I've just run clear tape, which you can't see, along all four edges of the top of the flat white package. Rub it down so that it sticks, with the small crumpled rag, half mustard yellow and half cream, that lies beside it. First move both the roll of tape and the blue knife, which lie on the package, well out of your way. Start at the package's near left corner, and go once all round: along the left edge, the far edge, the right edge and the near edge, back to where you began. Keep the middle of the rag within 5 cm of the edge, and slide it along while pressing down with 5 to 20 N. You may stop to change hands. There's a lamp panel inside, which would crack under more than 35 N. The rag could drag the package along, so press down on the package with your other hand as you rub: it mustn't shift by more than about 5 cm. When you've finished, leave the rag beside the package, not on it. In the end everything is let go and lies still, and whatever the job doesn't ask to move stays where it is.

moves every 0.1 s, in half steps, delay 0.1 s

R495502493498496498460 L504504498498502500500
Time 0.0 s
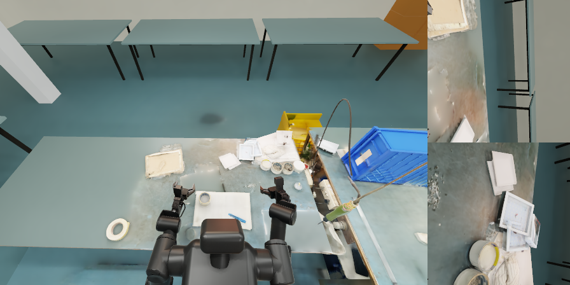C552 R586779378481559578598502521107e575773265 L448774382516525596599502483107e431773246

R488504485498492498460 L505506493496506502500
R474512469495484495460 L514512486491512505500e446486501
R462518457491478493469 L519520479487518508500e432482503
R457520447491474491482 L523524475485522510500
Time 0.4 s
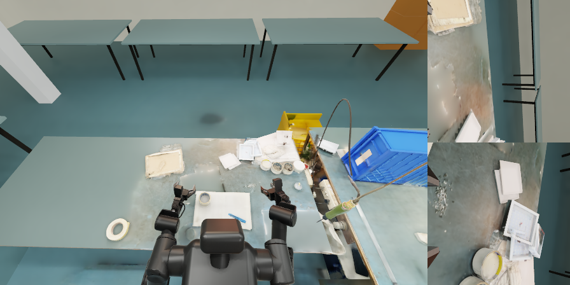C552 R582780374477562575596501529061e578773262 L450776380521530593597503477107e426772247

R454520443491472491492 L526528470485522510500
R466516458491480493500e536486467 L519518479489516507500
R467516460491480493500e537484471 L519520479487516508500
R459518451491476491500 L523522477485520508500
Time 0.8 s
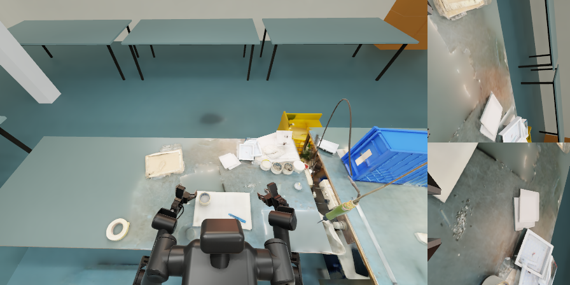C552 R574784363468569565589498546048e586770254 L455782375532542585592506462107e416769248

R466516458493480493500 L518512484491516505500
R464516458493480493500 L518514484491516507500
R457518449491474493500 L525522477487520508500
R466514458493480495500 L520514483489516507500
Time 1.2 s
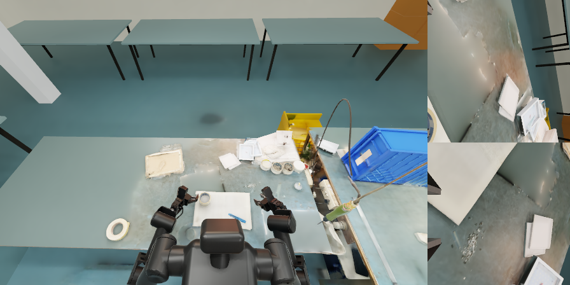C552 R567787355462573556581497558048e591767249 L459786371539550577587506452107e412767251

R466516458493480493500 L518514484489516507500
R457518451491474491500 L523518477487522508500
R467514460491480493500 L518516482491516505500
R466514458493480493500 L518516484489516507500
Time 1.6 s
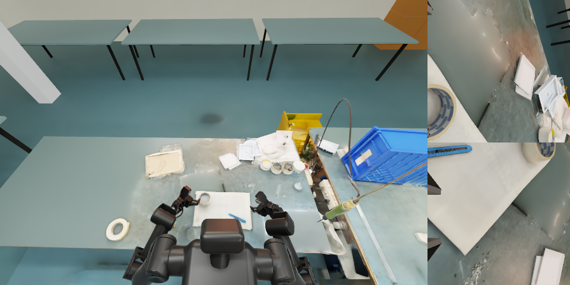C552 R559790346458578546571497570048e597763246 L463789366546559567580506440107e406765256

R459518449491474493500 L523524477485520508500
R466516458491478495500 L516514486491516507500
R471514463493482495500 L514516484491514507500
R469512464495482495500e512492500 L516518484489514506500
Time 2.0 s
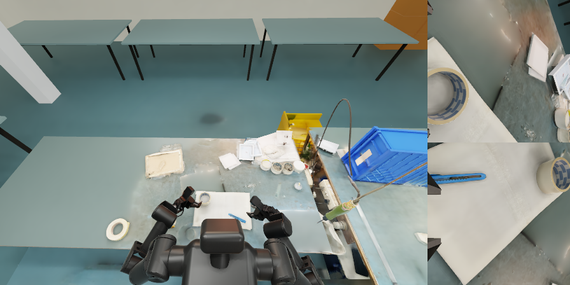C552 R553793338456583535560498580048e602760245 L467793362550566556572504431107e402763261

R469510466495482495500 L514516486491514505500
R474510471496486497500 L511512491493512505500
R488504485498492498500 L505506495496506502500
R490502487498494498500 L503504496496504502500
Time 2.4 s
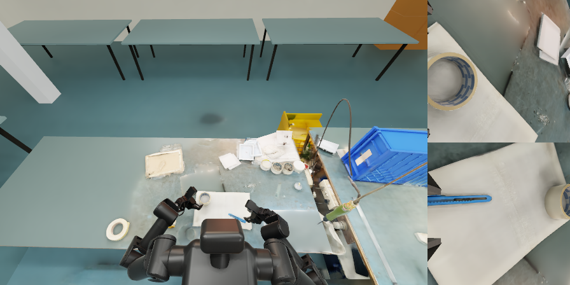C552 R548796332455585528551499586048e604758245 L469796359552571547566502425107e400761266

R488504485498492496500 L505508493494506503500
R488504487498492498500 L505506495496506502500
R491502489498494498500e496504502 L503506496
R491502489e494506501 L503506496496504502500
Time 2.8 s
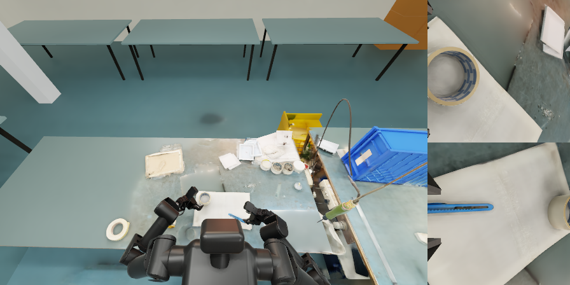C552 R546796329456586524547500588048e606757246 L470797358553573544563501423107e399761268

R489502489498496500500 L503506496496504502500
R491502491498494498500 L502502498498504502500
R491502491498494498500 L501504496
R494500497
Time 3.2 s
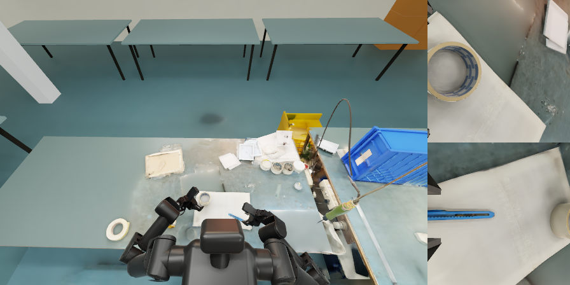C552 R545797327456587521544501590048e605757247 L471798357553574541561500421107e399760269

hold
Re493504495
Re493504495
hold
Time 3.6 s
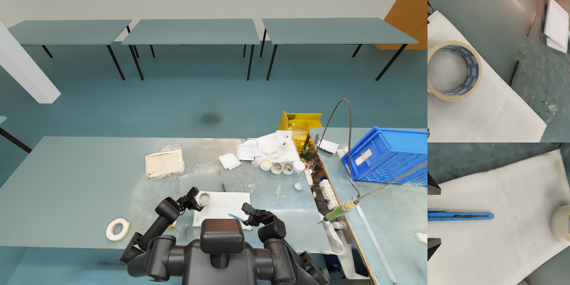C552 R544797327456587521543501590048e605757247 L471798357553575541561500421107e399760269

hold
hold
hold
hold
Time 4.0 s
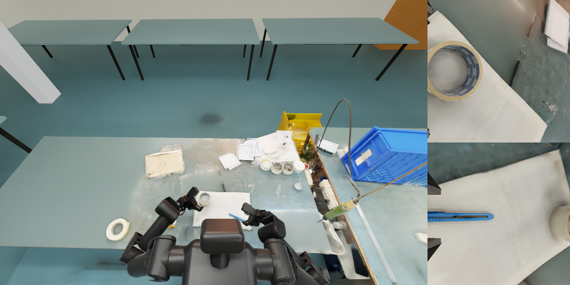C552 R544797327456587521543501590048e605758247 L471798357553575541561500421107e399760269

hold
hold
hold
hold
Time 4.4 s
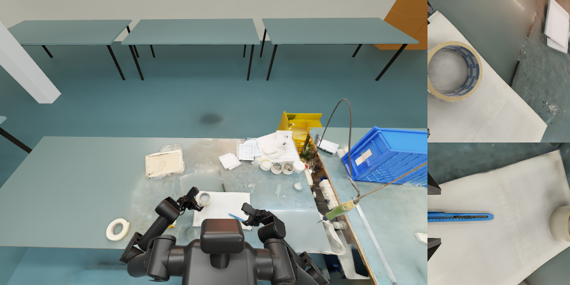C552 R544797327456587521543501590048e605758247 L471798357553575541561500421107e399760269

hold
hold
hold
hold
hold
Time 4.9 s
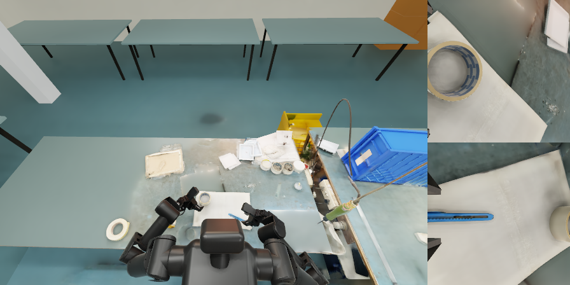C552 R544797327456587521543501590048e605758247 L471798357553575541561500421107e399760269

hold
hold
hold
hold
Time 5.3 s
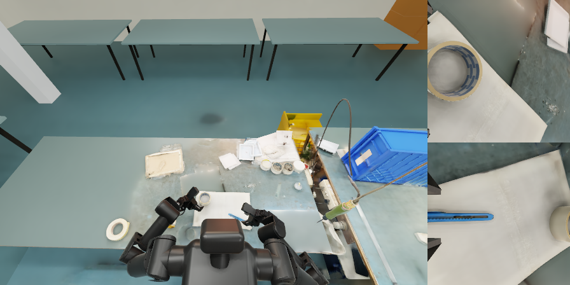C552 R544797327456587521543501590048e605758247 L471798357553575541561500421107e399760269

hold
hold
hold
hold
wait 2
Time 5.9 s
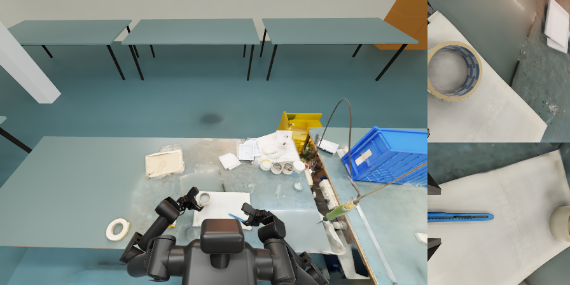C552 R544797327456587521543501590048e605758247 L471798357553575541561500421107e399760269

hold
hold
hold
hold
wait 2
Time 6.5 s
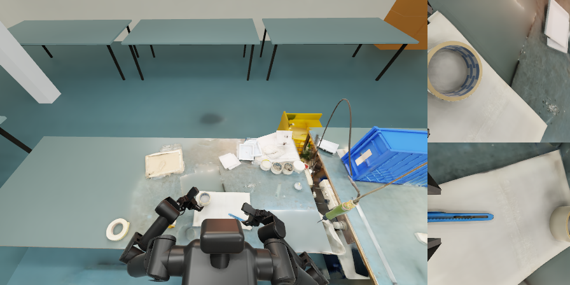C552 R544797327456587521543501590048e605758247 L471798357553575541561500421107e399760269

hold
hold
hold
hold
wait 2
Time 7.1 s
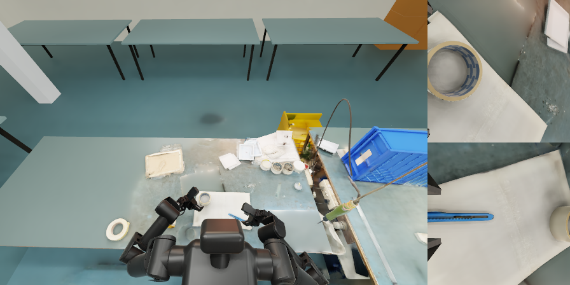C552 R544797327456587521543501590048e605758247 L471798357553575541561500421107e399760269

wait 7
R496508502 L504506503
R491516505 L509512507
R481532511500498500500 L518524514
R472546516502496500500 L525534521
R470552516 L531540522
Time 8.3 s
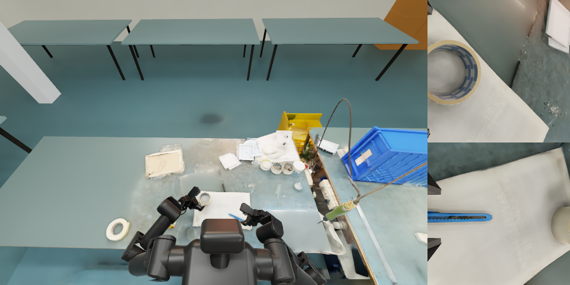C552 R541802329455587520542500591048e603760248 L473802359552575541561500421107e401761271

R472552514 L533542522
R477540511 L531538518
R483530508 L526534517
R489520507 L520524514
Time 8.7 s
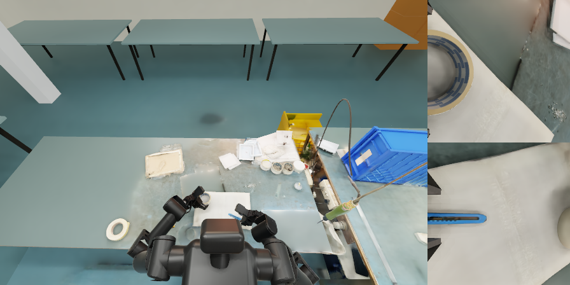C552 R536812331455587520542500591048e598763249 L479810364553575541561500421107e405764275

R493514505 L515516510
R497506504500500500460 L509506505498500500464
R501502504500500500460 L504502501498500500464
R500498502500500500464 L504498499500500498471
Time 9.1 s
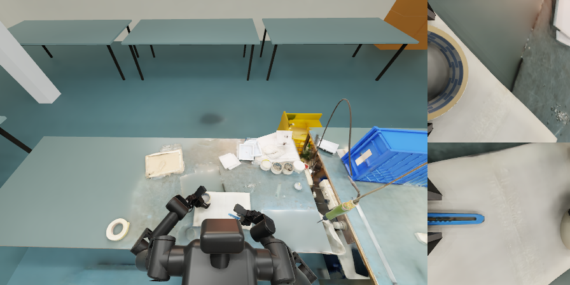C552 R535814332455587520542501591017e597764249 L481813365552575540561500421086e407765277

R500498502500500500483 L504500499500500498485
R500498502500500500485 L502500498500500500485
R500498502500500500485 L502500498500500500484
R500500500500500500485
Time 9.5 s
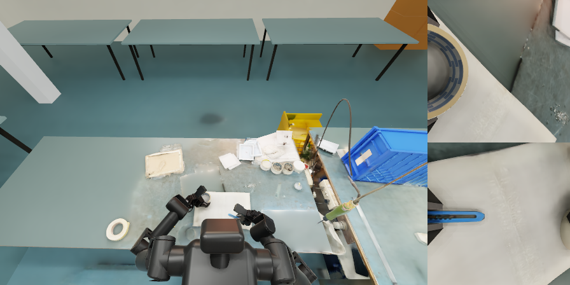C552 R535814332455587520542501591016e597764250 L481813365552575540561500421086e407765277

R500492500 L502494500
R500486500 L502486500
R500468502 L502468500
R500454502 L501452504
R499450504 L501446506
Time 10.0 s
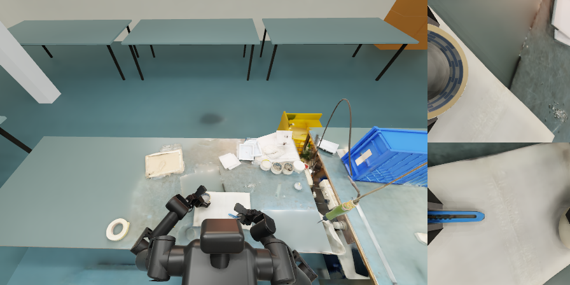C552 R535810331455587519542502591016e598764251 L481809364552576540561499421086e407765277

R499452504 L501448506
R498472502 L501466506
R498490502 L501484506
L500496502
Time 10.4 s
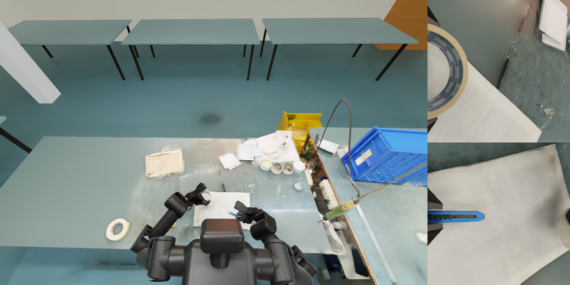C552 R535803332455587520542501591016e600763255 L481802365552575540561500421086e407764280

hold
hold
hold
hold
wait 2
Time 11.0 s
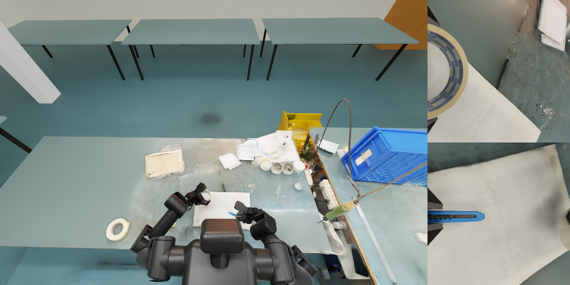C552 R535803332455587520542501591016e600763255 L481802365552575540561500421086e407764280

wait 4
R500500514 L497500510
R500500528502498500490 L495502521
R499502553506496499490 L489504538
R497504569506494499490 L486506548
R499502567506494497490 L484506550
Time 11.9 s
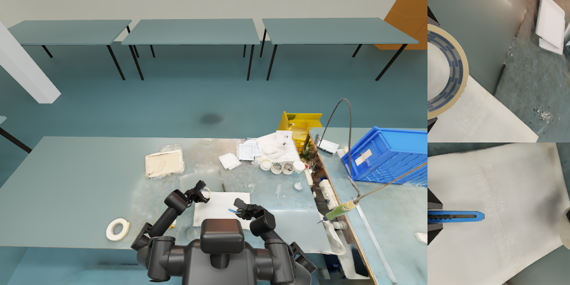C552 R534803341455587521539498592016e599764261 L480801372553575540561499421086e408763284

R499502569506494497490 L485506552
R495502571506494499490 L483506557
R498502575506494499490 L482506563
R499502551 L487504542
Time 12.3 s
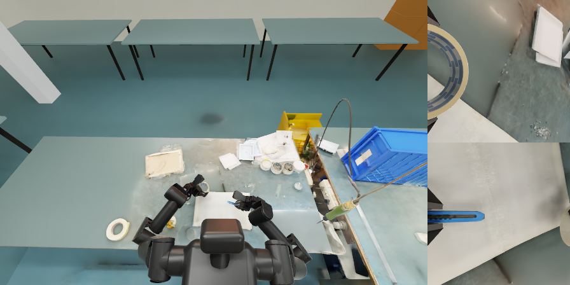C552 R534804353455587523535494593016e597764270 L477802382553575540561500421086e408761290

R499502553504496499490 L489504542
R496504565504494499490 L489506552
R498502577506494497490 L482506563
R499500551504496498490 L487504542
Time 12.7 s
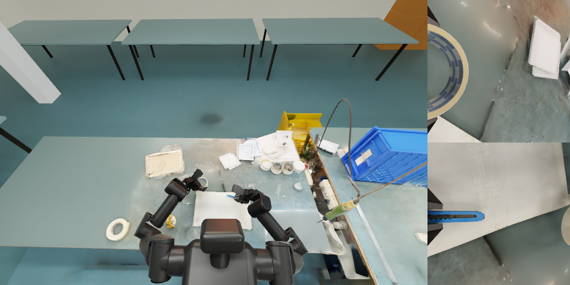C552 R534805365455586524532490594016e594764279 L475803392553575540561500421086e410759297

R497500551504496499490 L487506542
R496502563504494499490 L487508552
R498502575506494499490 L482506563
R499500553504496499490 L487504542
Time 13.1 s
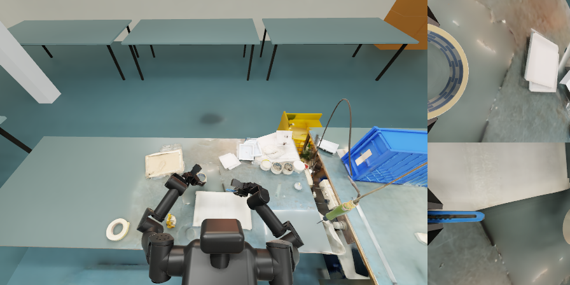C552 R533805377455586525528487595016e591762287 L472804402553575540561500421086e412756304

R499502551504496499490 L487504542
R496502565506494499490 L487508552
R498502575506494497490 L484506561
R499500551 L487504542
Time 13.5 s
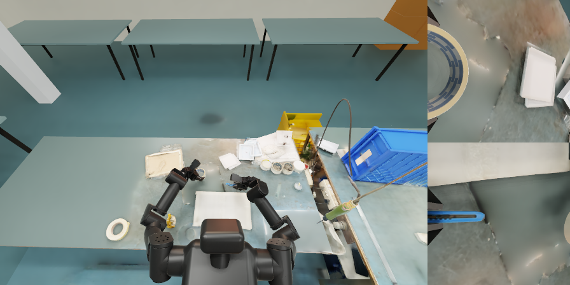C552 R533806389455586526524483596016e588760295 L470804412553575540561500421086e416753311

R499502551504496499490 L489510536
R496506563506492499490 L489520540
R499506567506494499490 L487522540
R500502544 L489514528
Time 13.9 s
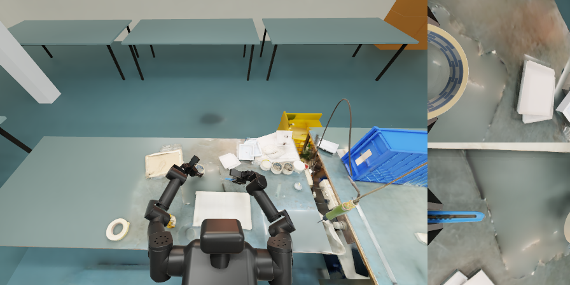C552 R533807401455585528519479596016e584756303 L468806420553575540561500421086e421749317

R499516524 L494522513
R498528518 L497530504
R498530514 L496534501
R498522512500498500490 L496528502
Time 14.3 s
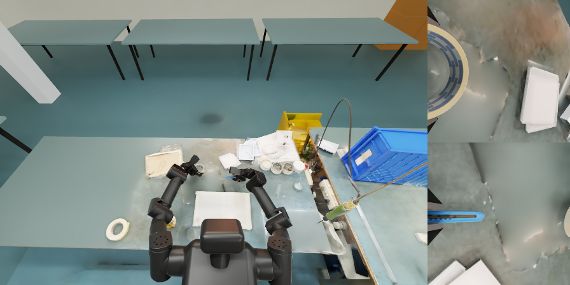C552 R533811406455585528519478596016e580754308 L467811423553575540561500421086e425748320

R497516508 L498520502
R499514504 L498516500
R498512502 L498514500
R498512500 L498514500
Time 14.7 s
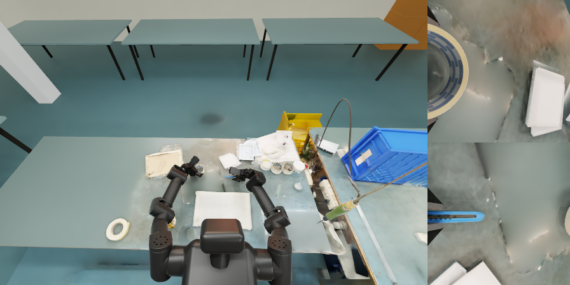C552 R533815408455585528518478596016e579754309 L467814423553575540561500421086e427748321

R498512500 L498514500
R498512500 L498512500
R498510500 L498512498
R498504500500500500525 L498508500500500500521
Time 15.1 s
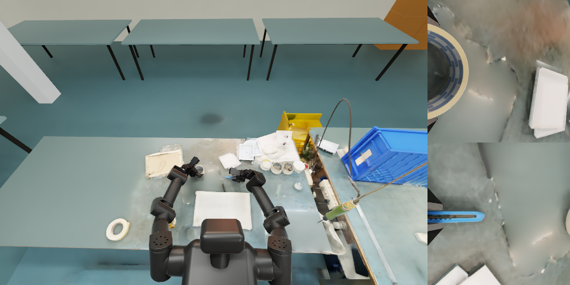C552 R533817408455585528518478596016e578754310 L467816423553575540561500421086e428748321

R496500501500500500525 L498506500500500500521
R496500501500500500520e506494503 L498504498500500502517
R498500500500500500505e506494503 L498504498500500502506
L498504498
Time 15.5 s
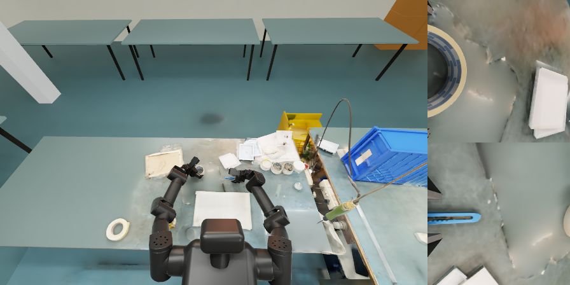C552 R532818408455585528518478596039e578753310 L467816424553574541561500421107e428748321

L496506497
L498506496
L498504498
hold
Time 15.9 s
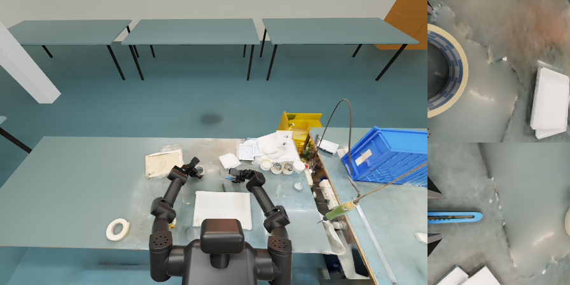C552 R532818408455585528518478596039e578753310 L467817423553575541561500421107e428748321

hold
hold
hold
R506488497 L498486500
R511478493 L496474499
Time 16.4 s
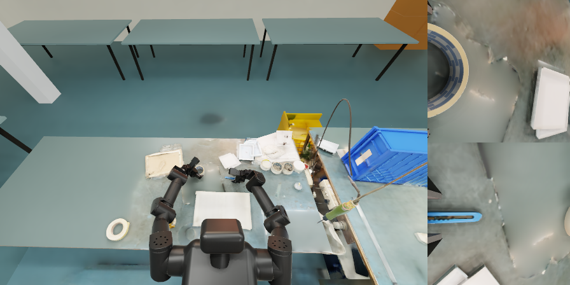C552 R533817408455585528518478596039e579753310 L466816423552575540561500421107e427748321

R526454483 L495442495
R537432475 L493418491
R538434455501502504461 L482418472502500498476
R534446433499504506461 L473432449501498496476
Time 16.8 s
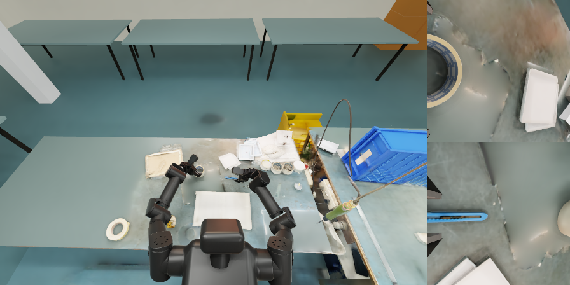C552 R538806404455585528519478596032e587753305 L464804421552575540561500421104e421748317

R522476422497506506474 L469470433502496498482
R511494426497506508494 L471492433504496498500
R506506423495506509500 L473504431
R508504451497504504500 L480504456
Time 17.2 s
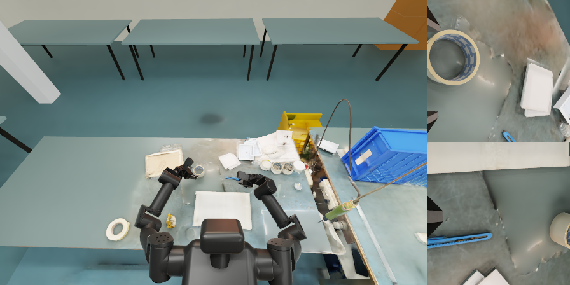C552 R542801389452583528524481595000e596756293 L458798409552574543563500423083e409752306

R506502451497504504500 L480502458502496498500
R506500439497506506500 L477502445503494496500
R509504426497506506500 L467506432
R506504451497504504500 L480504454
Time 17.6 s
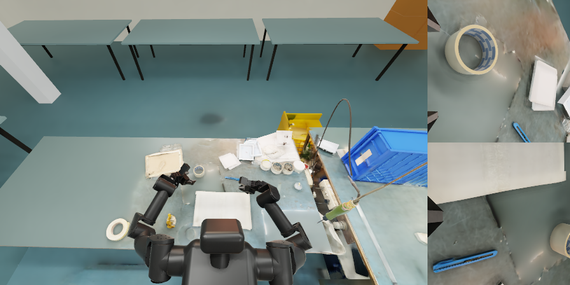C552 R543801378450582529528484595000e600758283 L454799399552572545565500424083e402754295

R508504451497504506500 L480502458500496500500
R508500436497506506500 L475502445502496498500
R510504424495508507500 L467506432502496498500
R506502451497504504500 L478506456
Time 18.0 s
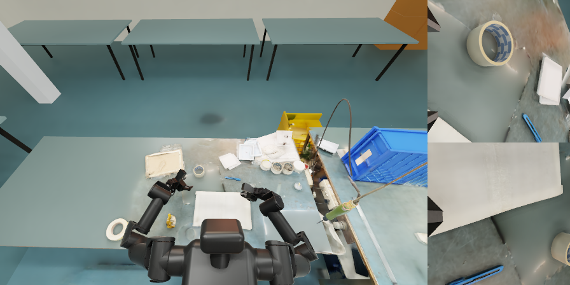C552 R544801366447580529532487594000e603759272 L449799388552571547567501426083e396755284

R508504451497504504500 L482504456500498498500
R508500438497506506500 L475500445502496498500
R510504424495506509500 L467504432502494498500
R508504451497504504500 L480504454
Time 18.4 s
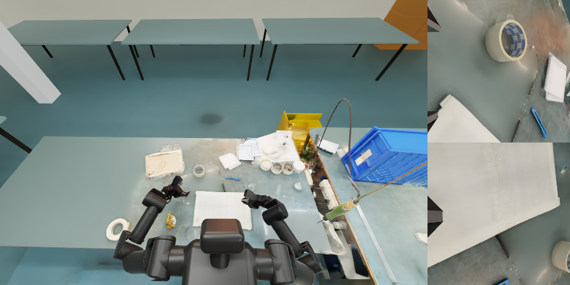C552 R545801354444578529536491593000e605759260 L444800378551570549569501428083e392754273

R508504451499504504500 L478506456
R508500438499506506500 L473500445502496498500
R510504424495508507500 L467504432502494498500
R508502451497506504500 L480506454
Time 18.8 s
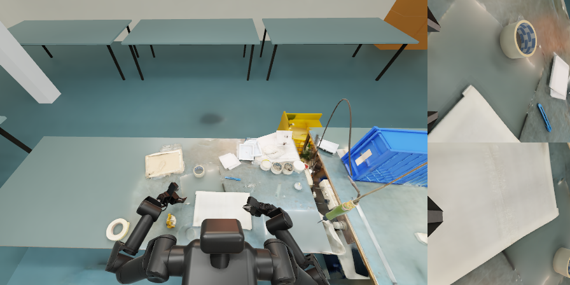C552 R547801343442576530539493592000e605757247 L439800368551569551571501429083e389751260

R506502451497504504500 L480506456
R506500439497506506500 L475500445502496498500
R509502426495506509500 L469504431502494498500
R508504453497504504500 L480506454
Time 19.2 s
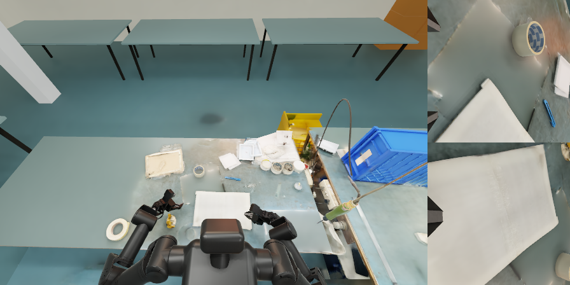C552 R548800332440574531543497590000e604754234 L434801357550568553572501431083e389748248

R508504465496504502500 L480506454500496498500
R506500465498504502500 L474500443
R505502459497504504500 L467506430500494498500
R505502473 L478504456
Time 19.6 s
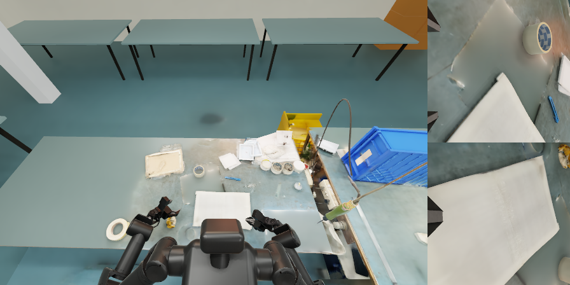C552 R548801324439573531545500589000e602750225 L429802347550567555574501433083e391744235

R503502490 L480504454500496498500
L475500445
L465508430500494498500
L476504457
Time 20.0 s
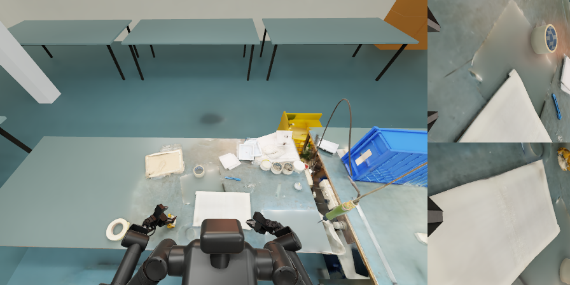C552 R549801321439573531546501589000e601749222 L425802336549566557575500434083e395740224

L476506455500496498500
L475502449502496498500
L470508443500494498500
L476504455
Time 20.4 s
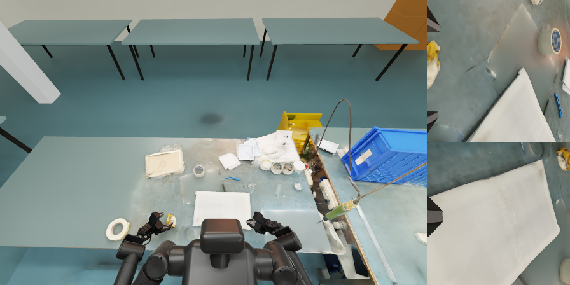C552 R549801321438573531546501589000e601749222 L420803326549564559577500437083e400735215

L483504474
L487502479
L487500477500498500500
L487504476
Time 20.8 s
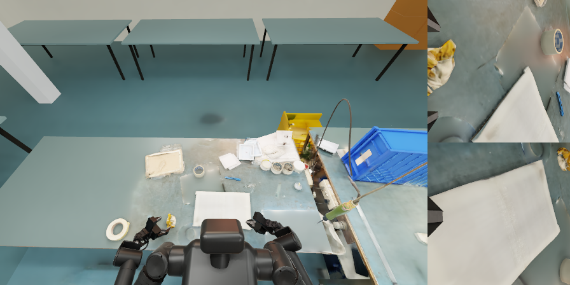C552 R549801321438573531546501589000e601749222 L417803321549564560578500437083e402733211

L489502479500496500500
L490502483
L490502485
L492500487
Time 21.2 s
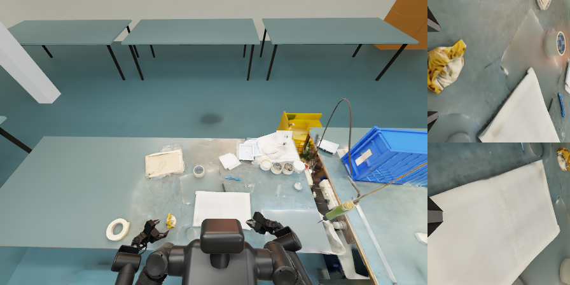C552 R549801321438573531546501589000e601749222 L415803317548564561579500438083e405731208

L492500487
L492502487
L493502491
L495500495
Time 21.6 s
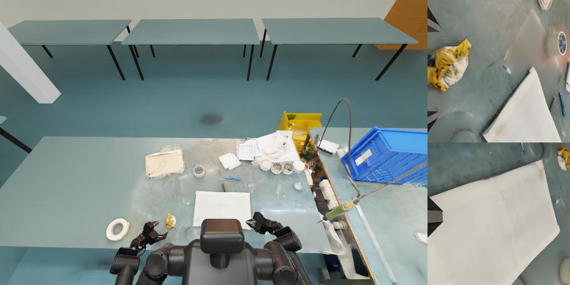C552 R549801321438573531546501589000e601749222 L415803316547564561579500438083e406730207

hold
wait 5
L505510507
L512520517
L524536531
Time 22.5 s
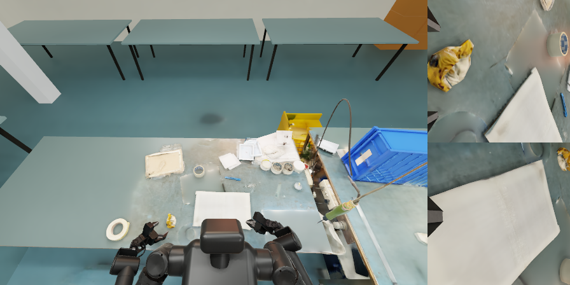C552 R549801321438573531546501589000e601749222 L415805316547564561579500439083e406731208

L529544541
L526534533
L522526529
L520526528
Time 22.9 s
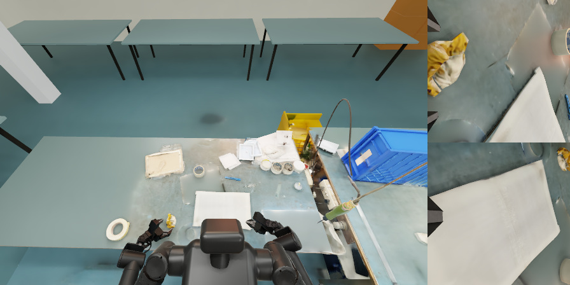C552 R549801321438573531546501589000e601749222 L419812322547564561579500439083e404738213

L520524528
L517520522
L510510515
L507508511
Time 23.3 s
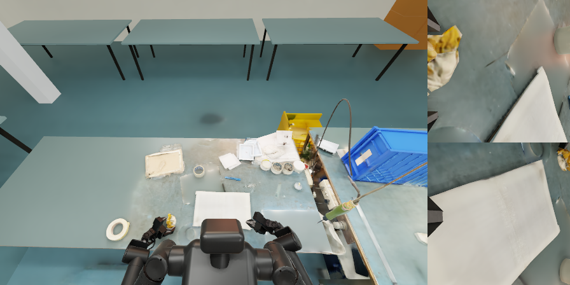C552 R549801321438573531546501589000e601749222 L423816326547564561579500439083e404742216

L506512511
L507512511
L508510513
L505512509
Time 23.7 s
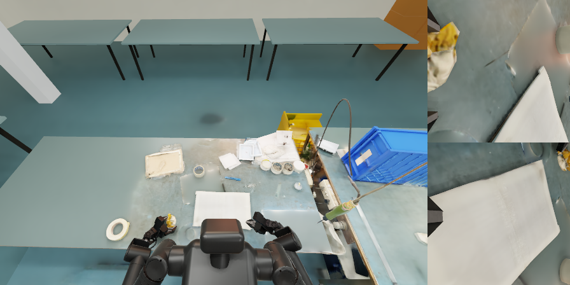C552 R549801321438573531546501589000e601749222 L424819327547564561579500439083e404744218

L503514506
L501510504
L500508500
L498508498
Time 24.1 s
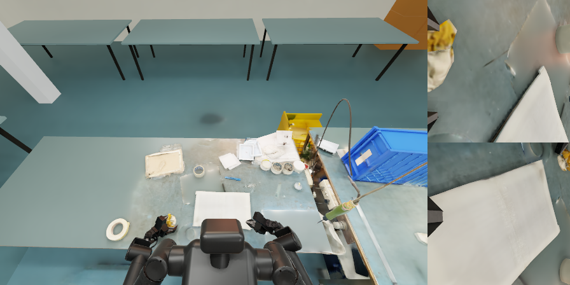C552 R549801321438573531546501589000e601749222 L424820328548563561579500438084e404745219

L498508498
L498508498
L498508498
L498508498
L498506498
L498506498
L498508498
L498508498
L498506498
L498506498
L498508498
L500490498
L500472500
L500474502502500500490
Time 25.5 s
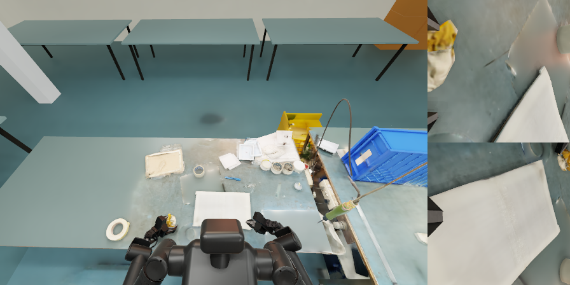C552 R549801321438573531546501589000e601749222 L424818328547564561579499439084e404744219

L500490502502500500491
L500500500500500500493
hold
hold
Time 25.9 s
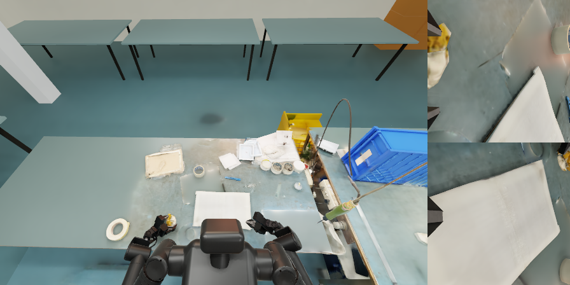C552 R549801321438573531546501589000e601749222 L424816328547563561579500439075e403744218

hold
hold
L500500500500500500460
L500500500500500500460
L500500500500500500468
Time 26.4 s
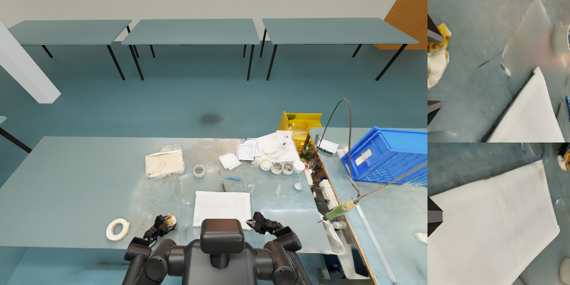C552 R549801321438573531546501589000e601749222 L424816328547563561579500439056e403744218

L500502498498500500484
L500502498498500500483
L500500498500500500483
L500494500
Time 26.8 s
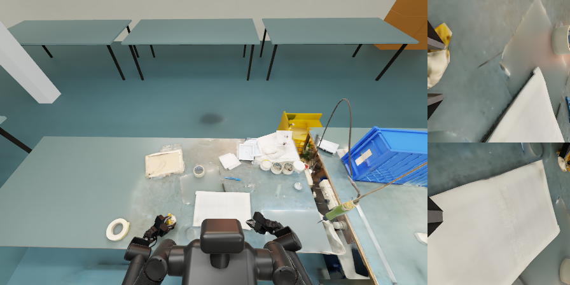C552 R549801321438573531546501589000e601749222 L424816328547563561579500439049e403743218

L500486500
L500466500
L502450502
L502446502
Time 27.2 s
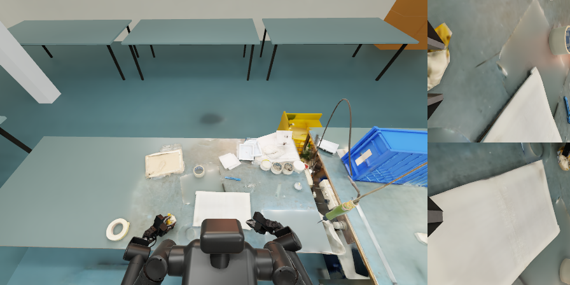C552 R549801321438573531546501589000e601749222 L424813328547564561579500439049e403742217

L502448502
L500468502
L500488502
hold
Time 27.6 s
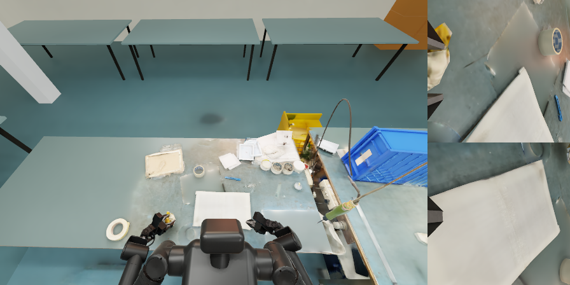C552 R549801321438573531546501589000e601749222 L424805328547564561579500439049e402739215

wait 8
L508498499500504500490
L516498498500508500490
L536500497500518500490
L552500495500528500490
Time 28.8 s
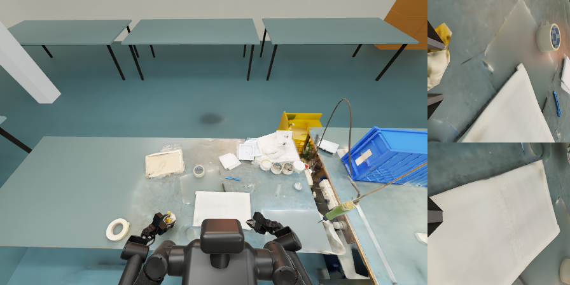C552 R549801321438573531546501589000e601749222 L427805328550563559576500436049e401739216

L564498496500534500490
L568498495500536500490
L572498497500536500490
L572498497502536500490
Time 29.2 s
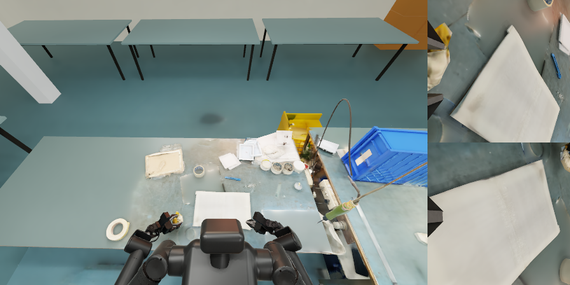C552 R549801321438573531546501589000e601749222 L441804326564564543557499418049e394739224

L572496497502538500490
L570498495500538502490
R498510502 L568498497500536502490
R496522502 L568498495500536500490
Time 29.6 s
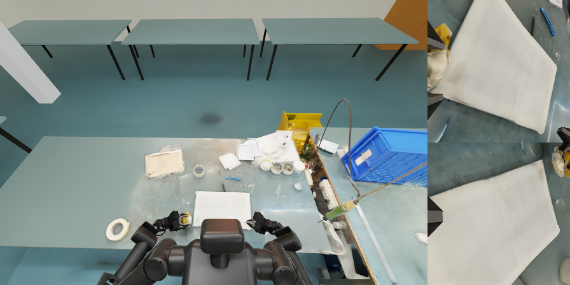C552 R549801321438573531546501589000e600749222 L456804325573564525533499406049e388740235

R494538503 L554502497502532500490
R491548505 L538506499502528500490
R489546506 L528516500500518502490
R491540505 L521522503500508502490
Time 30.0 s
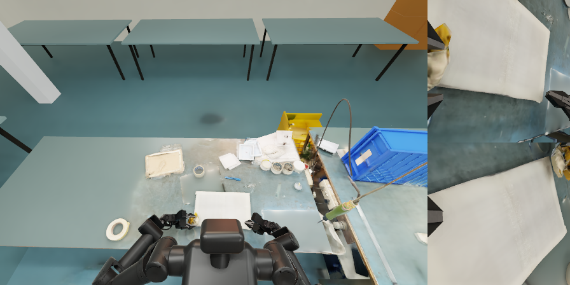C552 R547809322439573531546501589000e600751223 L464804324577563511515499401049e386743244

R494524503 L512516502
R498514500 L504518503
R498508500 L500522502
R500508500 L498522502
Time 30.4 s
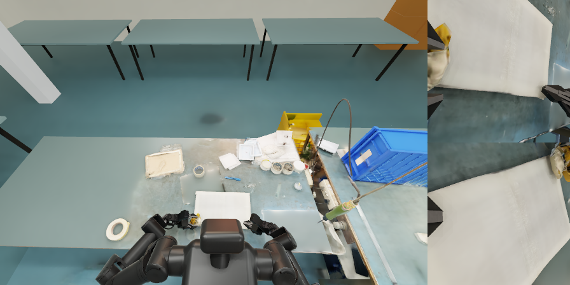C552 R546813322438573531546501589000e599752224 L467808324577563509512499401049e386745247

R500508502 L498518502
R502510502 L498514502
R500512500 L498512500
R500510500 L498510500
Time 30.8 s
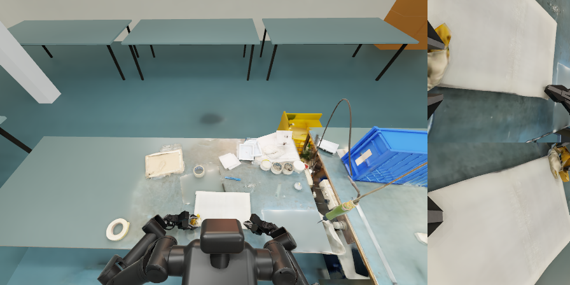C552 R546814323438572531546501589000e599752224 L467811323577563509512499401049e387746247

R502508498 L496510501
R502508498 L496512501
R502508498 L496512501
R502508498 L496510501
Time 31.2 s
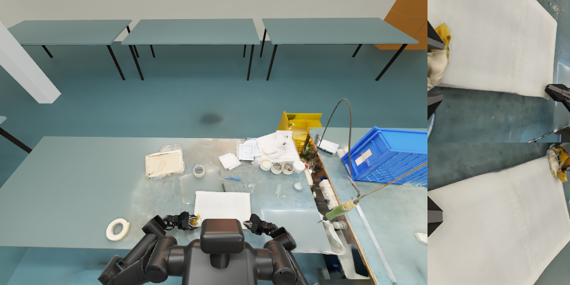C552 R546814323438572531545501589000e599752224 L467812323577563509512500401049e388746247

R502508498 L496510499
R502506498 L496510499
R502506498 L496508501
R502508498 L496508501
R502508498 L496510501
R502506498 L496510499
R502506498 L496508499
R502506498 L496508499
R502506498 L496508499
R502506498 L496508499
R502506498 L496508499
R502506498 L496508499
R502506498 L494506515
R502506498 L494504529500496502490
R502506498 L494504543500494502490
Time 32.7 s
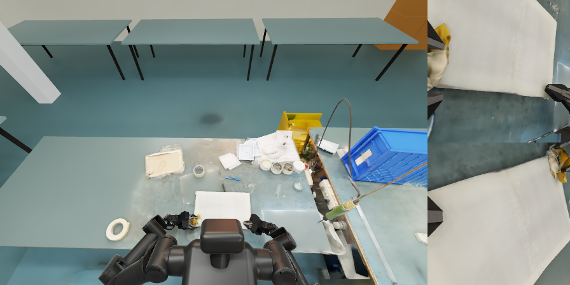C552 R546814323438572531545501589000e599752224 L467812325577563509512500401049e388747248

R502506498 L494506549500492502490
R502506498 L495506555500492502490
R502506498 L495506555500492502490
R502506498 L495506557500492502490
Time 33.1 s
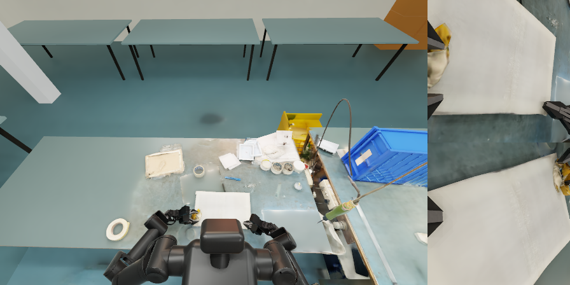C552 R546814323438572531545501589000e599752224 L467812334577562513516500401049e390751253

R502506498 L497506557498492502490
R502506498 L496506559498492502490
R502506498 L495506557500492502490
R502506498 L497506557500492502490
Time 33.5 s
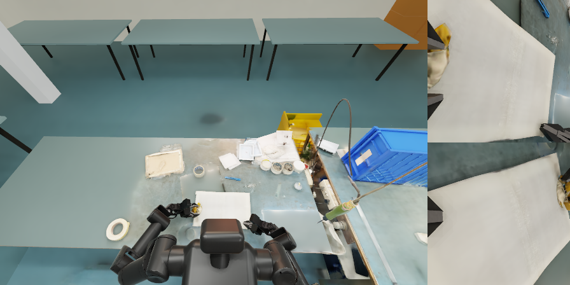C552 R546814323438572531545501589000e599752224 L467812345576562516521499402049e394756259

R502506498 L497506557500492502490
R502506498 L495508557501492504490
R502506498 L495508555499492504490
R502506498 L495508555498492502490
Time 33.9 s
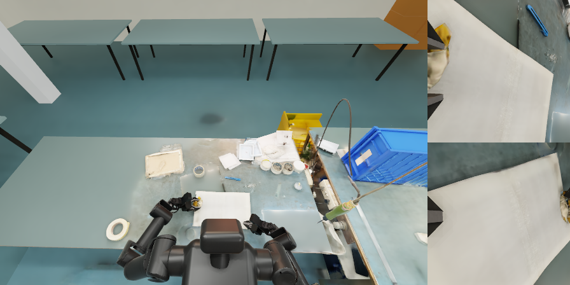C552 R546814323438572531545501589000e599752224 L468812355576563520525500403049e397759266

R502506498 L495508557500494502490
R502506498 L495508555500494502490
R502506498 L495508553498492502490
R502506498 L496508545499492504490
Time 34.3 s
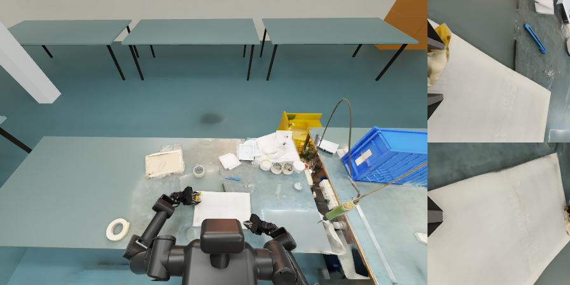C552 R546814323438572531545501589000e599752224 L469812366575562523529500404049e401762274

R502506498 L497508539501494504490
R502506498 L507510525
R502506498 L514510516
R502506498 L523512505
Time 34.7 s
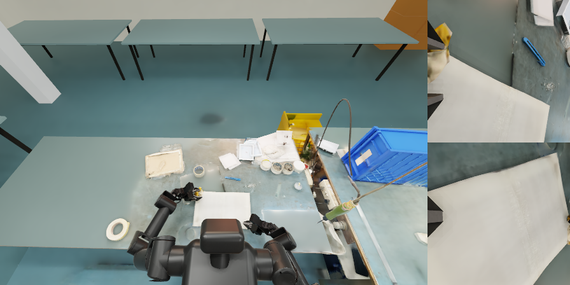C552 R546814323438572531545501589000e599752224 L470812373574563525532501405049e405763278

R502506498 L526512497
R502506498 L535512491
R502506498 L543512488496504501490
R502506498 L551514487496506501490
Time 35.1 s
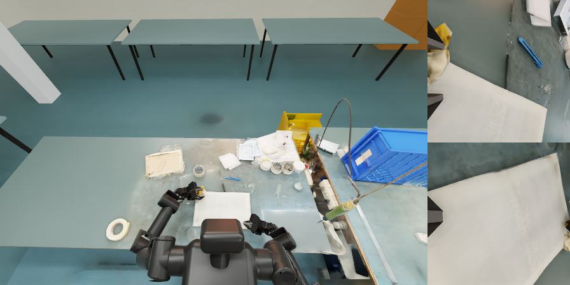C552 R546814323438572531545501589000e599752224 L475812374573563526533502405049e407764280

R502506498 L553514489496504501490
R502506498 L555514489496504501490
R502506498 L557514487496506502490
R502506498 L557514487496506502490
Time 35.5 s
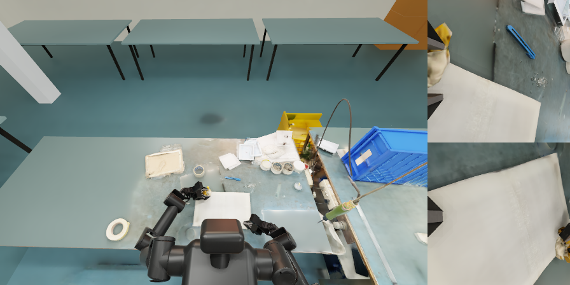C552 R546814323438572531545501589000e599752224 L485812374574563524530501405049e412766283

R502506498 L557514487
R502506498 L555514487496504501490
R502506498 L553514487
R502506498 L551514489496504502490
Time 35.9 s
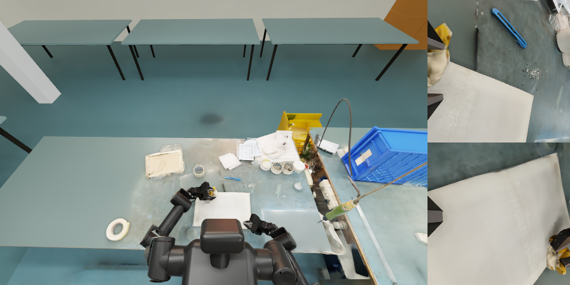C552 R546814323438572531545501589000e599752224 L497812373575562522527501404049e418768286

R502506498 L551514489496506502490
R502506498 L553514489
R502506498 L551514489498504502490
R502506498 L551514489
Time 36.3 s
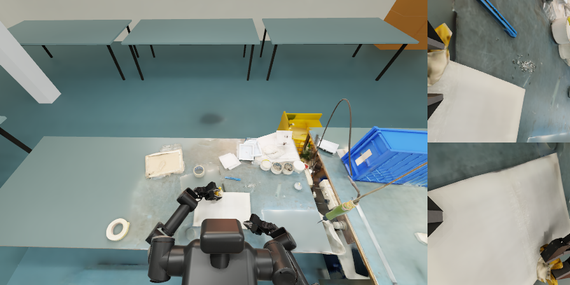C552 R546814323438572531545501589000e599752224 L508812373575563520525501403049e424769289

R502506498 L551514489496504502490
R502506498 L551514489496504502490
R502506498 L549514490496504502490
R502506498 L549514490
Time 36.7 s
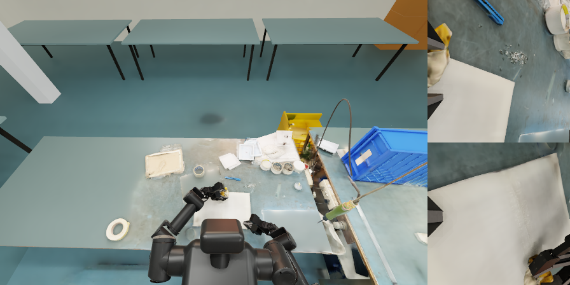C552 R546814323438572531545501589000e599752224 L520812372576563517522501402049e431770292

R502506498 L549514492498504502490
R502506498 L551514491498506502490e521492525
R502506498 L549514492496504502490e520490530
R502506498 L547514492497504504490
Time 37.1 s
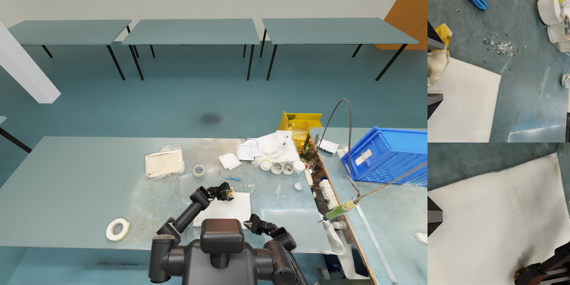C552 R546814323438572531545501589000e599752224 L529812371577562516520501402049e436769296

R502506498 L549514490498504502490
R502506498 L549514492498504502490
R502506498 L547514492498504502490e526486527
R502506498 L547514492498504502490e522484531
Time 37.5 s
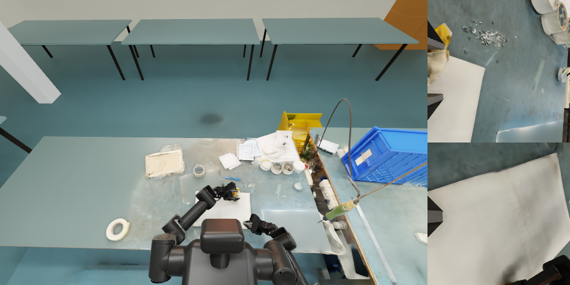C552 R546814323438572531545501589000e599752224 L540812371577562514517500402049e443768300

R502506498 L543514492499506504490
R502506498 L543514492499504504490
R502506498 L541514493499504504490
R502506498 L533516492e519484522
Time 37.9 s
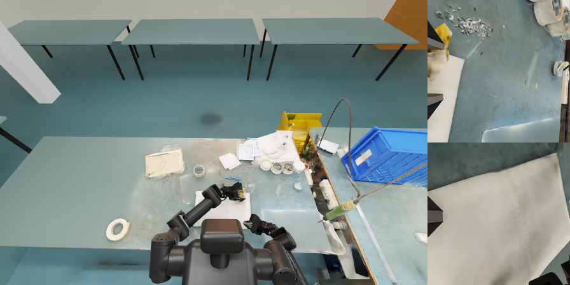C552 R546814323438572531545501589000e599752224 L551812370577562511514501401049e448765305

R502506498 L525516489e509486521
R502506498 L510520481
R502506498 L503522473499502504490
R502506498 L497522464
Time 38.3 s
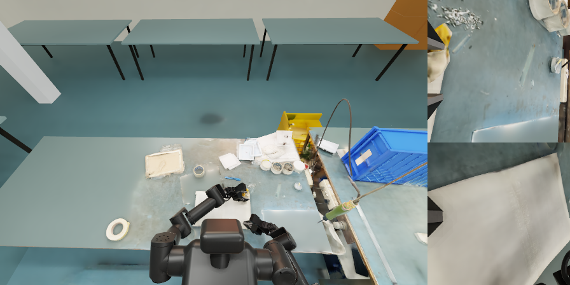C552 R546814323438572531545501589000e599752224 L556812369577562512514501401049e450763307

R502506498 L493522459496504502490e475504497
R502506498 L489522449496504502490e467504496
R502506498 L485522444497504506490
R502506498 L486522437497504504490
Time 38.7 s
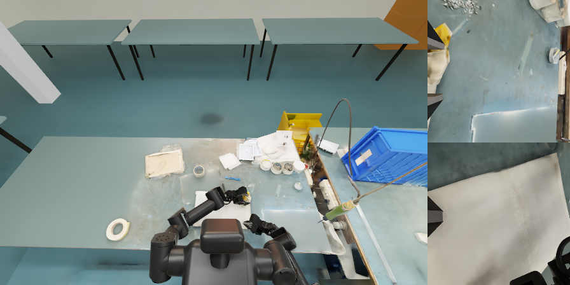C552 R546814323438572531545501589000e599752224 L556812362578562510512501401049e447764306

R502506498 L488522439497504504490
R502506498 L488522457497502504490
R502506498 L489522461497502504490
R502506498 L489522463497502504490e480500499
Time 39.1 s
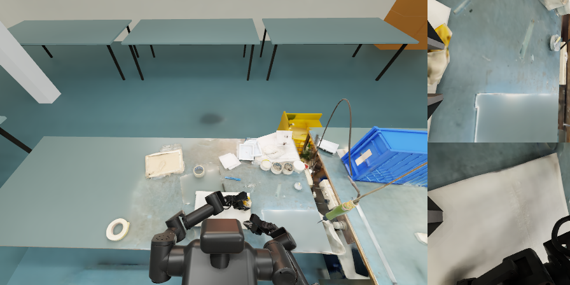C552 R546814323438572531545501589000e599752224 L556812354578562509510502401049e443766303

R502506498 L489522463497502504490e480498503
R502506498 L486522470497504504490
R502506498 L487522476497502504490
R502506498 L487522479497502504490
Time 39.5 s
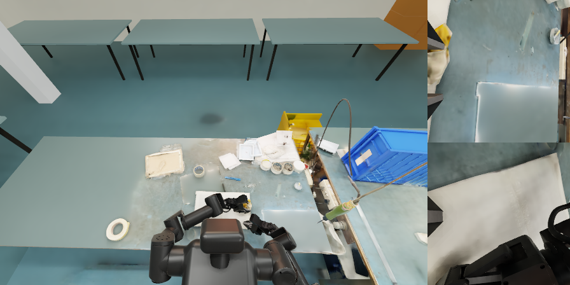C552 R546814323438572531545501589000e599752224 L556812349579561508509502400049e441766303

R502506498 L489520477497502504490
R502506498 L489520477497500504490
R502506498 L489522477497500504490
R502506498 L489522475497502504490e486496504
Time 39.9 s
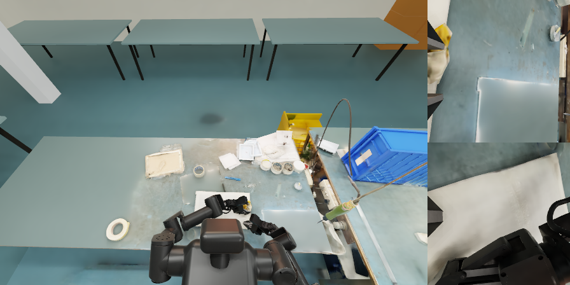C552 R546814323438572531545501589000e599752224 L556812347579561508509502400049e440766302

R502506498 L489520481497502504490e487494508
R502506498 L488522487497502506490
R502506498 L489520491497500506490
R502506498 L489520491497500504490
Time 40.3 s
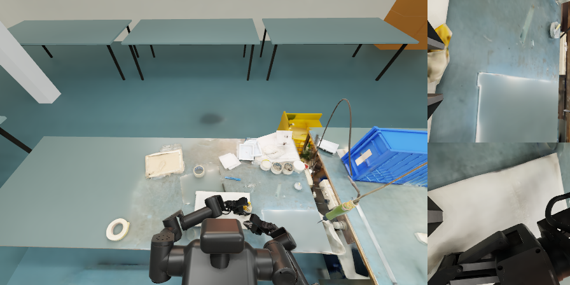C552 R546814323438572531545501589000e599752224 L556812345579562507508501400049e439766303

R502506498 L489520491
R502506498 L489520491
R502506498 L489520491
R502506498 L489520491
R502506498 L489520491
R502506498 L489520491
R502506498 L489520491
R502506498 L489520491
R502506498 L489520491
R502506498 L489520491
R510494499 L489520491
R518484498 L489520491
R539468509500498498500 L489520491
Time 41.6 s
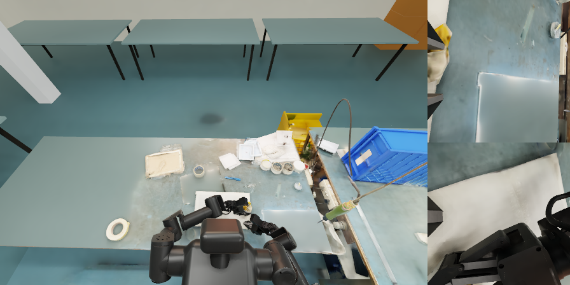C552 R547814322438572531546501589000e599752224 L556812345578562507508501400049e439766303

R553454523502494500500 L489520491
R562466540502492498500 L489520491
R563484548502490498500 L489520491
R561490553502488498500 L489520491
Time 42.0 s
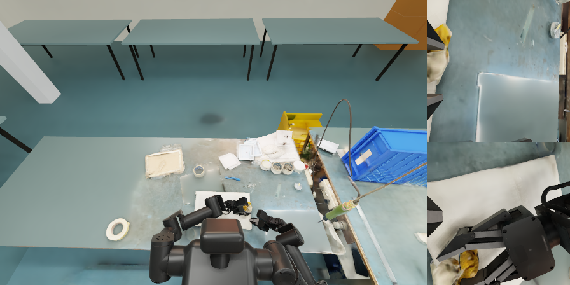C552 R557808327437573527541502591000e604750228 L556812345579562507508501400049e439766303

R539492535502494498500 L489520491
R535492538502492498500 L489520491
R542492545502488500500 L489520491
R554490560502488498500 L489520491
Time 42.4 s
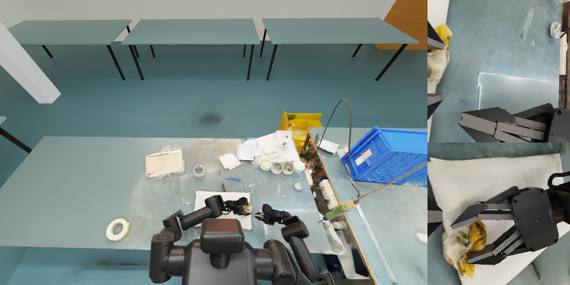C552 R566806334435573522534501594000e609751237 L556812345579562507508501400049e439766303

R533494538500492498500 L489520491
R514494547502490498500 L489520491
R502496560500482500500 L489520491
R505494572502482500500 L489520491
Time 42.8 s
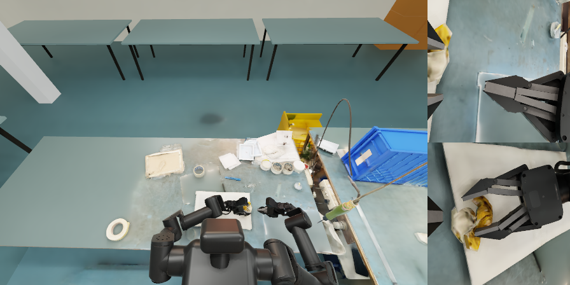C552 R571806343435574516526502597000e612751249 L556812345579562507508501400049e439766303

R485496569502486498500 L489520491
R464498563502486498500 L489520491
R452496563502484500500 L489520491
R471498540502490500500 L489520491
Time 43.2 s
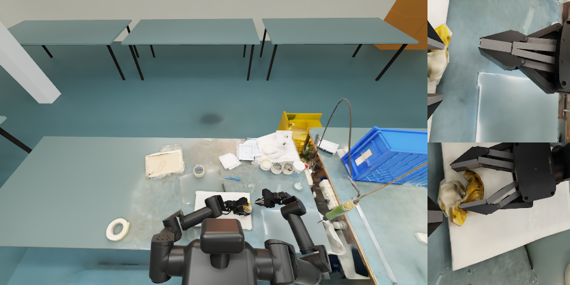C552 R567806356434575509515501599000e611753265 L556812345579562507508501400049e439766303

R466498537502492500500 L489520491
R457502544500490500500 L489520491
R444500554500488500500 L489520491
R468498534502492500500 L489520491
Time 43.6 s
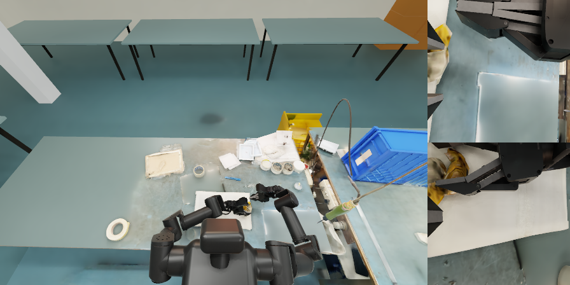C552 R559807364434575504508501600000e607756276 L556812345579562507508501400049e439766303

R471504524502494502500 L489520493
R469514522500494500500 L489520493
R466512521 L489520491
R476512513 L489520491
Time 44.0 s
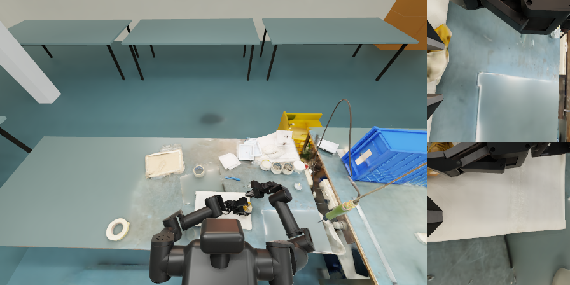C552 R553809369434575502503501600000e602757283 L556812345579562507508501400049e439766303

R483518506 L489520493
R484518502 L489520493
R488514502 L489520491
R492506501 L489520491
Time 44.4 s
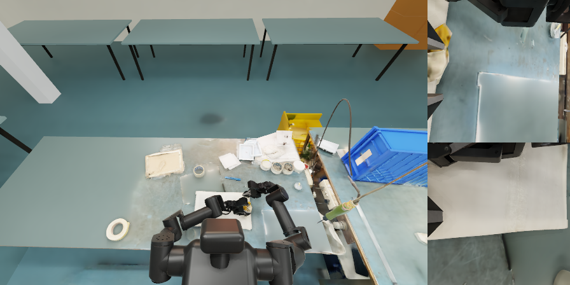C552 R549812370434575501503501600000e599758285 L556812345579562507508501400049e439766303

R496506501 L489520493
R498510500 L489520493
R498510500 L489520491
R500508500 L489520491
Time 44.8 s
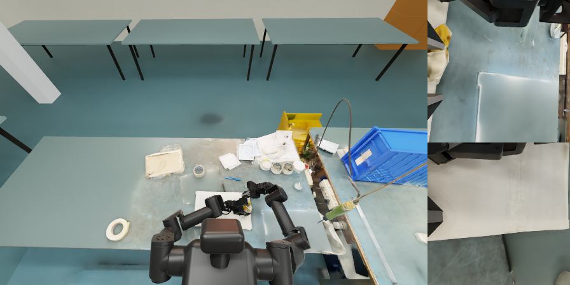C552 R548814370434575502503501600000e598759285 L556812345579562507508501400049e439766303

R500510500 L489520493
R500510500 L489520493
R500508500 L489520493
R500508500 L489520493
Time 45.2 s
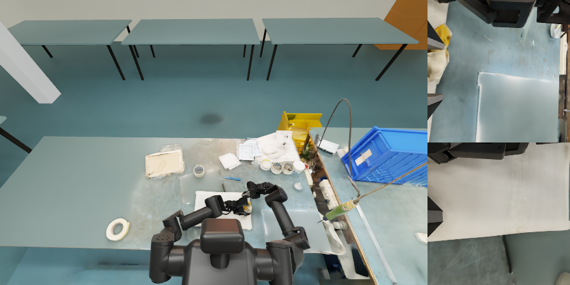C552 R548815370433575501502500600000e598759285 L556812345579562507508501400049e439766303

R500508500 L489520493
R500506500 L489520493
R500506500 L489520493
R500508500 L489520493
R500508500 L489520493
R500506500 L489520493
R500506500 L489520493
R500508500 L489520493
R500508500 L489520493
R500506500 L489520493
R500506498 L489520493
R500508498 L488522483
R502508500 L486522474
R502508498 L486522457497502504490
R500508498 L487522447497504504490
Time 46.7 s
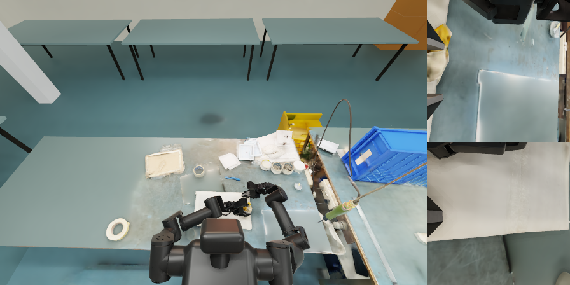C552 R548815370433575501502500600000e598759286 L555812343579561507508501400049e438766302

R500508498 L488522439497504506490
R502508498 L486522435497504506490
R502508498 L487522431495506505490
R500508498 L485522433495504505490
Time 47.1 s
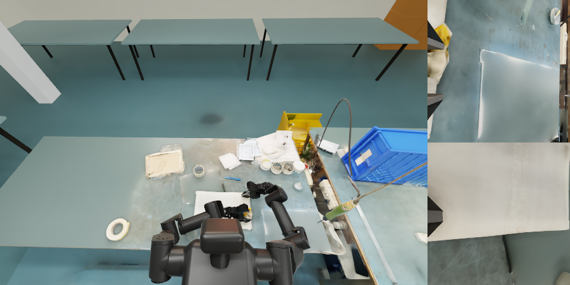C552 R548815370433575501502500600000e598759286 L555812334579562505506502400049e435768299

R500508498 L486522437497504504490
R502508498 L486520441497504504490
R502508498 L484522452497504504490
R500508498 L483524460497502504490
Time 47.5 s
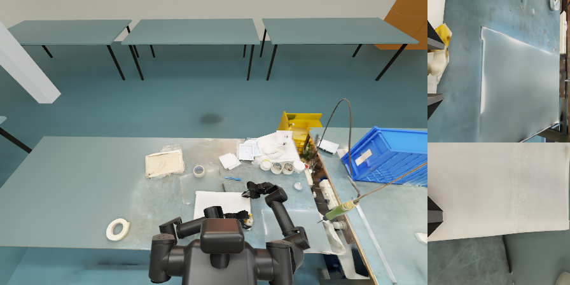C552 R548815370433575501502500600000e598759286 L555812324579561504504502400049e433769295

R500508498 L473524475497502504490
R502508498 L462524485495502507490e470492502
R502508498 L455524494497500506490e464490503
R500508498 L452524502499498506490
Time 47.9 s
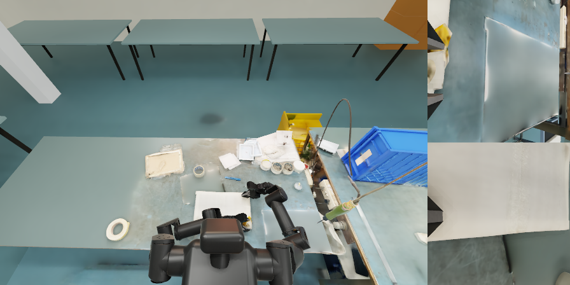C552 R548815370433575501502500600000e598759286 L552812320579561502502500400049e429769294

R500508498 L444524503499498506490
R502508498 L436524504499498508490
R502508498 L430524505497496508490
R502508498 L428524503497496506490
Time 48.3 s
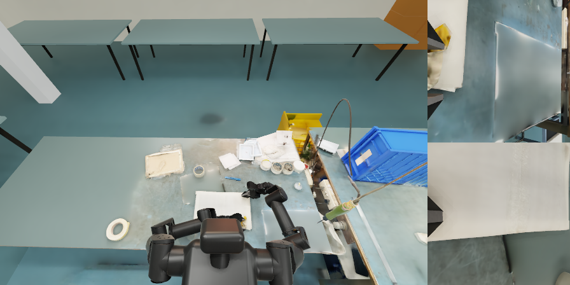C552 R548815370433574501502500600000e598759286 L544812320579561502502501400049e421767293

R502508498 L428524503499498506490
R502508498 L428522503499498508490
R502508498 L428522503497496508490
R502508498 L430522503497496506490
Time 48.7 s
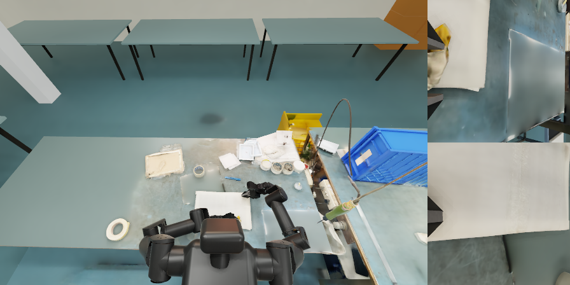C552 R548815370433574501502500600000e598759286 L533812321579561503503501400049e412763291

R502508498 L430522503499496506490
R502508498 L430522503499496506490
R502508498 L430520501497498506490
R502508498 L428520501497498506490
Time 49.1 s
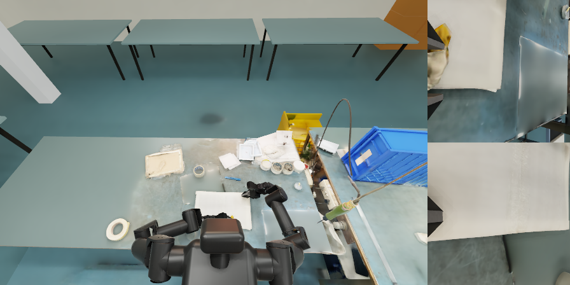C552 R548815370433574501502500600000e598759286 L522812321579561504504501400049e403759287

R502508498 L430520503499496506490
R502508498 L430520503499496506490e460474473
R502508498 L430520501499498506490
R502508498 L430520501499498506490
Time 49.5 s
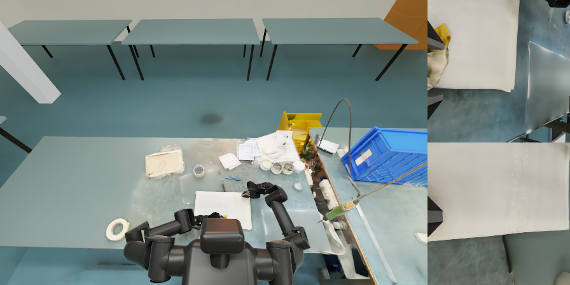C552 R548815370433574501502500600000e598759286 L510812322579561504505501400049e394752283

R502508498 L430518501497496508490
R502508498 L430518501497496508490
R502508498 L432518503499498506490
R502508498 L432518503499498506490
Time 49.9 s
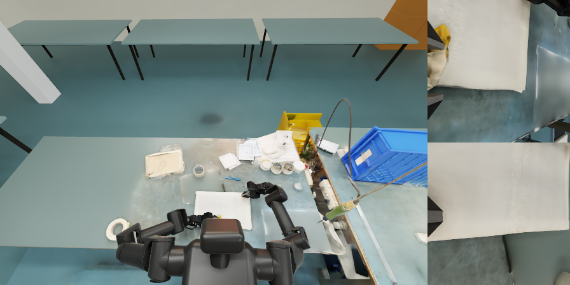C552 R548815370433574501502500600000e598759286 L501812322579561505506501400049e388747280

R502508498 L430518503497496506490
R502508498 L430518503497496506490
R502508498 L430516503499496506490
R502508498 L430516503499496506490
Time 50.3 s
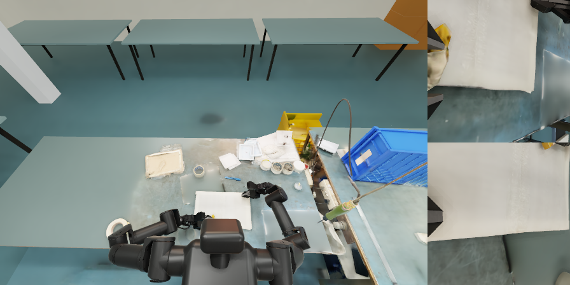C552 R548815370433574501502500600000e598759286 L490812323579561505507500400049e382740278

R502508498 L430516501499498506490
R502508498 L432516501499498506490
R502508498 L432516503497496506490
R502508498 L434516503497496504490
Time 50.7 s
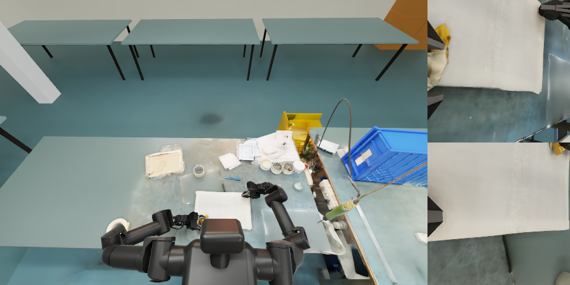C552 R548815370433574502502500600000e598759286 L478812323579562506508500400049e378732276

R502508498 L450516502
R502508498 L458516501499498506490
R502508498 L458514499499498506490
R502508498 L458514499499498506490
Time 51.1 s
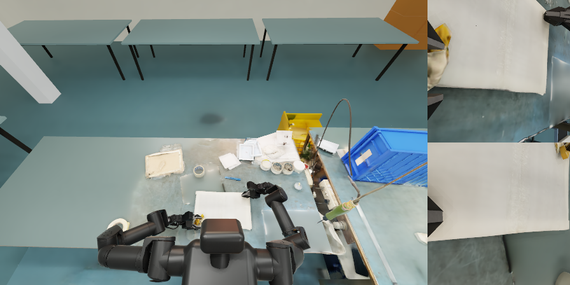C552 R548815370433574502502500600000e598759286 L473812323579561507508501400049e376729275

R502508498 L464514499497498506490
R502508498 L472514500497498504490
R502508498 L474514499
R502508498 L472514500
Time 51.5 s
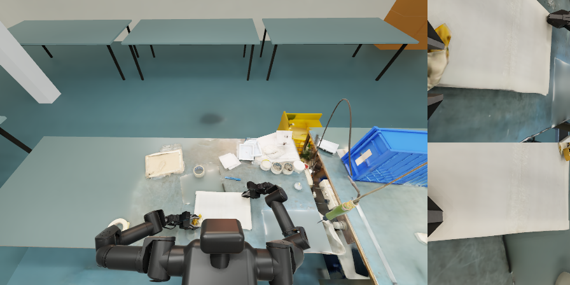C552 R548815370433574502502500600000e598759286 L469812324579561507508500400049e375726274

R502508498 L470514500499498506490
R502508498 L472514500499498506490
R502508498 L472512500
R502508498 L476512501
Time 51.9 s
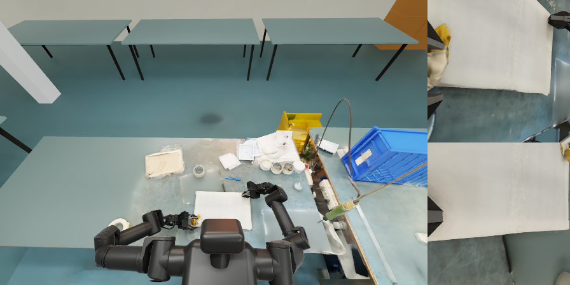C552 R548815370433574502502500600000e598759286 L467812323579562507509500400049e375725274

R502508498 L480512501
R502508498 L484512500
R502508498 L484512500
R502508498 L484512500
R502508498 L484512500
R502508498 L484512500
R502508498 L484512500
R502508498 L484512500
R502508498 L484512500
R502508498 L484512500
R502508498 L484512500
R502508498 L484512500
R502500498 L486500500
R502490498 L490488499
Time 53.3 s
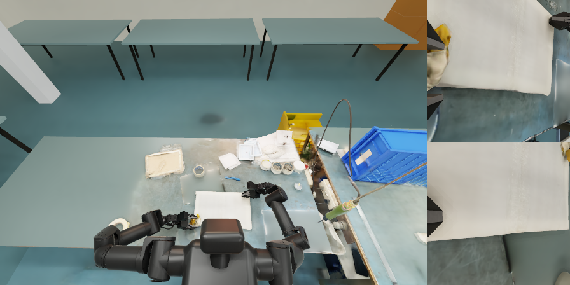C552 R548815370433574502503500600000e598759285 L466812324578562507509500400049e374724274

R504464499 L487466496
R506438501 L487444492
R517428504502498500540 L464460485
R527428503502498500540 L445484477
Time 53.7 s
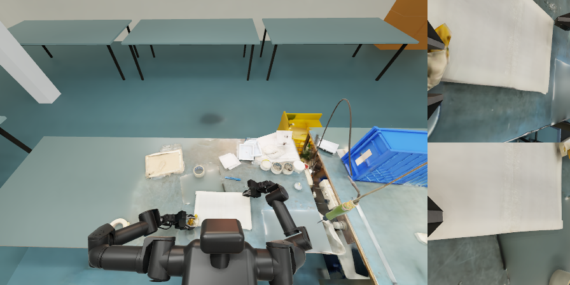C552 R549807370434575501503502600005e601757285 L462805322577563507509500400049e372716273

R529440504502500500540 L442502475
R525450503502500500540 L440504474
R524458501502500500540 L436502470
R527456503502500500531 L427506467
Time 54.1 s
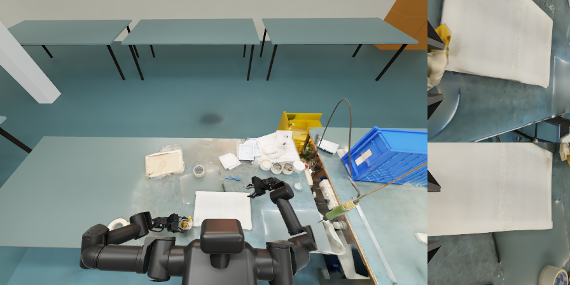C552 R554796370434575500502501600062e605754285 L451804317578563507509500400049e371707272

R517472504500500500515 L455504480
R511482505502500500505 L459512483
R508484501e518482500 L459516481
R508484501e522480499 L455520480
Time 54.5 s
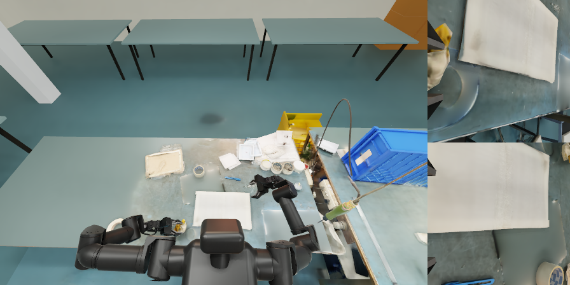C552 R557791370434575501502501600084e607752285 L442805313577563507509500400049e371703271

R506492501 L474524487
L489530495
L498528498
L498520498
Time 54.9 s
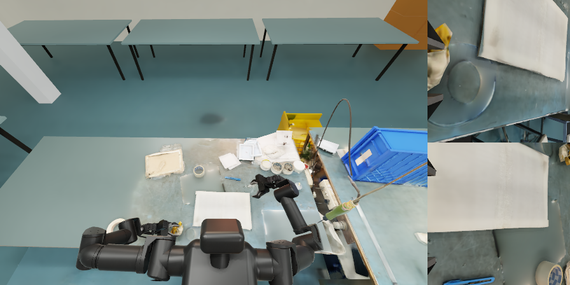C552 R558790370434575501502501600084e609750285 L437810311577564507509500400049e371706271

L498516498
L500510498
Re510488501 L500510498
Re512488500 L500510498
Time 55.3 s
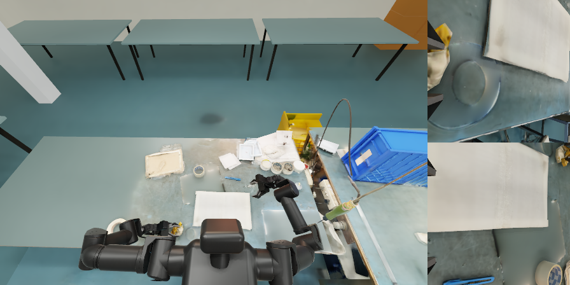C552 R558790370434575501502501600084e609750285 L437813311577564507510500400049e371709271

L500512498
L500512498
L500510498
L500504498500500500539
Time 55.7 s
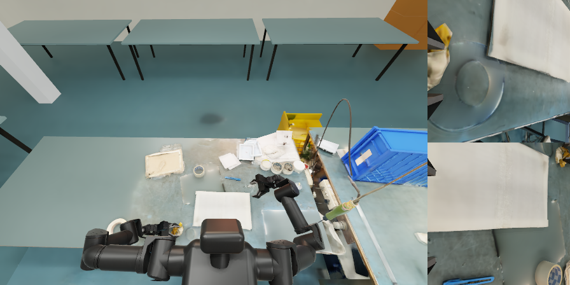C552 R558790370434575501502501600084e610749285 L437816311577564507510500400049e371711271

L500500498500500500539
L500500498500500500530
L500500498500500500511
L500498498
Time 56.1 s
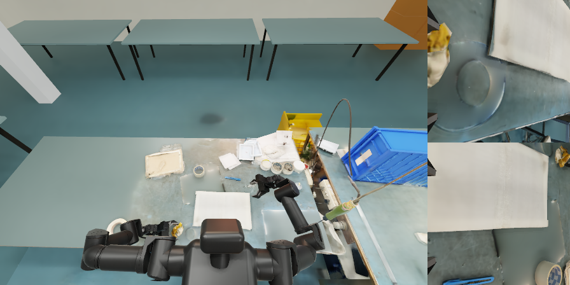C552 R558790370434575501502501600084e611748285 L437816311577564507510500400086e371712271

hold
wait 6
L498490500
L496480501
L490456501
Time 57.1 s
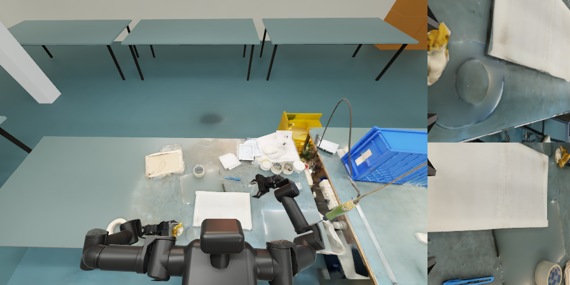C552 R558790370434575501502501600084e611748285 L436815310577564507510500400087e371709271

L486434500
L480418501
L480412501
L482426500
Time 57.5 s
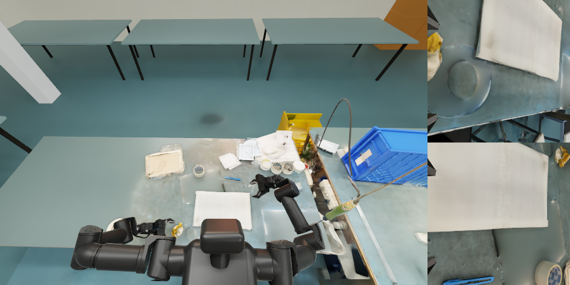C552 R558790370434575501502501600084e611748285 L433798310577564507510500400087e371695271

L486444500
L494472501
L498492502
hold
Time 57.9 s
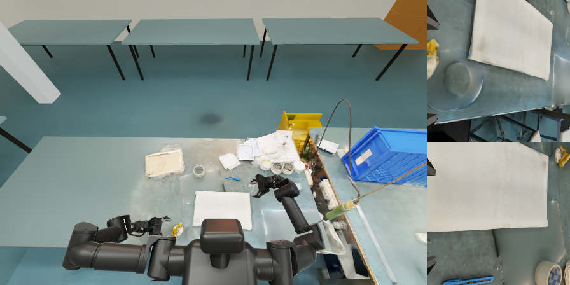C552 R558790370434575501502501600084e611748285 L431792310577564507510500400087e372686270

hold
hold
hold
hold
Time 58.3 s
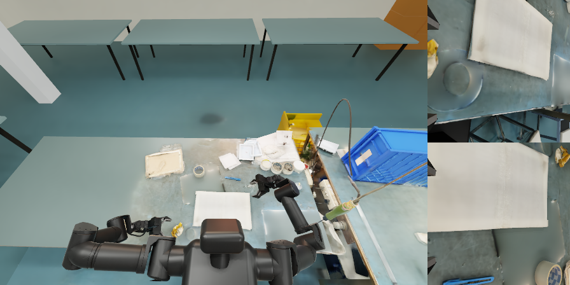C552 R558790370434575501502501600084e611748285 L431791310577564507510500400087e372686270

hold
hold
hold
hold
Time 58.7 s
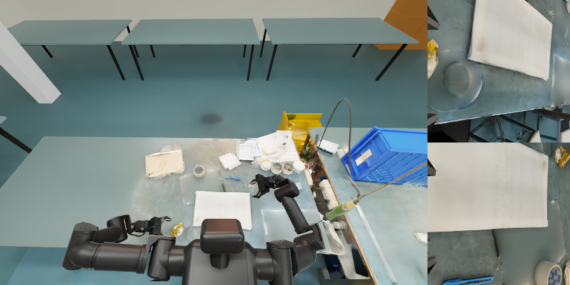C552 R558790370434575501502501600084e611748285 L431791310577564507510500400087e372686270

hold
hold
hold
hold
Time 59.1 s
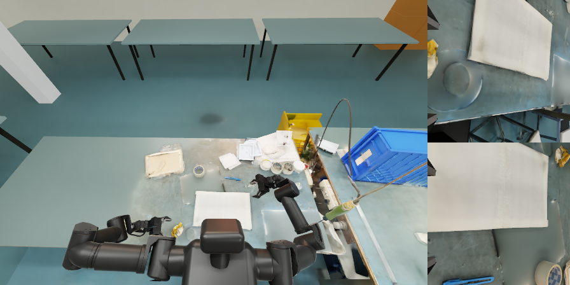C552 R558790370434575501502501600084e611748285 L431791310577564507510500400087e372686270

done
